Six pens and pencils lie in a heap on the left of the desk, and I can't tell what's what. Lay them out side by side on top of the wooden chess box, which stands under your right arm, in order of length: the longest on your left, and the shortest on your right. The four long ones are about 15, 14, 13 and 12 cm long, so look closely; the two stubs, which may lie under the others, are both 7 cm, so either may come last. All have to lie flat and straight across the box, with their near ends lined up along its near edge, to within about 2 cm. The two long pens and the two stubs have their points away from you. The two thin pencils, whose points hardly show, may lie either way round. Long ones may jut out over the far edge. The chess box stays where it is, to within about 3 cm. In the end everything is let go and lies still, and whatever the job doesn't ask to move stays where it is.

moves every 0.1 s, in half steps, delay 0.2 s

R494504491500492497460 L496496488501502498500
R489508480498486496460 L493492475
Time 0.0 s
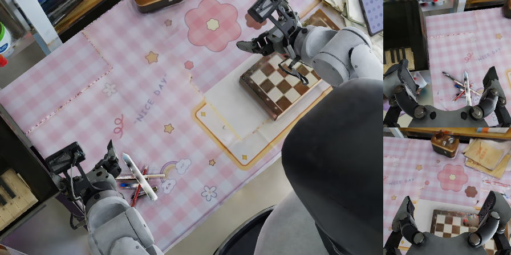C576 R538784384438557554567503574121e625781298 L445782309457559568584499554121e516777207

R480512469496476492460 L482488453502502494500
R475516458494468488460 L480484442502504490500
R474514460495466487460 L472480432502504490500
R474514460498466486465 L473480430502506490500
R475514463499466487481 L472482429501504491500
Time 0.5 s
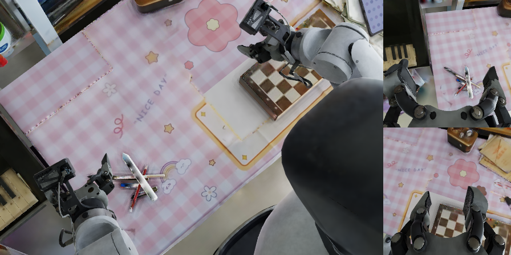C576 R532788374432564536548503587046e627780303 L442778298466560572587490549121e514776201

R476516461499466487492e517484559 L471482430502504490500e469480447
R478516462500466486500e521480568 L472480432502506490500e462474436
R481518465501464484500 L472484429500506490500
R480514466501464484500 L473484430501506488500
R477514467500466486500e499474568 L473484430502504490500e469460432
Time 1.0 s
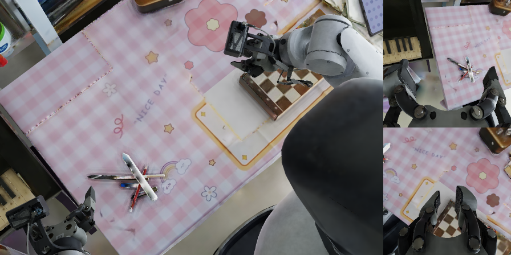C576 R525792362433574510515500599027e628776317 L436772280479561577588478542121e506770189

R475512466502466487500e503468573 L473484434501502491500e471452423
R483516471506466485500 L478492438499504492500
R480514469508464486500 L484494457499504494500
R478514465505464486500e480470557 L487496469e485464455
R476512464505466486500e479464561 L493496485e487458452
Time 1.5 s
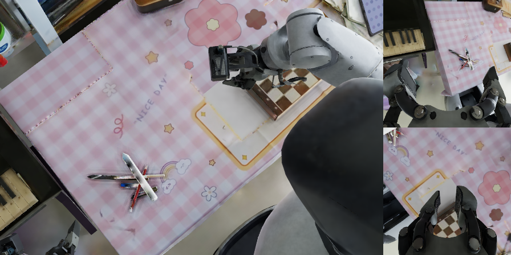C576 R520796352442581491482498598027e624771331 L431768267486560579588471538121e501763177

R482514473509466487500 L499506492
R480512469508464489500 L502504497
R478512465508466489500e461470541 Le493478478
R474512464510466490500e462464544 Le491474474
R479514471512464489500 L501504498
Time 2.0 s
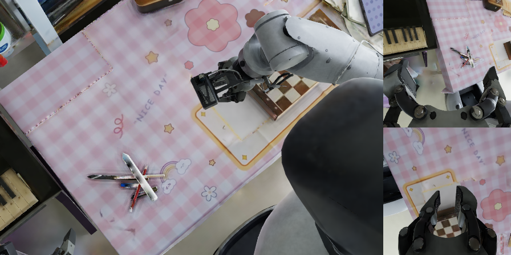C576 R515799343455587481455496589027e617766340 L431768266486560579588471538121e500759172

R479512468510466490500
R475510463510466490500e452470527
R475512463511464491500e452464530
R477512469515464493500 Le493480483
R478512465512464494500 Le493480483
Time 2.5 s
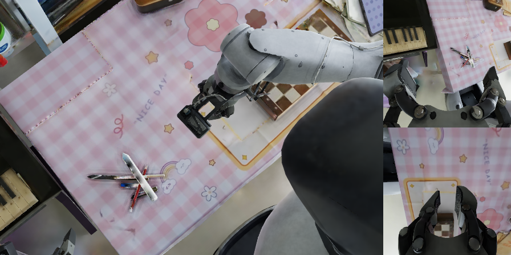C576 R509803333472593478426493567027e604758347 L431768266486560578588471538121e499756169

R476512461512464494500e449468513 L501504498
R475512463513466495500e447462516
R476510468515464496500
R476512464515464496500
R476512461514466498500
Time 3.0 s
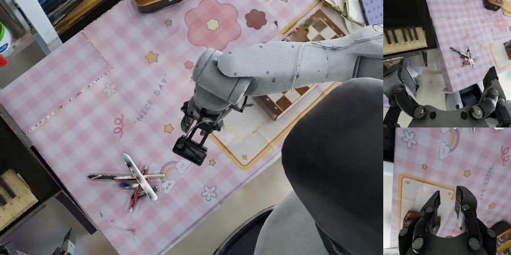C576 R504806325482596481410491542027e593751350 L431769265486561578588471538121e499754168

R475514458514464498500e446450511
R474514460516464499500e438418522
R474510474519464501500
R474510474519464501500
R472512470519464501500
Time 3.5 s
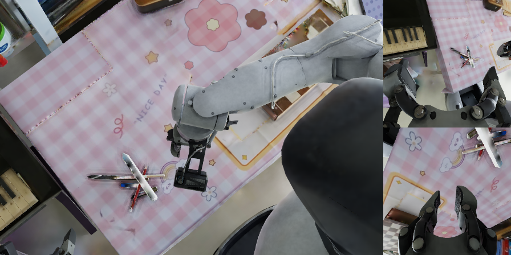C576 R498811314488599489401489507027e577739349 L431769266486561578588471538121e498754167

R470512469518464503500
R469512468517464504500 Le497492493
R467512467517464504500 Le497492493
R465512466515464506500e444456458
R463512469514468505500
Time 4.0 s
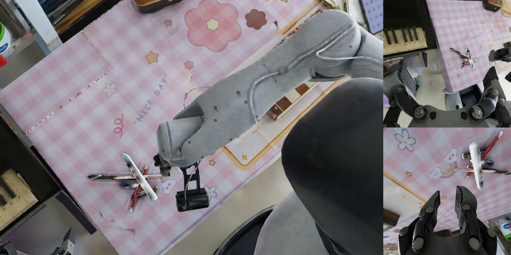C576 R491814305487599497404487477027e565727345 L431769266486561578588471538121e498753167

R477508484510480502500
R481506482507484505500
R480508483505482503500e472466470
R482508480505484503500e468458465
R481502496509486504500
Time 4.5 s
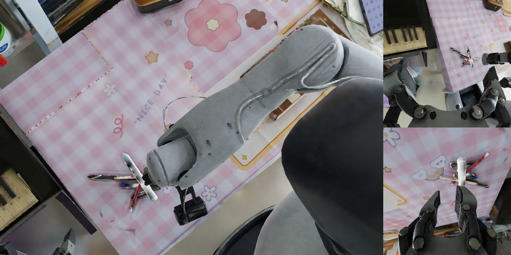C576 R484817298483599500411485457027e556721337 L431769266486561578588471538121e498753167

R487502494506490502500
R489502495504492501500e483476476
R490504493503492502500e481472475
R487502498505492503500
R490502493504492501500
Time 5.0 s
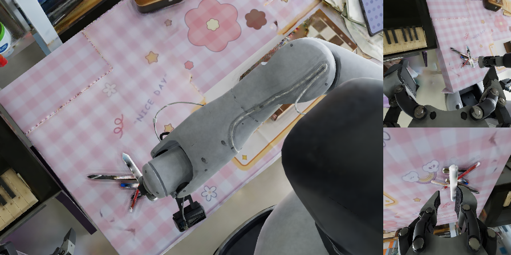C576 R481817297480598503416484448027e551716332 L431769266486561578588471538121e498753167

R492502494503494502500
R497500498
Re496492495
hold
hold
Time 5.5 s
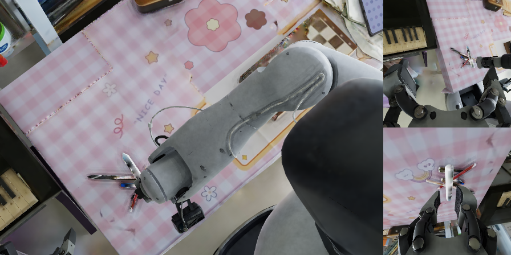C576 R479818296479598503418484445027e550714329 L431769266486561578588471538121e498753167

hold
hold
R497508500
R493514503
R486528510499500502500
R482538512498500503500
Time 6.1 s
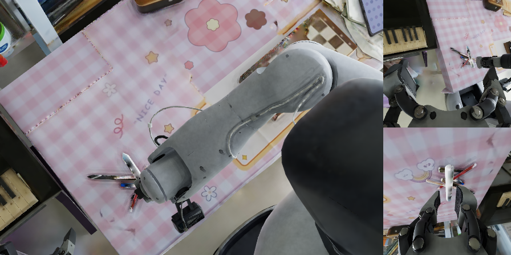C576 R478819296479598503419484444027e549715328 L431769266486561578588471538121e498753167

R489538509
R493536503499502502500
R494530498
R497524498
R497516498
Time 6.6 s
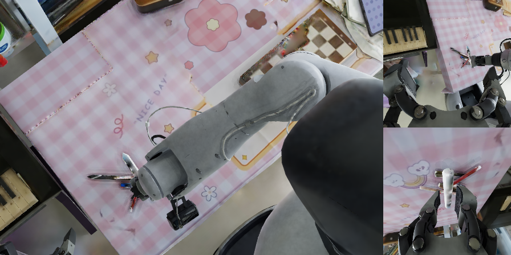C576 R476828297477597502419482445027e548720325 L431769266486561578588471538121e498753167

R498510499
R499506502500500500473
R499504502500500500473
R499502502500500500484e504510505
R499500502500500500484e505510506
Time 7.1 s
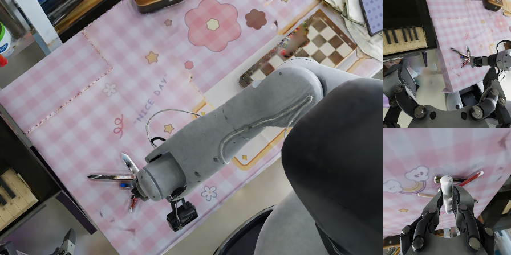C576 R475829297477597502419482444016e548722324 L431769266486561578588471538121e498753167

R500500500497502500484
hold
R500492503
R500486503
R499466502
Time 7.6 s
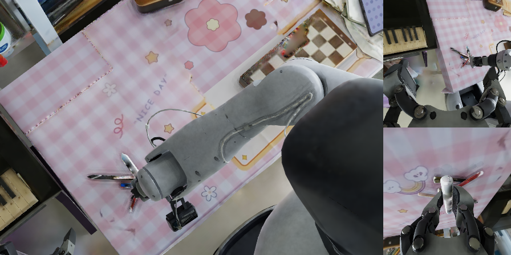C576 R476829297477597502419482445016e549722326 L431769266486561578588471538121e498753167

R500450503
R506438512
R513432519
R512444521
R510456517
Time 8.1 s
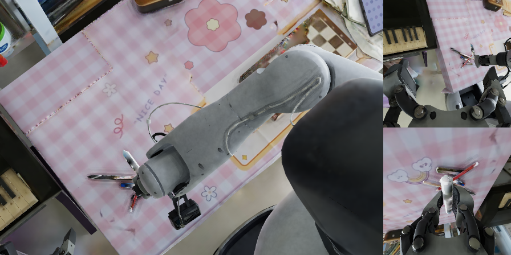C576 R478817299478597502418482445016e551715330 L431769266486561578588471538121e498753167

R506476509
R499488504e500482500
R497494500e498488496
R498496503
hold
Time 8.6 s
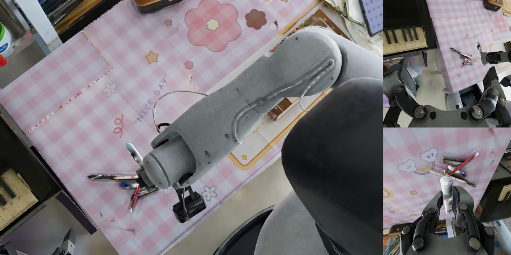C576 R480813301477597502418482445016e552710334 L431769266486561578588471538121e498753167

hold
hold
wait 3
R511498508
R520498517501500498490
R535496534503500500490
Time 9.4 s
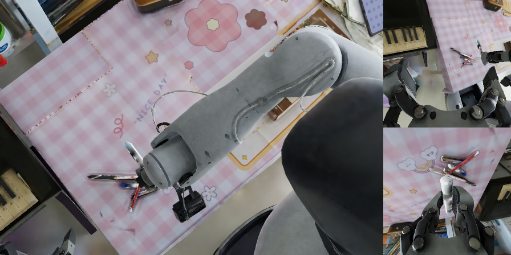C576 R481812301477597502419482445016e553708335 L431769266486561578588471538121e498753167

R549494544504498498490e524460529
R558496550e526454528
R555494553506498499490
R558496553507500497490
R559496549
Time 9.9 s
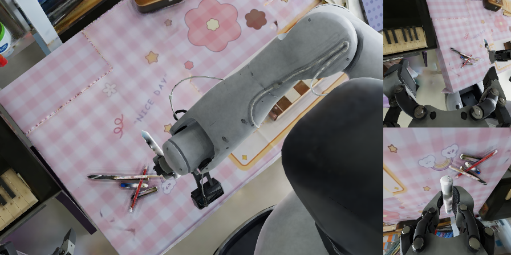C576 R494811311479598504419485443016e560701342 L431769266486561578588471538121e498753167

R558496546504498498490e531462522
R559498549e530460516
R559498549505498496490
R562498548505500496490
R559498544504500498490
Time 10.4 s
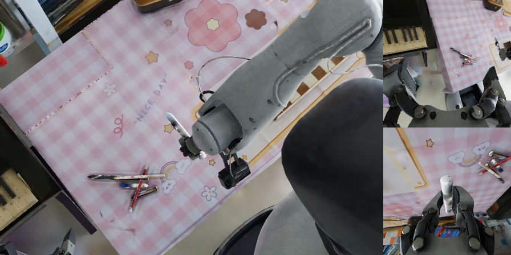C576 R507811321481598506420488441016e567694348 L431769266486561578588471538121e498753167

R560498547504500498490
R560498547504500498490
R561498545504500498490
R561498545504498498490
R559498544504498498490
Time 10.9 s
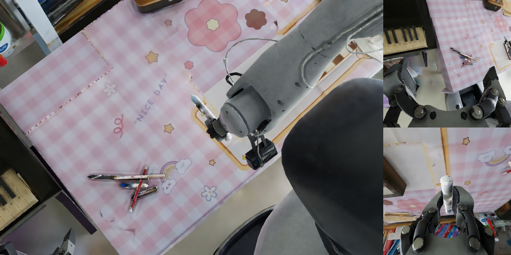C576 R522811331482598509421491440016e577689353 L431769266486561578588471538121e498753167

R561498545504500498490
R562498544504500498490
R562498544504500498490
R561498543502500497490
R562498544502500497490
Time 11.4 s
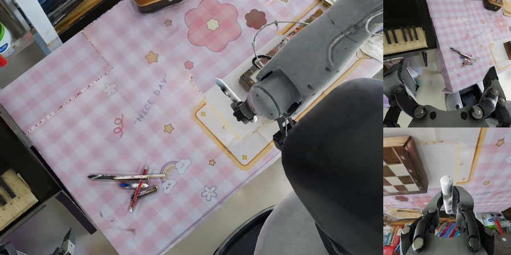C576 R539811343484598512422495437016e589684357 L431769266486561578588471538121e498753167

R561496545504500498490e552490512
R562498544504502498490e554492511
R561500543504502498490
R559510541
R552518537502500497490
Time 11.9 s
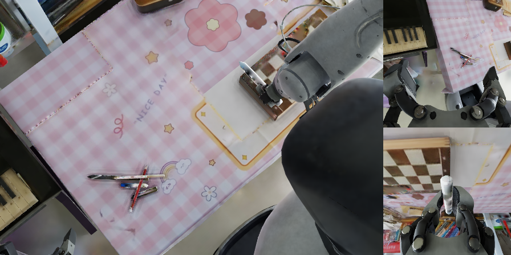C576 R553811353485598515423498436016e599681359 L431769266486561578588471538121e498753167

R537514524
R520520517
R514526515
R516530511
R513520509
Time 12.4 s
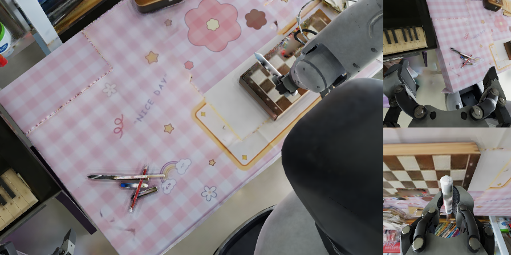C576 R560815358486598516423499436016e602682360 L431769266486561578588471538121e498753167

R508518506
R504518505
R503516502
R500514503
R500512503
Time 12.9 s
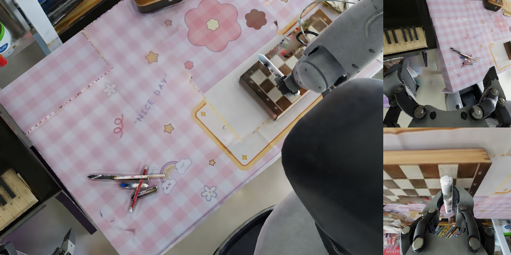C576 R562820358487598516423500436016e601686361 L431769266486561578588471538121e498753167

R499512502
R498512503
R498508503
R498504503
R497500500
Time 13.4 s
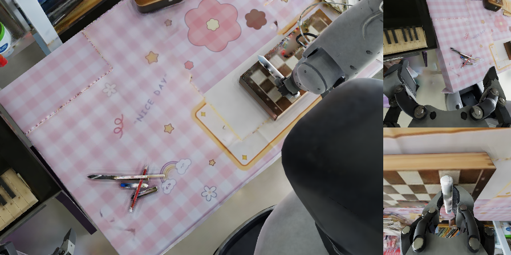C576 R562823359487598516423500436016e601688362 L431769266486561578588471538121e498753167

hold
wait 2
R499500502502500501514
R499498502502500501509
R501500498500500500506
hold
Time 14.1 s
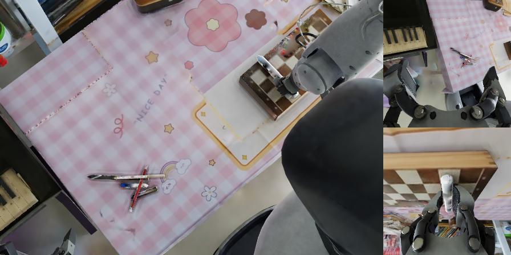C576 R562823359486598516423500436025e600688362 L431769266486561578588471538121e498753167

R502490501
R500482500
R494466498500504500500
R491452496
R469452485497518500500
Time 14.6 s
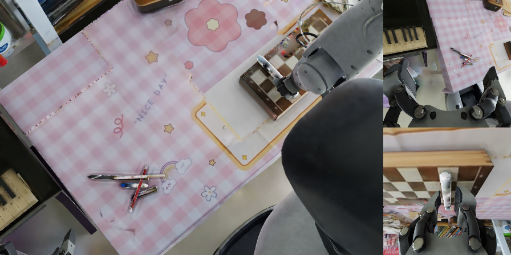C576 R562819358487598516422500437025e601686361 L431769266486561578588471538121e498753167

R454460475495532497500
R440476467494534498500
R437490468494532501500
R444500465494532501500
R445504466494534498500
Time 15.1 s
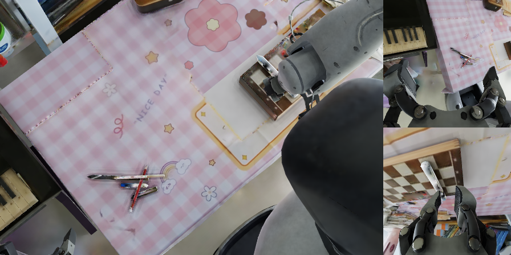C576 R551811351494599514407500463025e598685360 L431769266486561578588471538121e498753167

R447504468494534498492
R447502470493534500492
R450502470493534500495
R449502472494534501500
R449504472494532501500
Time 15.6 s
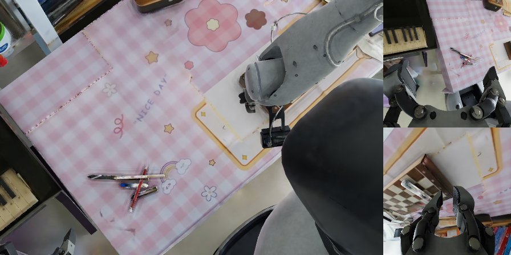C576 R539812344499600508400500493017e589690359 L431769266486561578588471538121e498753167

R451504473494532501500
R451502473494534501500
R452502471493534503500
R451502473493534503500
R455502473493536503500
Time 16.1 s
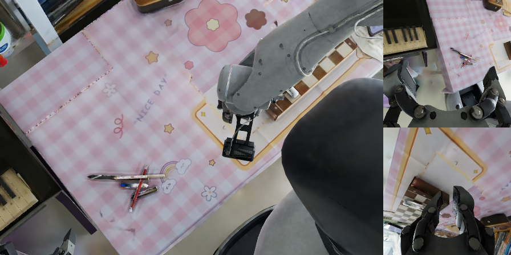C576 R527812336500600502403500525017e580694356 L431769266486561578588471538121e498753167

R452502474495536504500
R455504473495534504500
R455504471495534504500e483532496
R455502471495534504500e485534497
R454504468492534504500
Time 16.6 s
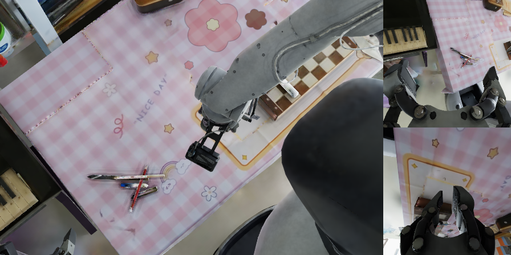C576 R516812329497600497417499556017e574699354 L431769266486561578588471538121e498753167

R455504471494534505500
R455504471495536507500
R456502469494536505500
R455504466495534504500
R454506468497534505500
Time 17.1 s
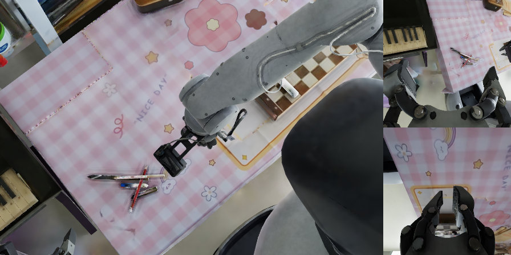C576 R504813322490599493441500580017e570706352 L431769266486561578588471538121e498753167

R455508463495534507500e482542487
R455510463495534507500e483544486
R454512458495534507500
R457512460498532506500
R474508472498520503500
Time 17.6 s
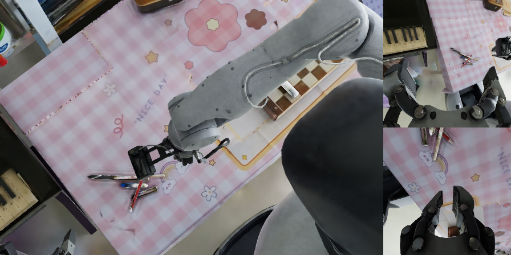C576 R491814314482598495470499596017e565714348 L431769266486561578588471538121e498753167

R479508478498516503500
R475508483499518504500
R479510478498514503500
R484508481499512502500
R486506485499510502500
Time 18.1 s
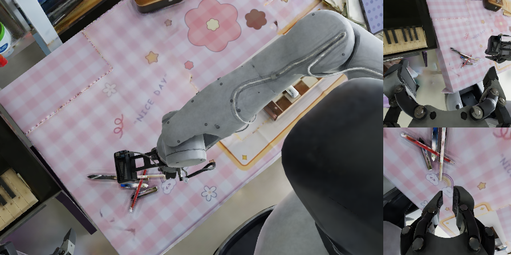C576 R485816308477597497487500599017e561719344 L431769266486561578588471538121e498753167

R492502490
R495502494500504500500
R492504494500506500500
R490504490500508500500e497520490
R490504490499508502500e499522492
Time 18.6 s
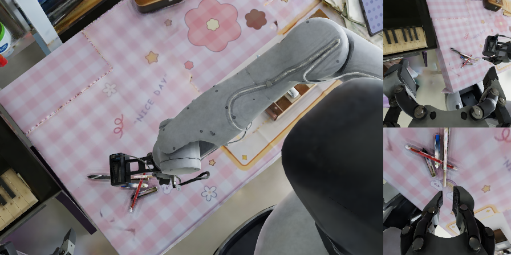C576 R482817306476597499494500600017e559722341 L431769266486561578588471538121e498753167

R492506487499506502500
R496504495
hold
hold
hold
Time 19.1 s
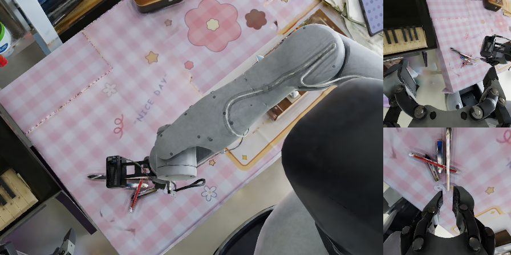C576 R481818304475597499497500600017e558724339 L431769266486561578588471538121e498753167

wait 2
R496508499
R493516500
R488530496
R485542497
R488544496
R494542498
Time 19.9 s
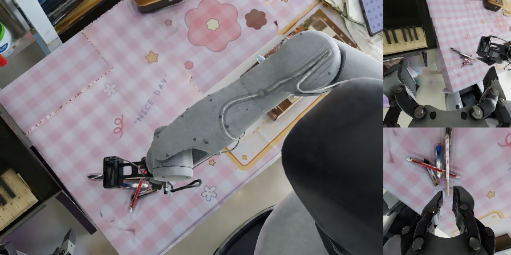C576 R478823304475597500498500600017e557727337 L431769266486561578588471538121e498753167

R501534498e502532487
R504528498e506530492
R503520495
R502514501
R500506500500500500482
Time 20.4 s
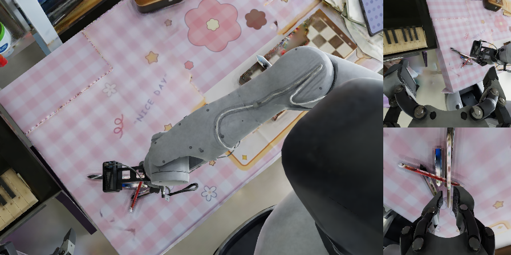C576 R477831304475597500498500600017e556734333 L431769266486561578588471538121e498753167

R502502501500500500482
R502502501500500500494
R502500501
hold
hold
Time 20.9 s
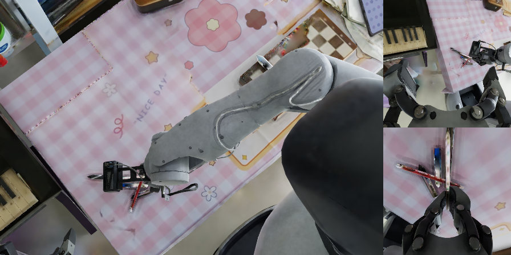C576 R477831304475597500498500600005e557734333 L431769266486561578588471538121e498753167

R500492503
R500486503
R500468503e508494516
R502452501e511488522
R507440507
R515434518
R517444521
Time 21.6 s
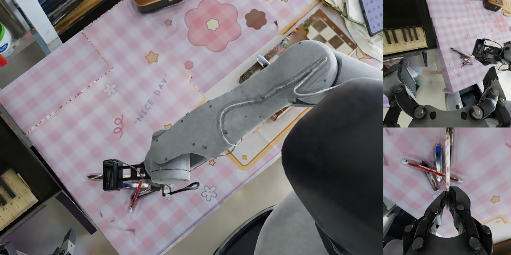C576 R479823304475597500498500600005e559732337 L431769266486561578588471538121e498753167

R515458518
R508478510
R502492504
R500498500
hold
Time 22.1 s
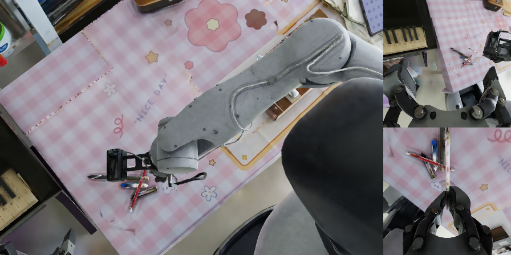C576 R481815307475597500498500600005e562726343 L431769266486561578588471538121e498753167

hold
R509496509500502500496
R520492517500506500496
R535490530499510502496
R546488539499512502496
R554488545500516500496
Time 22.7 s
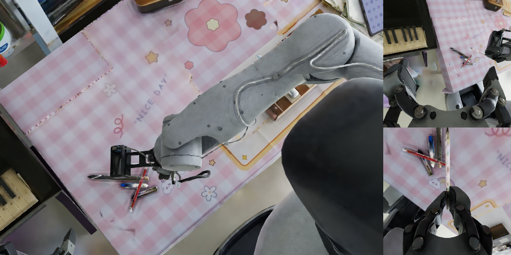C576 R485813310475597500502500600005e566725347 L431769266486561578588471538121e498753167

R554488545500516503496
R554490541500516503496
R557494540499518502496e564512535
R558496539499516502496e566514532
R562500536499518502496
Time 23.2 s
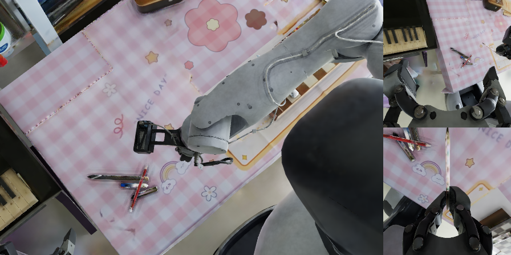C576 R499811321473596505516499599005e579725356 L431769266486561578588471538121e498753167

R561500535499518502496
R561500535499518502496
R560500537500518500496
R561500535500518500496
R561500535500520503496e574514510
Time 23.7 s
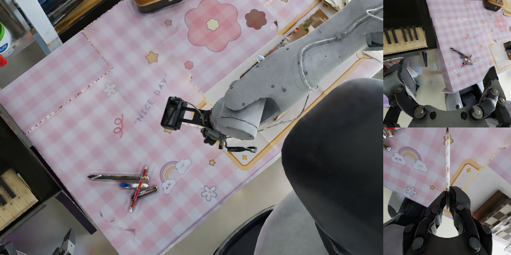C576 R514810331474596509532500595005e596726362 L431769266486561578588471538121e498753167

R564502535499520502496e576516507
R565502533497518500496
R562500536502518501496
R561500538502520501496
R561502535500520500496
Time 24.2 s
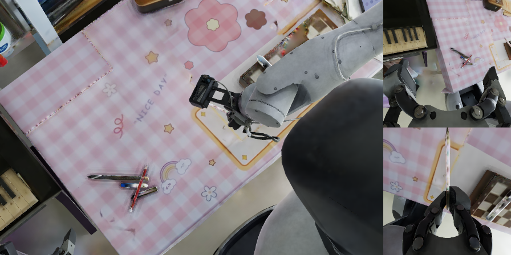C576 R531810341474595515549500587005e615727364 L431769266486561578588471538121e498753167

R562500536500520500496
R561500535500518503496
R562500536500518503496e576504482
R564502535500518500496
R564502535500518500496
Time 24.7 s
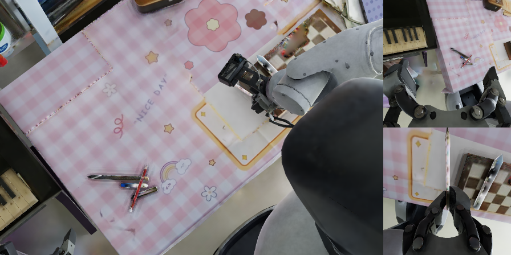C576 R544810349475595519561500579005e630726362 L431769266486561578588471538121e498753167

R564500535500518500496
R564502535500518500496
R561502535502516501496
R559514534502516501496
R553524530500514500496
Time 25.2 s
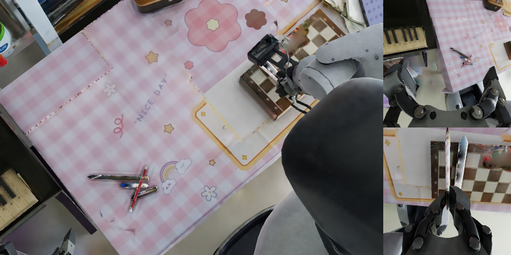C576 R560810358477594524573500569005e645725357 L431769266486561578588471538121e498753167

R536522518498508499496
R522524511
R514528508
R517530504
R513522502
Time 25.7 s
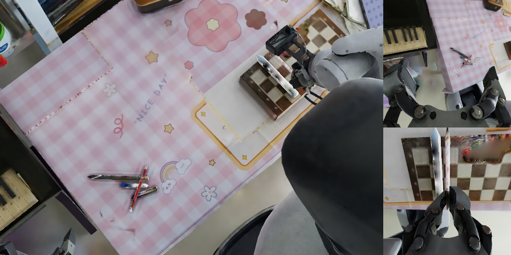C576 R567815363478594525577501564005e652723353 L431769266486561578588471538121e498753167

R509520501
R504520501
R502518497
R501518496
R502514497
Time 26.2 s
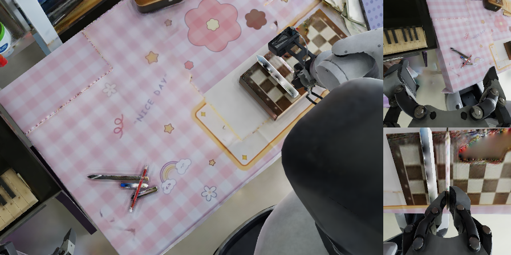C576 R569820364479594525577500564005e652724353 L431769266486561578588471538121e498753167

R502514497
R502516497
R501512496e500514497
R501506496e501510496
hold
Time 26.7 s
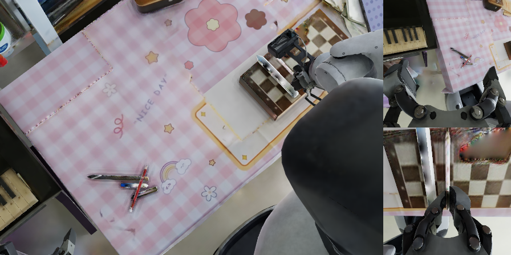C576 R569823364479594525577500564005e651726353 L431769266486561578588471538121e498753167

hold
hold
hold
R500500500500502500514
R500500500500502500513
R498498499500500500510
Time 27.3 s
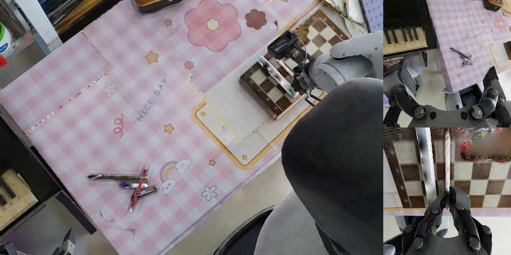C576 R569823364479595525577500563011e652727353 L431769266486561578588471538121e498753167

hold
R500490500
R500480500
R494462498502498501500
R486446495502494501500
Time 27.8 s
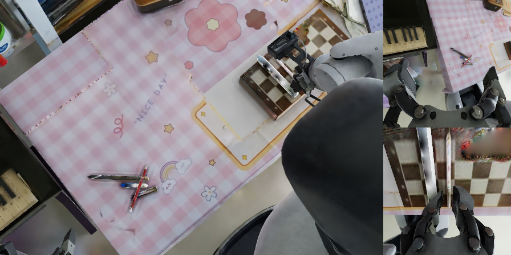C576 R569820363479595525577500564016e651726353 L431769266486561578588471538121e498753167

R467450481503484500500
R452458474503476500500
R443478460502470501500
R439490457503468500500
R440500453501466498500
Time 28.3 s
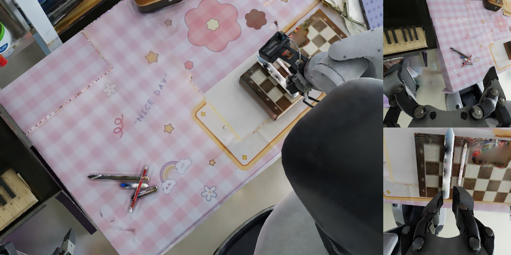C576 R560811358476594523566499575016e648725355 L431769266486561578588471538121e498753167

R436500455503466500500
R441502456503466500500e448526515
R439502455503464500500e449528510
R442504454501466498500
R439502455502466501500
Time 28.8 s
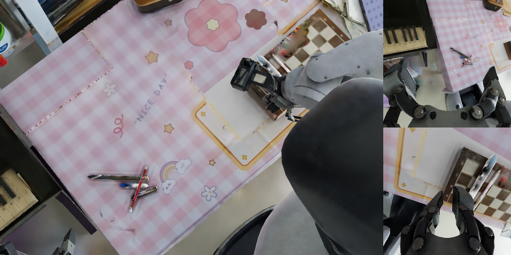C576 R545811347471594517539496592016e635729360 L431769266486561578588471538121e498753167

R439500457502464501500
R442502457503464500500
R440500460504464501500
R441502456504462501500
R441502459504462501500e441518497
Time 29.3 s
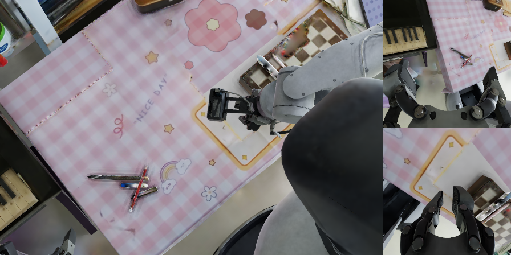C576 R528812335466594508504493600016e618733362 L431769266486561578588471538121e498753167

R442502457503462500500e443518494
R441502456502464501500
R439500457503464502500
R441500459503464502500
R439500457503464502500
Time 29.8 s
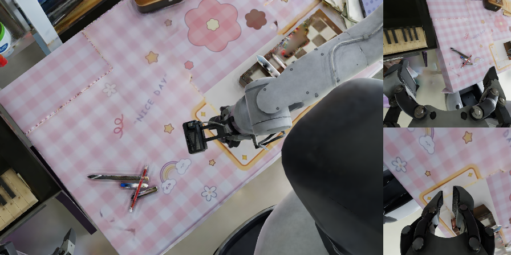C576 R515812325464593499473491596016e605735361 L431769266486561578588471538121e498753167

R440502460503464502500
R441502459503464502500
R441502459503464502500e441510476
R439500457503464502500e442512474
R441502456502466501500
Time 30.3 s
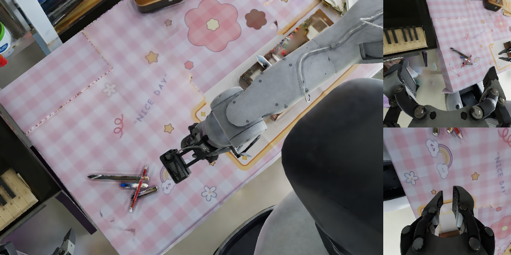C576 R500813314464593489442487581016e589735357 L431769266486561578588471538121e498753167

R441502456502466504500
R441506459502468504500
R444512458502468501500
R444516458503470502500
R449516462502472504500
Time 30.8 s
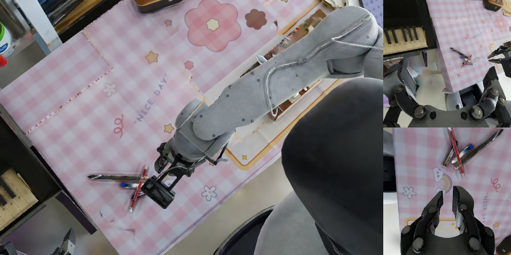C576 R484814301468592478419485556016e574736349 L431769266486561578588471538121e498753167

R468512473502482501500e469512468
R475514480500488500500e476514471
R476514476499486502500
R478512479500488500500
R483512483501490498500
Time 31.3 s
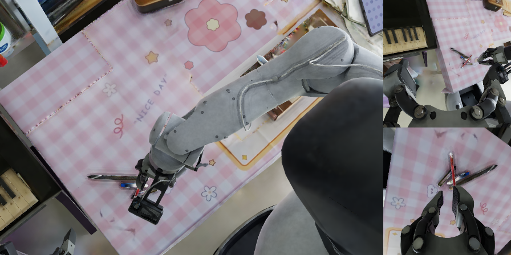C576 R476817295470592474411483543016e565737341 L431769266486561578588471538121e498753167

R485510487502492501500
R488510489500494500500
R492510490500494500500
R491508491
R494508491500494500500
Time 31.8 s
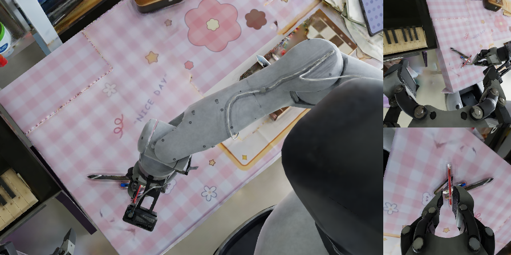C576 R472819292471592472408482536016e561738336 L431769266486561578588471538121e498753167

R493508493500494500500
R495506497
R500504497
hold
hold
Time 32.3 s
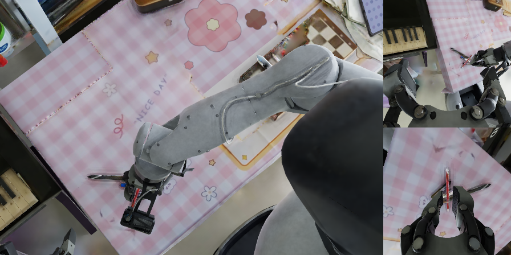C576 R471820290472592471408482533016e559738333 L431769266486561578588471538121e498753167

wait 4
R498508496
R494514491
R492528484
R489538478
R491540481
R492536487
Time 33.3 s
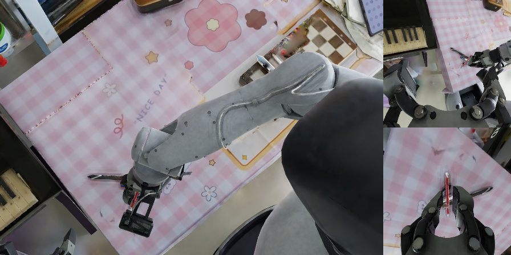C576 R469826288472592471407482533016e557740329 L431769266486561578588471538121e498753167

R493530495
R497526498
R498518499
R500510500
R498504499500498500483
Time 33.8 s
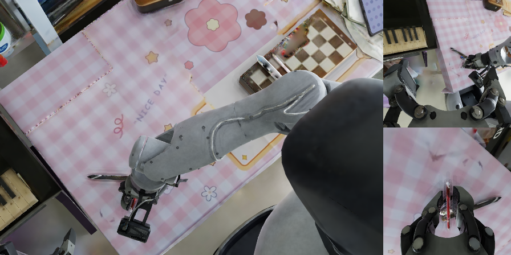C576 R467833287472592471407482533016e555743323 L431769266486561578588471538121e498753167

R500502500500498500483
R500502500501500498494
R500500500500500500495
R500498500500500500495
hold
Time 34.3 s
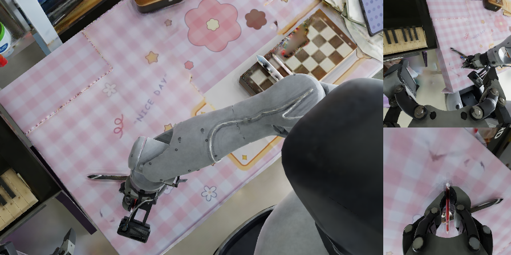C576 R467833286472592471407482533006e555743322 L431769266486561578588471538121e498753167

R500492503
R499484502
R499466502
R500452503
R506438512
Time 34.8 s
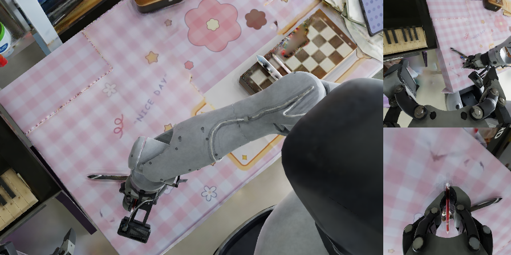C576 R468830286473592471407483533006e556741325 L431769266486561578588471538121e498753167

R513432519
R514444522
R513458519
R506478512
R498490506
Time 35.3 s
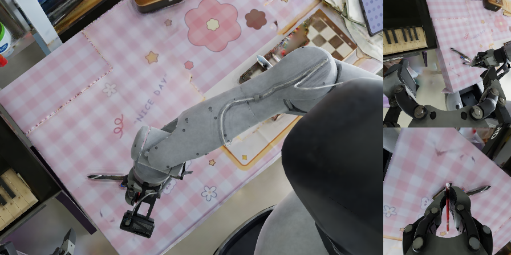C576 R472817289473592471407483532006e559737334 L431769266486561578588471538121e498753167

R499496502
hold
hold
hold
hold
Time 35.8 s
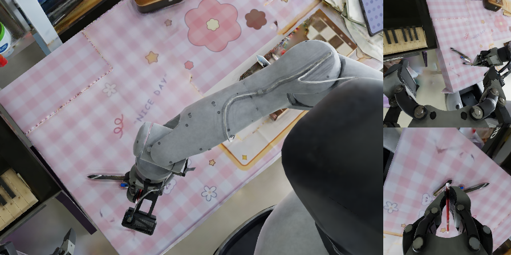C576 R472816290473592471407482533006e560736337 L431769266486561578588471538121e498753167

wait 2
R510496507
R520492517498496499495
R536486532500490497495
R546482542500488497495
R553482547498486499495
R554486548500486500495
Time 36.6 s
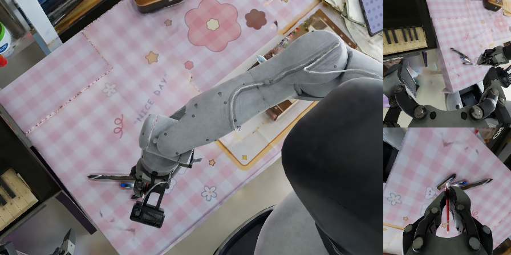C576 R478813295476592469405484527006e564734342 L431769266486561578588471538121e498753167

R557490547501486498495e538466544
R559494544501486496495e536460540
R559498551502484497495
R560500547501484496495
R561502545501486496495
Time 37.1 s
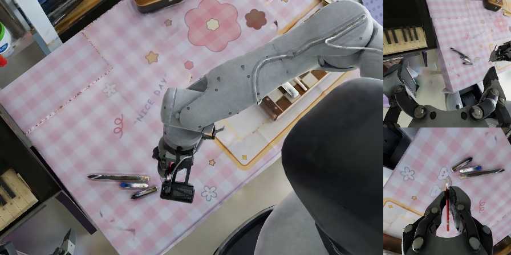C576 R492810305482592465402485513006e574727353 L431769266486561578588471538121e498753167

R559502544500486497495e535462527
R562502544501484496495e532456525
R562502551505484496495
R561502545501484496495
R562502544499484494495e532466517
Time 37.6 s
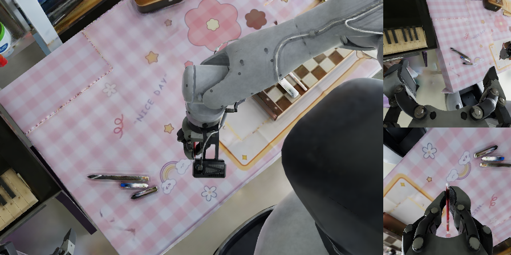C576 R509810317490592463401488496006e584720360 L431769266486561578588471538121e498753167

R561502545501484496495e527460514
R560500547502484497495
R562502544502484497495
R563502542501484496495
R562502544501484496495e514448505
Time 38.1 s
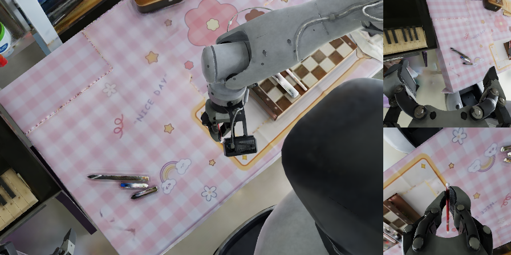C576 R523810326498592462402490482006e591713363 L431769266486561578588471538121e498753167

R561500545502484497495e507440500
R563500549506482495495
R562500544503484495495
R562500544502486494495
R562500544501486496495e508460496
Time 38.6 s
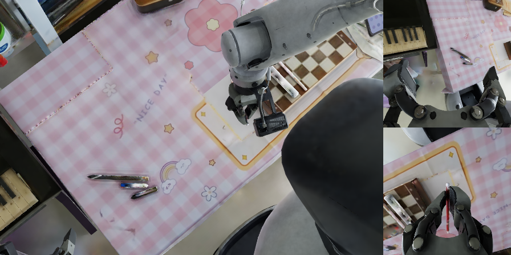C576 R538810336507593463406493466006e596703364 L431769266486561578588471538121e498753167

R559500544502484497495e506458495
R564500548505482493495
R562500541502484494495
R563502542502486497495
R561500543502486497495
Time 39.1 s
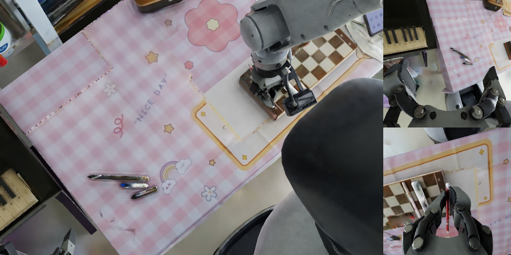C576 R554810348516593466413497451006e601695364 L431769266486561578588471538121e498753167

R562500541501488496495
R561500543502488497495
R562502544502488497495
R560512540502488497495
R554522535502490497495
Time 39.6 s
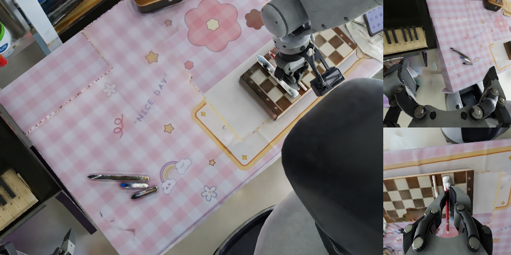C576 R568810357521593469419499441006e606693364 L431769266486561578588471538121e498753167

R536516523500494497495
R524522514
R519530511
R519532508
R514522505
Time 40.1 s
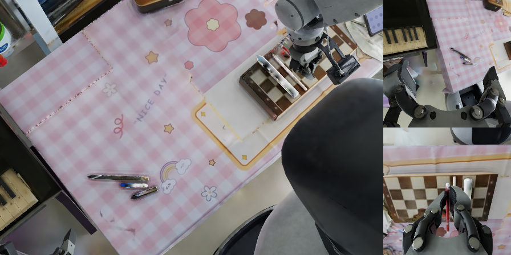C576 R576816363523593471423499437006e608694364 L431769266486561578588471538121e498753167

R509518504
R508518503
R506518502
R504518501
R502514501
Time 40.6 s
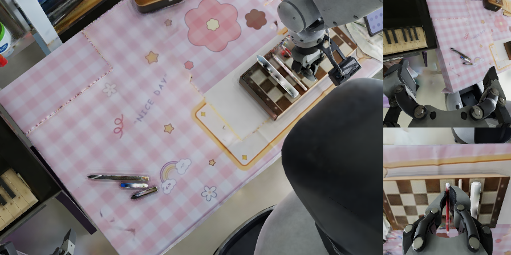C576 R577820363523593470422500437006e607698365 L431769266486561578588471538121e498753167

R502512501
R500514503
R502510501
R500506500
hold
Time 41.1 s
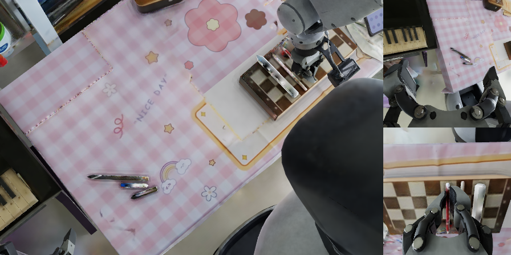C576 R577823363524593470422500437006e606700365 L431769266486561578588471538121e498753167

hold
hold
hold
R502500501501498498514
R502500501501498498513
R502498501500500500510
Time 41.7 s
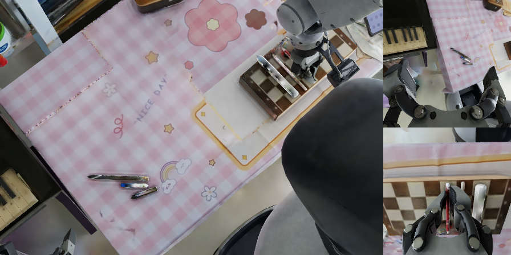C576 R577823363524593471423500437008e606700365 L431769266486561578588471538121e498753167

hold
R503490500
R501482498
R497464498
R492452494501504498500
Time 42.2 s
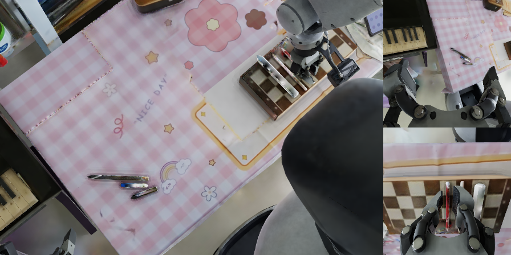C576 R577821363524593471423500436017e606698365 L431769266486561578588471538121e498753167

R474452482502514501500
R459460471502522501500
R446476465502526501500
R443488463502526504500
R445498456500526503500
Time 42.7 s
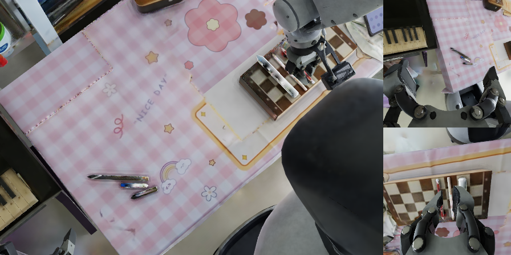C576 R569812358519593469414501450017e608694364 L431769266486561578588471538121e498753167

R446500455500526500500
R445502456502528501500
R443502455500528503500
R446502455499528502500
R448502456500530500500e472504498
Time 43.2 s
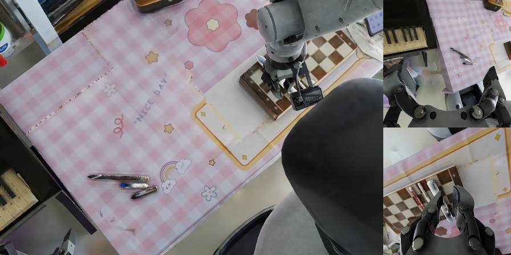C576 R553811347508594467403500477017e605697365 L431769266486561578588471538121e498753167

R446502455502530501500e463494494
R449502462504528498500
R447500458503530500500
R446502455502530501500
R446502455500530500500e450490487
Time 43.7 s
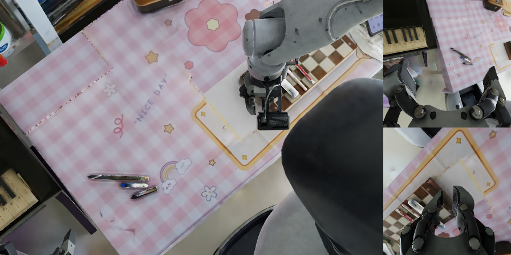C576 R540812339498595468400500506017e599699364 L431769266486561578588471538121e498753167

R446502455501530498500e444486483
R448502463505528496500
R447502460503530500500
R446502459503530500500
R448502456501530498500
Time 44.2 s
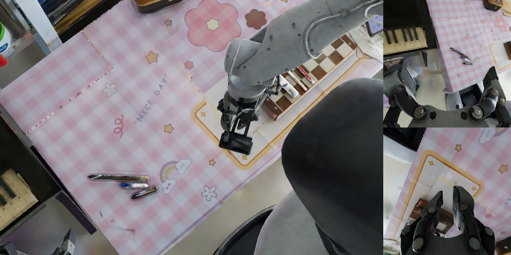C576 R524812327488595472408500539017e587699360 L431769266486561578588471538121e498753167

R443502455503530500500
R445502456503528500500
R446502455501528498500e464532485
R445502456501530498500e466536486
R444504451500530500500
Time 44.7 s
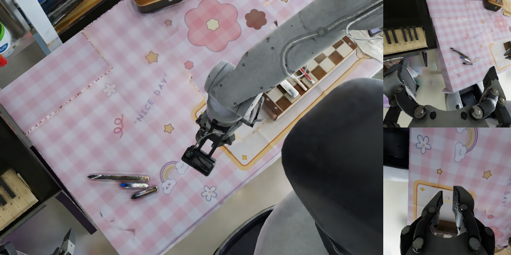C576 R511813319483596478422500562017e578702356 L431769266486561578588471538121e498753167

R444506451501528498500
R446512452500528497500
R445514454500528500500
R449520454501526498500
R455520456501522498500e465548466
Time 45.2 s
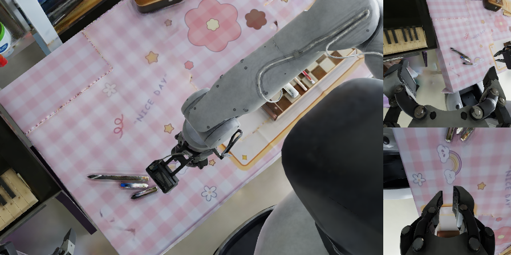C576 R495815308478597486445500584017e567711350 L431769266486561578588471538121e498753167

R470514467500514500500e481538479
R477514469497512500500
R476514478498512499500
R479512478500510497500
R483510483500508500500
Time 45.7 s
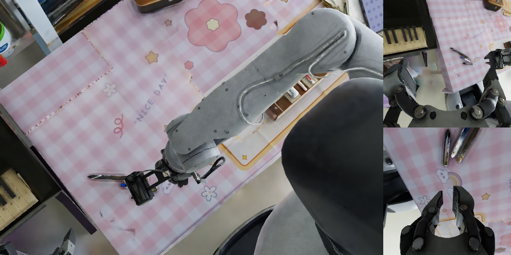C576 R488819301477597489458500591017e561718344 L431769266486561578588471538121e498753167

R487508484500506500500
R492506490
R491504491500504500500
R491504491
R491506489500504500500
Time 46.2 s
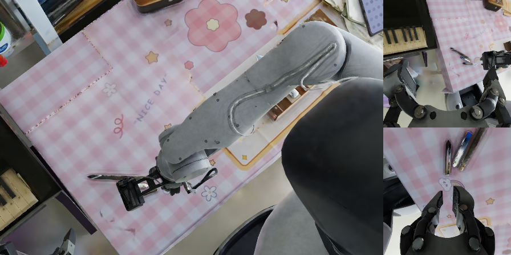C576 R485821299477597491462500593017e558721340 L431769266486561578588471538121e498753167

R491506489500506500500e497520490
R492506490e499520492
R496502492
hold
hold
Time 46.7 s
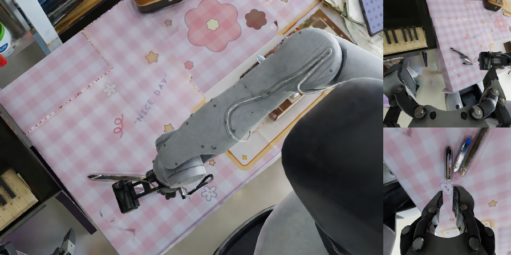C576 R483822297477597491465500594017e557724338 L431769266486561578588471538121e498753167

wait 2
R494508498
R492516497
R489532495
R487544494
R492546494
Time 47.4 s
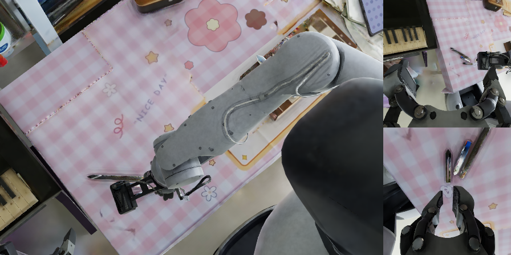C576 R481825297476597491465500594017e556726336 L431769266486561578588471538121e498753167

R496542495e501540481
R500534497e505538486
R502526494
R500518497
R500512497
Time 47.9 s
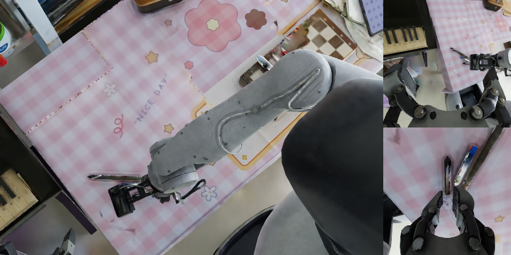C576 R480834296477597492465500594017e556733332 L431769266486561578588471538121e498753167

R503508500500500500482
R503506500500500500482
R502504501500500500491
R503502502501500498491
R503502502501500498491e508514503
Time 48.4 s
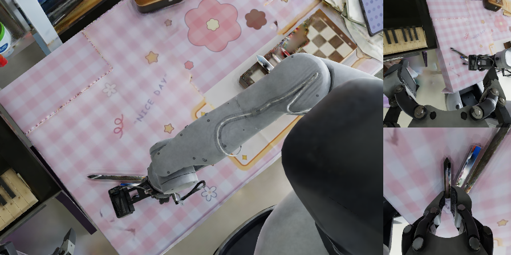C576 R479835296477597491465500594009e556735331 L431769266486561578588471538121e498753167

Re508516503
R502494497
R503486500
R500468503
R500452507
R507438515
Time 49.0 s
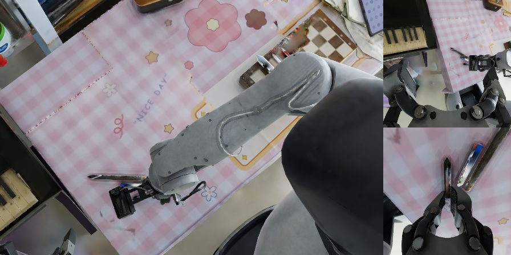C576 R480833295478597491466501594009e557735333 L431769266486561578588471538121e498753167

R515432520e525476544
R514442522e527482541
R513456516
R506476512
R500490507
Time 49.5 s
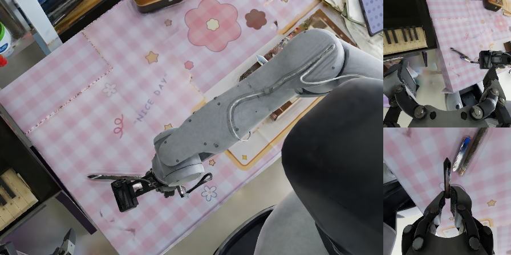C576 R484819299477597491465501594009e560730340 L431769266486561578588471538121e498753167

R498496503
R498496503
R498496503
hold
hold
hold
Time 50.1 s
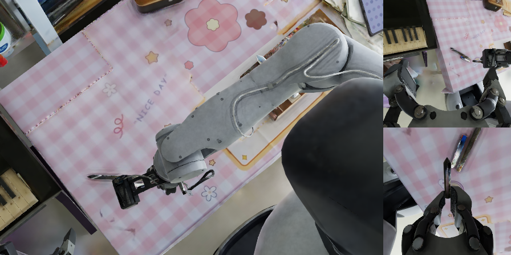C576 R484818299477597492465500594009e562729342 L431769266486561578588471538121e498753167

hold
R511494508500504500492
R520490517500508500492
R534482531500512500492
R546476539500516500492
R552476544500518500492
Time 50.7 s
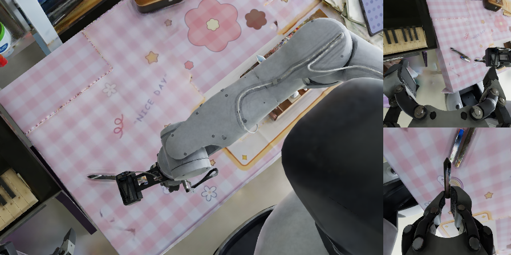C576 R489816303477597493472500596009e567727347 L431769266486561578588471538121e498753167

R554478545499518502492
R555484544499518502492e563502542
R557488545500520500492e565508536
R561494538498520499492
R561498538498520499492
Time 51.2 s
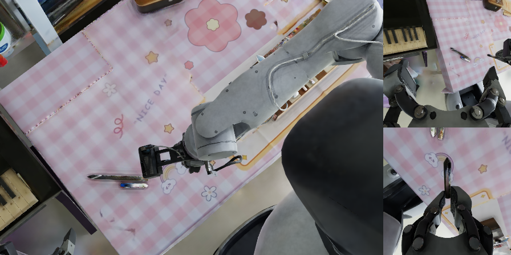C576 R503811314475597498489500599009e581726357 L431769266486561578588471538121e498753167

R560500540500522500492
R560500540500522500492
R564502538498520499492
R563504539498522499492
R564504540498522499492e574514510
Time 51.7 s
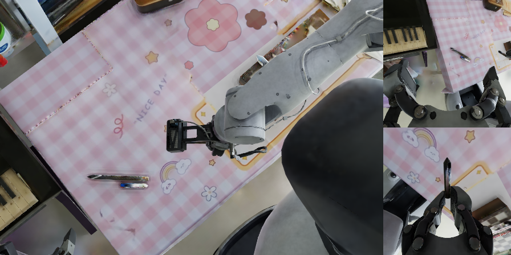C576 R518810324475597502508500600009e597726362 L431769266486561578588471538121e498753167

R564504538498522499492e576514507
R564502538498524499492
R561502538500524500492
R560500540500522500492
R563502539500522500492
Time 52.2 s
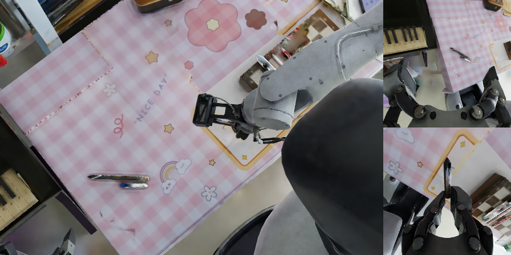C576 R532811333476597507526500596009e614727364 L431769266486561578588471538121e498753167

R563502539500524500492e577506488
R564502538498524499492e575506484
R562502536498524499492
R563500539498522499492
R563500539498522499492
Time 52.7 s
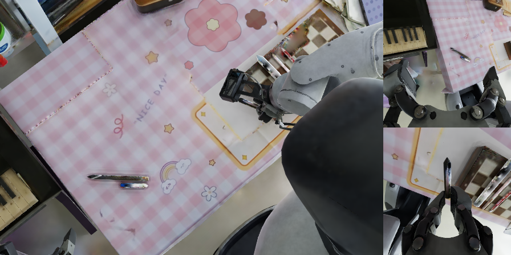C576 R548810344478597511547500589009e633726361 L431769266486561578588471538121e498753167

R562500541500522500492
R563502539501522498492
R564502538501522498492
R563500539500522500492e561490465
R563500539500520500492e560488464
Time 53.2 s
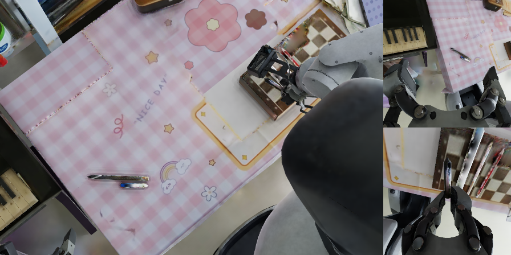C576 R562810353480597515561500579009e647723356 L431769266486561578588471538121e498753167

R566504539498520499492
R565504536498520499492
R562512541501520498492
R555520536501518498492
R538518522498512499492
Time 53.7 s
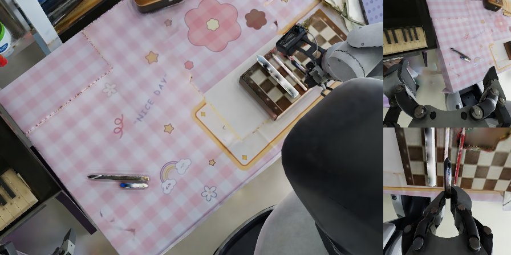C576 R577811363482597518574500568009e659719349 L431769266486561578588471538121e498753167

R526526511
R519532508
R521532505
R513522502
R507520500
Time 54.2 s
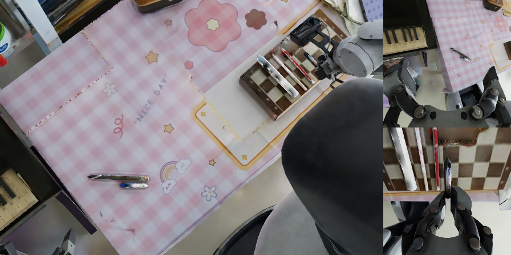C576 R583816367483597519577501564009e662718346 L431769266486561578588471538121e498753167

R503520500
R502520497
R502518497
R502516497
R502516497
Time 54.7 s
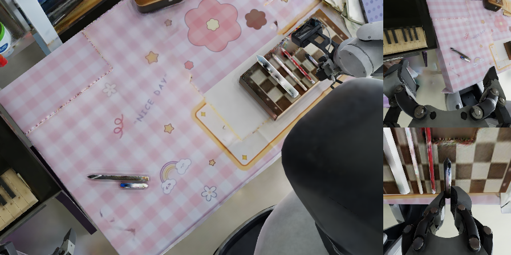C576 R584820368484597519577500564009e661719347 L431769266486561578588471538121e498753167

R502516497
R501512496
R501508496
R501504498
R502504497
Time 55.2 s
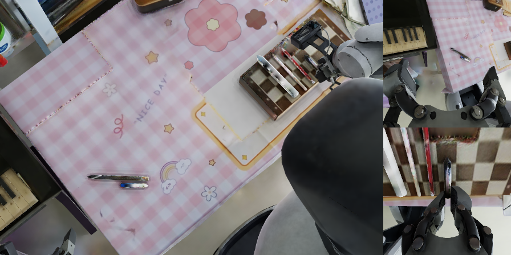C576 R584822368484597519577501564009e660720347 L431769266486561578588471538121e498753167

R501504498
R501504498
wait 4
R500500500500500500514
R500498500500500500509
R500498500500500500506
hold
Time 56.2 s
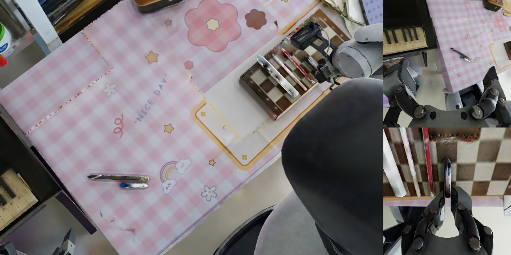C576 R584823368484597519577501564018e660720347 L431769266486561578588471538121e498753167

R500490500
R500482500
R492462501
R484446499
R462448491505496503500
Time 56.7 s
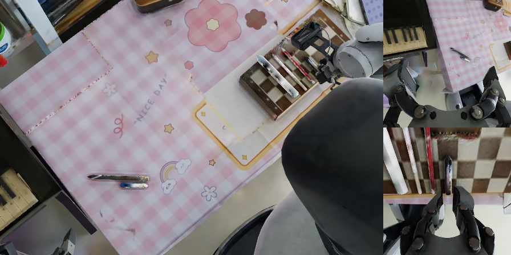C576 R584818366485597518577501564018e660719347 L431769266486561578588471538121e498753167

R448458483507492505500
R438476474504488505500
R432488472504488505500
R431496469502488504500
R430496468502486504500
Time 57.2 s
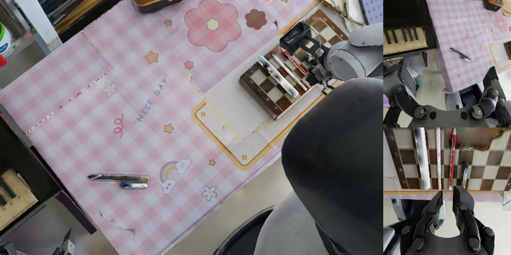C576 R571812361481596520573500569018e655721351 L431769266486561578588471538121e498753167

R430498471504488505500
R431500469504488505500
R433500467502486504500
R434500468503486502500e448538515
R435500471505488503506e448540512
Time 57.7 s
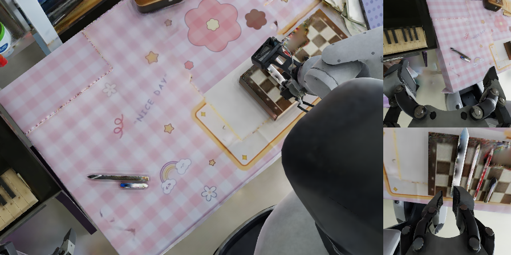C576 R556812354476595520565501576018e644728356 L431769266486561578588471538121e498753167

R433502463501488506506
R434502466501488506500
R434500468502488504500
R434500468502486504500
R433498470504486505500
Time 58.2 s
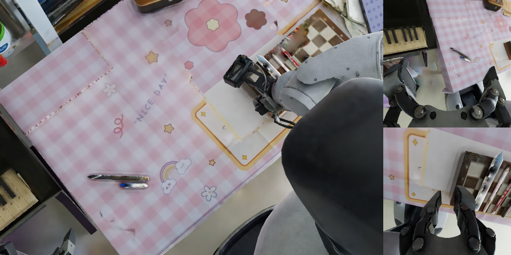C576 R540812346471594520557500582023e630735359 L431769266486561578588471538121e498753167

R433500470504488505500e445532495
R434500468502488504500e447536492
R435502464499488504500
R433500467501486506500
R433498467501486506500
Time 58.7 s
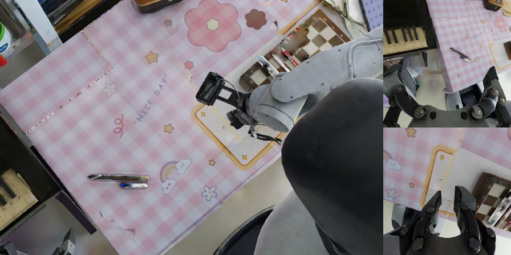C576 R522813338465592518546500589023e615742359 L431769266486561578588471538121e498753167

R434498468504488505500
R434498468504488505500e448528480
R434500468501486506500e453532477
R436502465499488504500
R435500467501490506500
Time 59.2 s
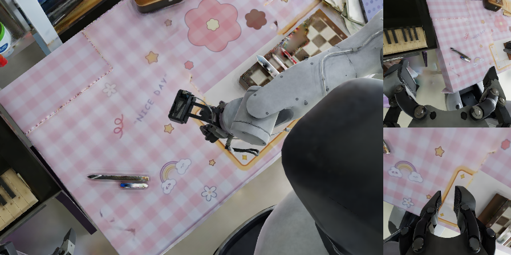C576 R508813331459590515536500593023e602745356 L431769266486561578588471538121e498753167

R433498467501488506500
R434498468502488504500
R435498471502488504500e454522468
R434498468501488506500e458526463
R438504464498490506500
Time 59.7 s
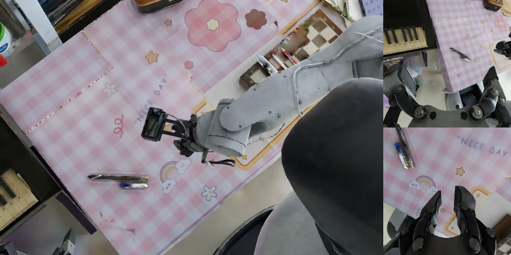C576 R490813323454588512524500597023e589749350 L431769266486561578588471538121e498753167

R436504465501490506500
R439510465501490506500
R439514462499488504500
R447522460500490503500
R452522464500492503500
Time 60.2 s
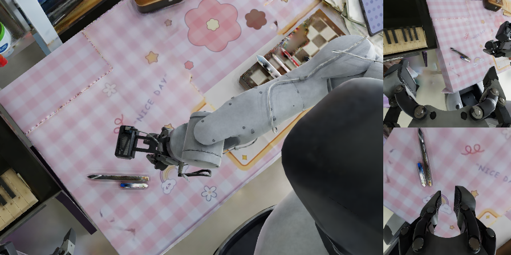C576 R476815315449586507515501599023e579753342 L431769266486561578588471538121e498753167

R471518472499494502500e479514468
R476514478499496502500e485514472
R478514479499496502500
R477512481
R482512485502496501500
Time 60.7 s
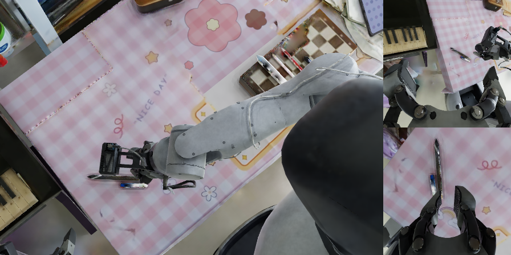C576 R467820308447585504509501600023e572755334 L431769266486561578588471538121e498753167

R485510487
R493506493
R495504494
R493506493499498502500
R491508491
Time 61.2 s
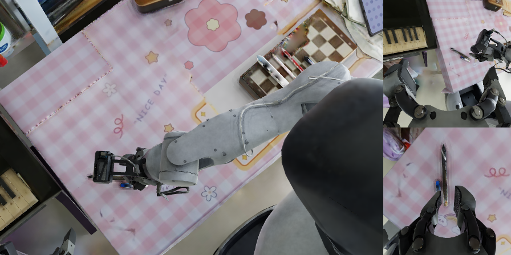C576 R464821305447584503507500600023e569755331 L431769266486561578588471538121e498753167

R490508493
R491506491
R495502494
hold
hold
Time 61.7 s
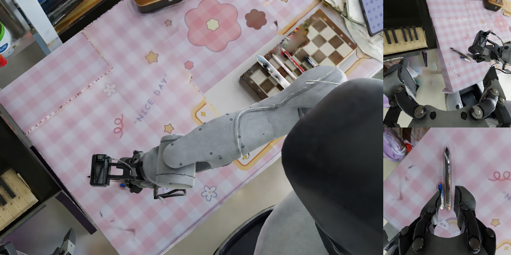C576 R462823304446584503507501600023e568755329 L431769266486561578588471538121e498753167

hold
R493506500500498500500
R486512500
R474524502501500496500
R466532500500500493500
R468530500
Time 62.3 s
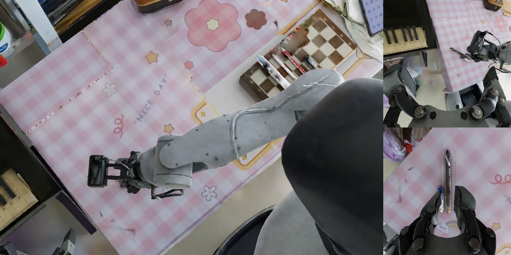C576 R458827304448585502505501600023e565755325 L431769266486561578588471538121e498753167

R477528501
R490528500
R498526499
R500518497
R501512498
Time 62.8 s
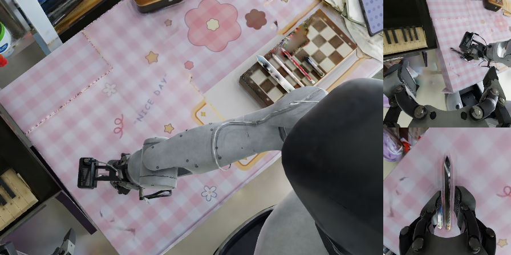C576 R454833304449586502506501600023e560754318 L431769266486561578588471538121e498753167

R501506498501500498477
R500502500501500498477
R498500499500500500489
R499500502500500500491
R499498502500500500491
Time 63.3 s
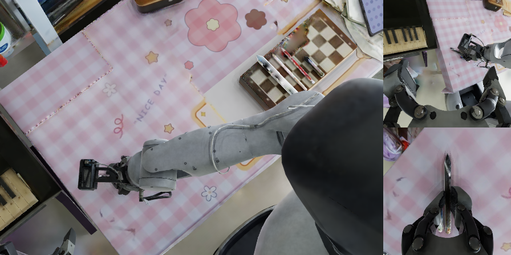C576 R455835304449586503506500600009e560754317 L431769266486561578588471538121e498753167

R499498502500500500491
R502492501
R500484500
R499466504
R501452506
R508440513
R516434519
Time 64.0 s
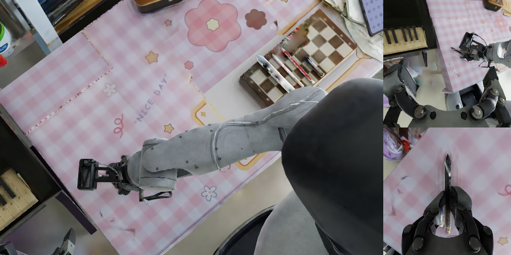C576 R455829304450586503506500600009e561753320 L431769266486561578588471538121e498753167

R516446523
R514458522
R508480513
R501492506
hold
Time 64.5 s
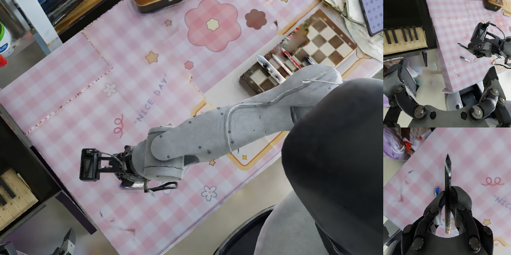C576 R459818307449586503505500600009e565751329 L431769266486561578588471538121e498753167

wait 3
R510494510500504500491
R519488518
R533482530500508500491
R545476541500514500491
R551478543500514500491
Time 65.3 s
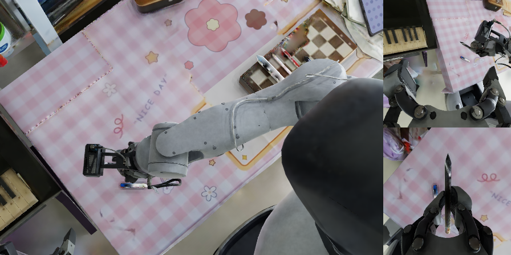C576 R463816310450586504509500600009e568751333 L431769266486561578588471538121e498753167

R552480544500514500491
R556486542502514501491
R556488542502514501491
R561496538500514500491
R561498538500516500491e560522515
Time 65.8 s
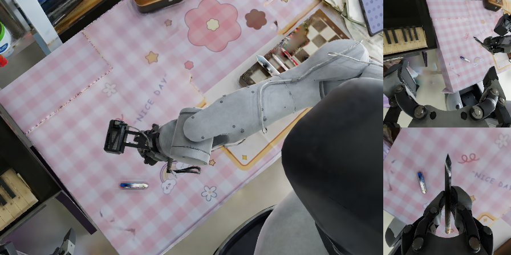C576 R478811322451586512524500597009e582753343 L431769266486561578588471538121e498753167

R562500536498516499491e562526509
R563504532497516500491
R564504535500516500491
R564502535500518500491
R562500536500518500491e560518501
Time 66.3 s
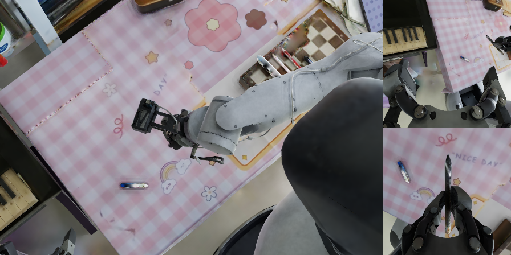C576 R492810330453586518537500593009e595756347 L431769266486561578588471538121e498753167

R562502536500516500491e562522495
R566506532498516499491
R565504533498516499491
R562502536498518499491
R562502536500518500491e561514486
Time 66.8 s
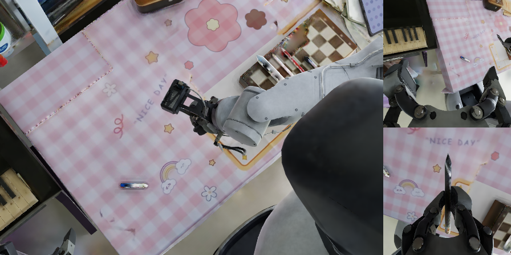C576 R509810340456586526552501585009e611758347 L431769266486561578588471538121e498753167

R564500535500516500491e563516480
R565506529498516499491
R564504535498516499491
R565502536500516500491
R566500539501516498491e560506476
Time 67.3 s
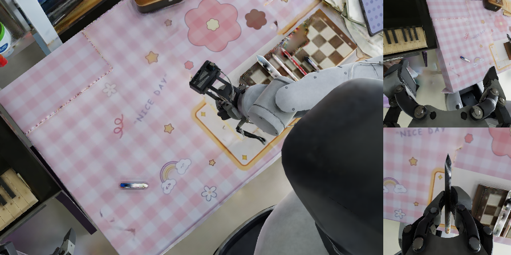C576 R524810349460586532564501577009e626759345 L431769266486561578588471538121e498753167

R565502533500516497491e558508470
R564506530497516500491
R565506533500514500491
R564514535501514498491
R555520529501512498491e545508463
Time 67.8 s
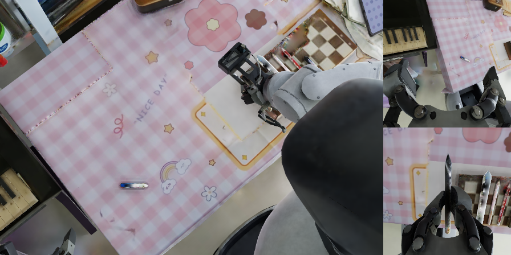C576 R540810358465586537574501568009e639759341 L431769266486561578588471538121e498753167

R539518518500508497491e530518460
R524526504496504499491
R514530505
R518532505
R512522504e506522467
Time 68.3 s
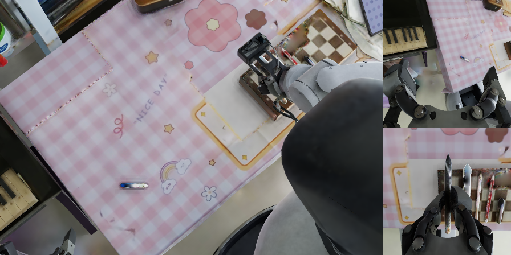C576 R547815362467586539577501564009e646760334 L431769266486561578588471538121e498753167

R508518503e501526464
R503520495
R502520497
R501518498
R501514498e495520472
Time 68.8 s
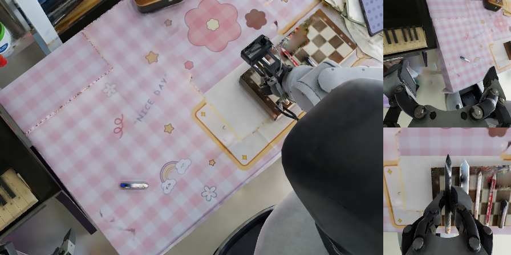C576 R548819363467586539577501564009e647763329 L431769266486561578588471538121e498753167

R502514497e494524467
R501516496
R501512496
R500506500
hold
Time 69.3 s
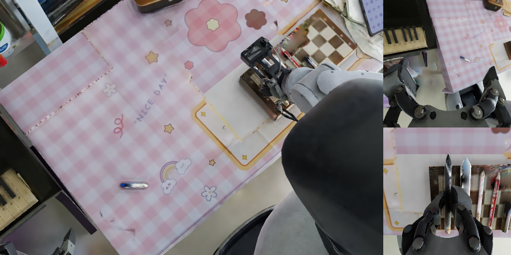C576 R549822363467586538577501564009e646766325 L431769266486561578588471538121e498753167

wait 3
R501500498500502500514
R501500498500502500513
R500498497500500500510
Re495512482
R498490499e495512482
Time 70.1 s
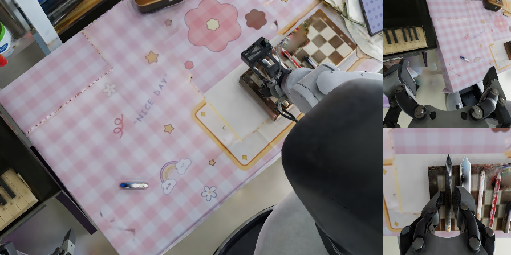C576 R549822363467586539577501564021e646766325 L431769266486561578588471538121e498753167

R498484496
R490462493
R484448491500498500500
R464452477502490501500
R453462467500486500500e460516508
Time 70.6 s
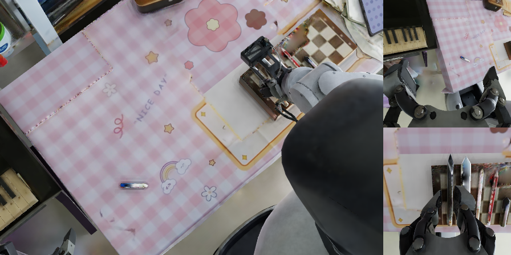C576 R547815361467587538576500565021e643768324 L431769266486561578588471538121e498753167

R443480455498484499500e450522502
R437490454499486502500
R440498450498484499500
R441500451497484498500
R440500453497484498500
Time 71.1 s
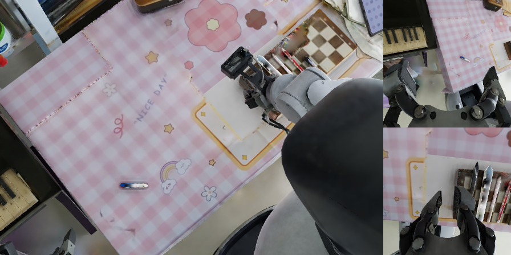C576 R533812350464588532567500575021e632772326 L431769266486561578588471538121e498753167

R439500455498482499500
R440498453498482499500
R441498451498482499500
R440498453498482499500
R440500453497482498500e442494516
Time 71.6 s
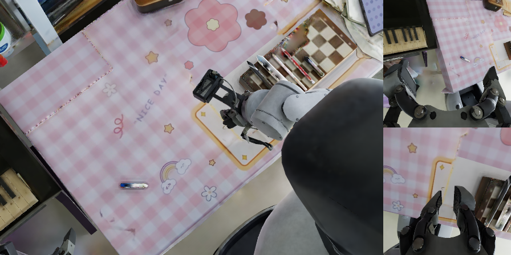C576 R520812339462589525555500583021e620774327 L431769266486561578588471538121e498753167

R440500453500482497500e440490519
R441498459501482498500
R442498454500482497500
R441498451500482497500
R441498451500482497500e438482512
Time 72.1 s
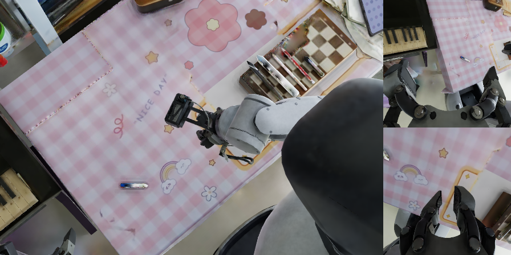C576 R506813327461590517541500591021e606773329 L431769266486561578588471538121e498753167

R441500451498482496500e438478515
R442500461501482498500
R441502456501482498500
R444510451500482497500
R443512453500484497500e439476494
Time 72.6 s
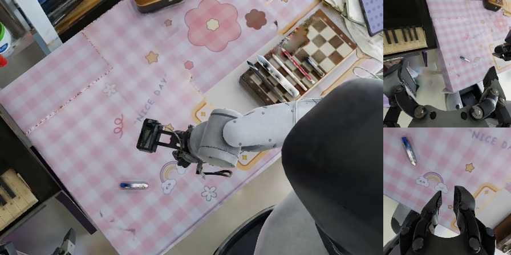C576 R492814316461592510525500597021e590770328 L431769266486561578588471538121e498753167

R446518455500484497500e440474495
R451518466502486497500
R470514477502492497500
R475512480501494498500
R475514480500492500500
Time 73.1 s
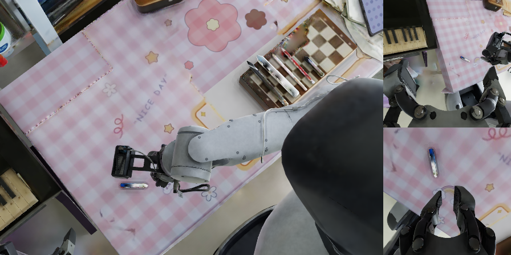C576 R479818305463593504512500599021e577765324 L431769266486561578588471538121e498753167

R478514479501494498500e474484499
R482510485501496498500e476482503
R485506494503496500500
R492504497
R493504495500498500500
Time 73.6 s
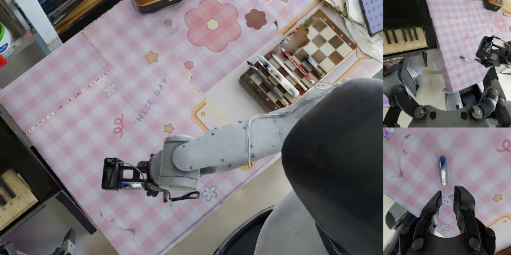C576 R474821301463593502508501600021e572763322 L431769266486561578588471538121e498753167

R492504494
R490506493501498498500e485486504
R490506493e484484506
R488504499503496500500
R494502498
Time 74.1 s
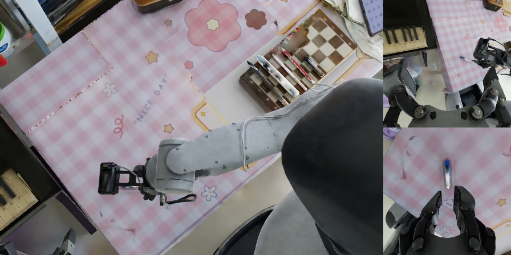C576 R473822299464593501506501600021e570762322 L431769266486561578588471538121e498753167

hold
hold
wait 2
R494508501
R490516500
R483528500
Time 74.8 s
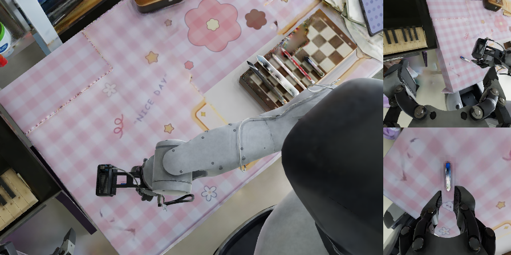C576 R471823299464593501505500600021e568761321 L431769266486561578588471538121e498753167

R478538499
R485542497
R491538496
R498532496
R501528498
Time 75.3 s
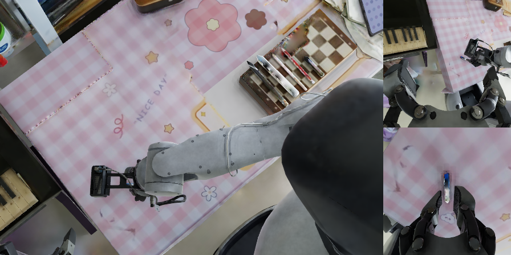C576 R467832299463593501505500600021e565760316 L431769266486561578588471538121e498753167

R502520497
R502512497
R501506496500500500479
R501506498500500500479
R501504498500500500490
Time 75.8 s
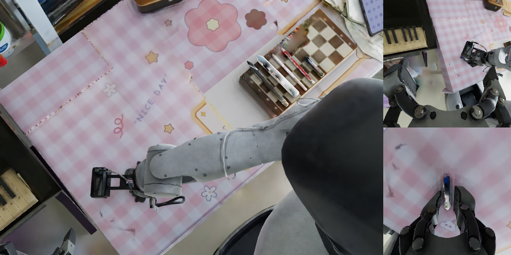C576 R467835299464593501505500600010e564760314 L431769266486561578588471538121e498753167

R503502500500500500491
R503502500500500500491
hold
R503494500e498492513
R503488500e499492516
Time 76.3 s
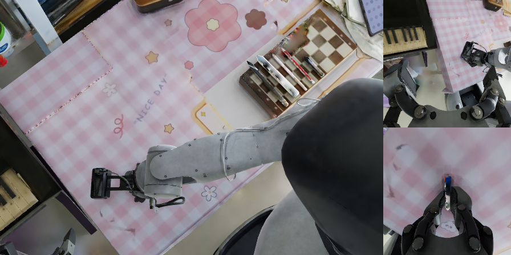C576 R467835299463593501505500600009e565760315 L431769266486561578588471538121e498753167

R500466507
R500452507
R505438513
R513432519
R514442522
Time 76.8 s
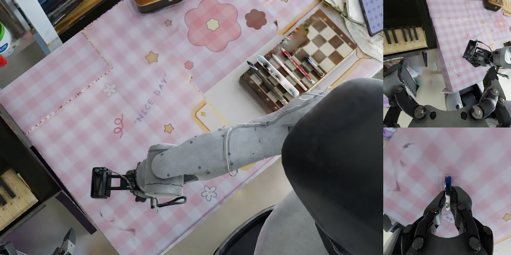C576 R469827299465593501505500600009e566759320 L431769266486561578588471538121e498753167

R513456519
R506478512
R498490506
R498496503
R498496503
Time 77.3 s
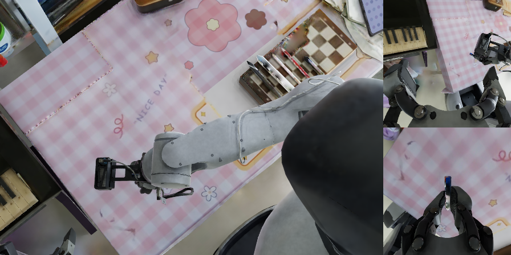C576 R471819302464593501504500600009e568758326 L431769266486561578588471538121e498753167

R498496503
R497496500
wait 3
R510492507500494500491
R520486517500488500491
R535480534500482500491
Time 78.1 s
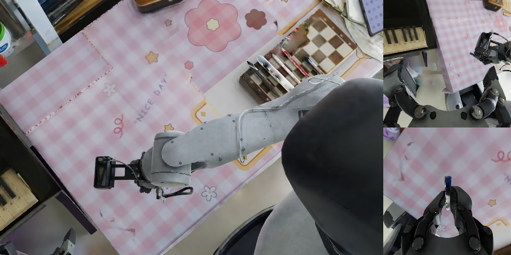C576 R472818302464593500502501600009e570758328 L431769266486561578588471538121e498753167

R546476542501476498491
R553478550503474500491
R556480549502472501491e553478567
R559486549500470500491e556474563
R560490554503470500491
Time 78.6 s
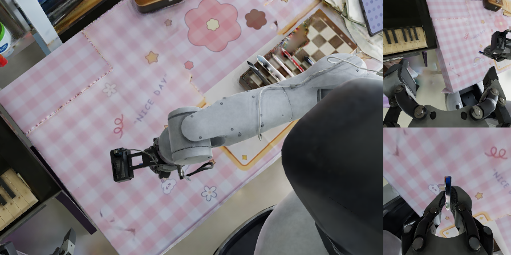C576 R483812310464593491479502598009e580756339 L431769266486561578588471538121e498753167

R562498551503472500491
R563500546503470500491
R563500546503468500491
R561502545501468498491e554468538
R564504545501470498491e552466534
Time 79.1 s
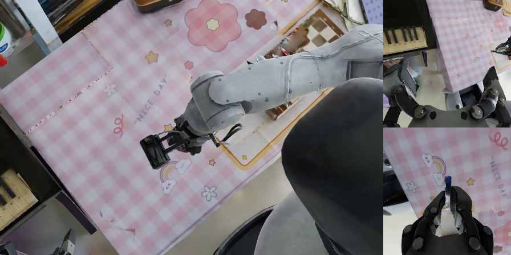C576 R498810320468593481450500587009e594750351 L431769266486561578588471538121e498753167

R564502548503468500491
R565502546501468498491
R564504545501468498491
R564504545501466498491
R565504543501466498491
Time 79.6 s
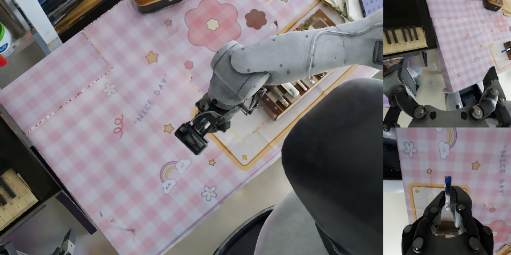C576 R514810330475593472425500566009e606743358 L431769266486561578588471538121e498753167

R564502545503468500491
R564504545503468500491
R562502544501466498491
R567502554505466496491e481334541
R573498566508464496491e479350522
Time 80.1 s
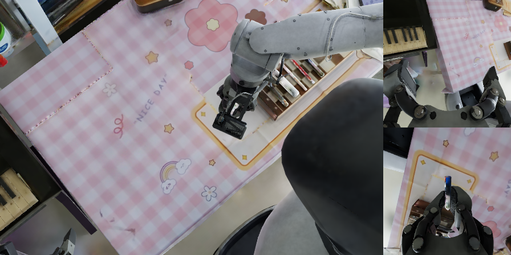C576 R530811338485592463407499536009e614729363 L431769266486561578588471538121e498753167

R578498567508462496491e487388508
R574498562507462497491
R566500552504466498491
R562502544501468498491e504462498
R562502544501468498491e495452497
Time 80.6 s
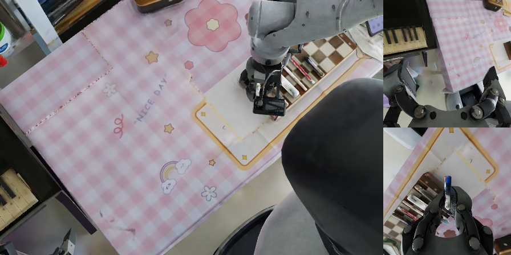C576 R545810349498593463400499505009e612707366 L431769266486561578588471538121e498753167

R564500548504466498491
R563500546504468498491
R562500544502470497491
R562500544501468498491e496468495
R562500544501468498491e499472494
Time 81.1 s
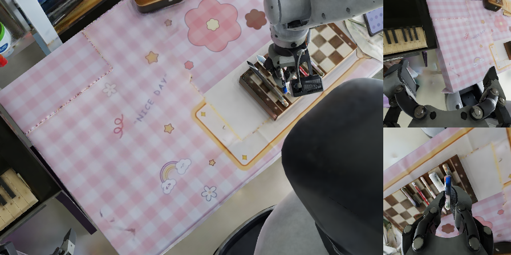C576 R563810360510593465404499471009e613699365 L431769266486561578588471538121e498753167

R565500546504470498491
R563500542503472500491
R564500540501472498491
R562512541501474498491
R554520538501478498491
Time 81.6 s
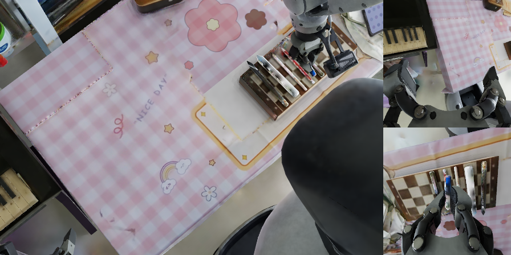C576 R578811370520593470417500444009e615695364 L431769266486561578588471538121e498753167

R538516522501486498491
R525524513
R518532510
R519532508500498497491
R515522506
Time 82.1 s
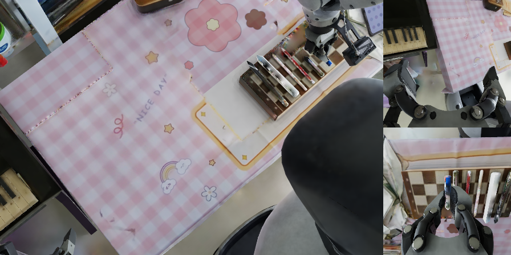C576 R585815374522594473422500437009e616696365 L431769266486561578588471538121e498753167

R509520504
R506520502
R504518501
R502516501
R500512503
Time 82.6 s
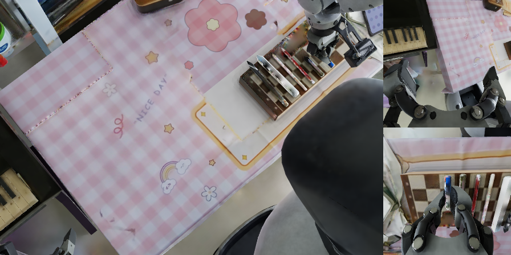C576 R587820375523593472423501437009e614699365 L431769266486561578588471538121e498753167

R500512503
R500514503
R500512500
R500506500
hold
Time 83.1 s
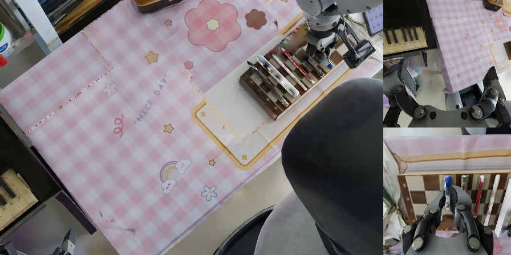C576 R587823375523593472423501437009e613701366 L431769266486561578588471538121e498753167

hold
hold
R500500500500500500514
R500500500500500500509
R500500500500500500506
hold
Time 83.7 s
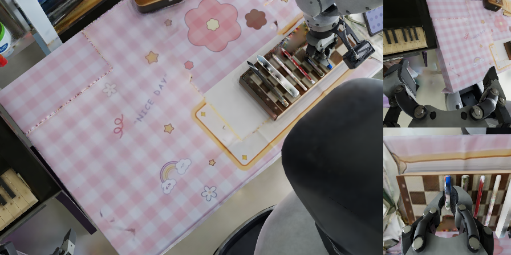C576 R587823375523593472423501437018e613701366 L431769266486561578588471538121e498753167

R500492500
R500484500
R502464501
R504450501
R502438501502500501520
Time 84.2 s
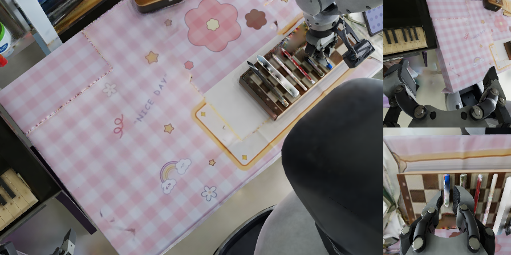C576 R587818375524593472423501436018e615697365 L431769266486561578588471538121e498753167

R502432501502500501520
R502430501500502500532
R502430504500502500523
R502432504502500501531
R500434503502500501521
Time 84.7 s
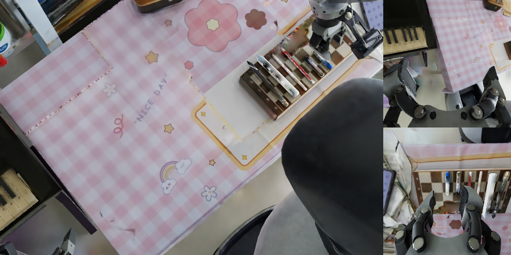C576 R587803375524593472423500437056e620689363 L431769266486561578588471538121e498753167

R502452501500500500519
R502468501500500500510
R503486500500500500505
R503496500
R504500498
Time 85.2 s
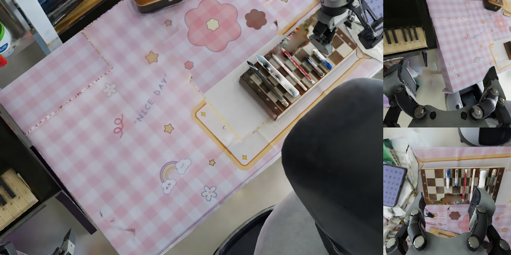C576 R586792375523593473423500436083e624683360 L431769266486561578588471538121e498753167

hold
hold
hold
hold
hold
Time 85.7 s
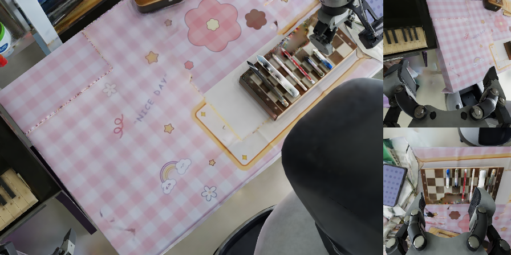C576 R587792375523593472423500436083e624683360 L431769266486561578588471538121e498753167

hold
hold
hold
hold
hold
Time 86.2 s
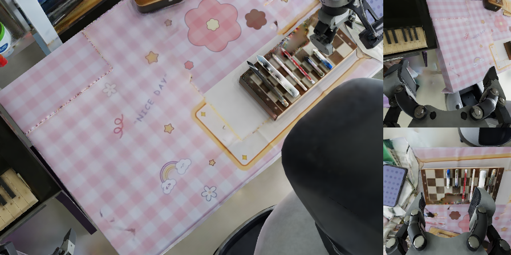C576 R587792375523593472423500436083e624683360 L431769266486561578588471538121e498753167

hold
hold
hold
hold
hold
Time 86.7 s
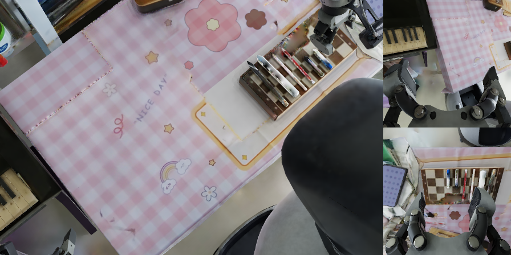C576 R587792375523593472423500436083e624683360 L431769266486561578588471538121e498753167

done
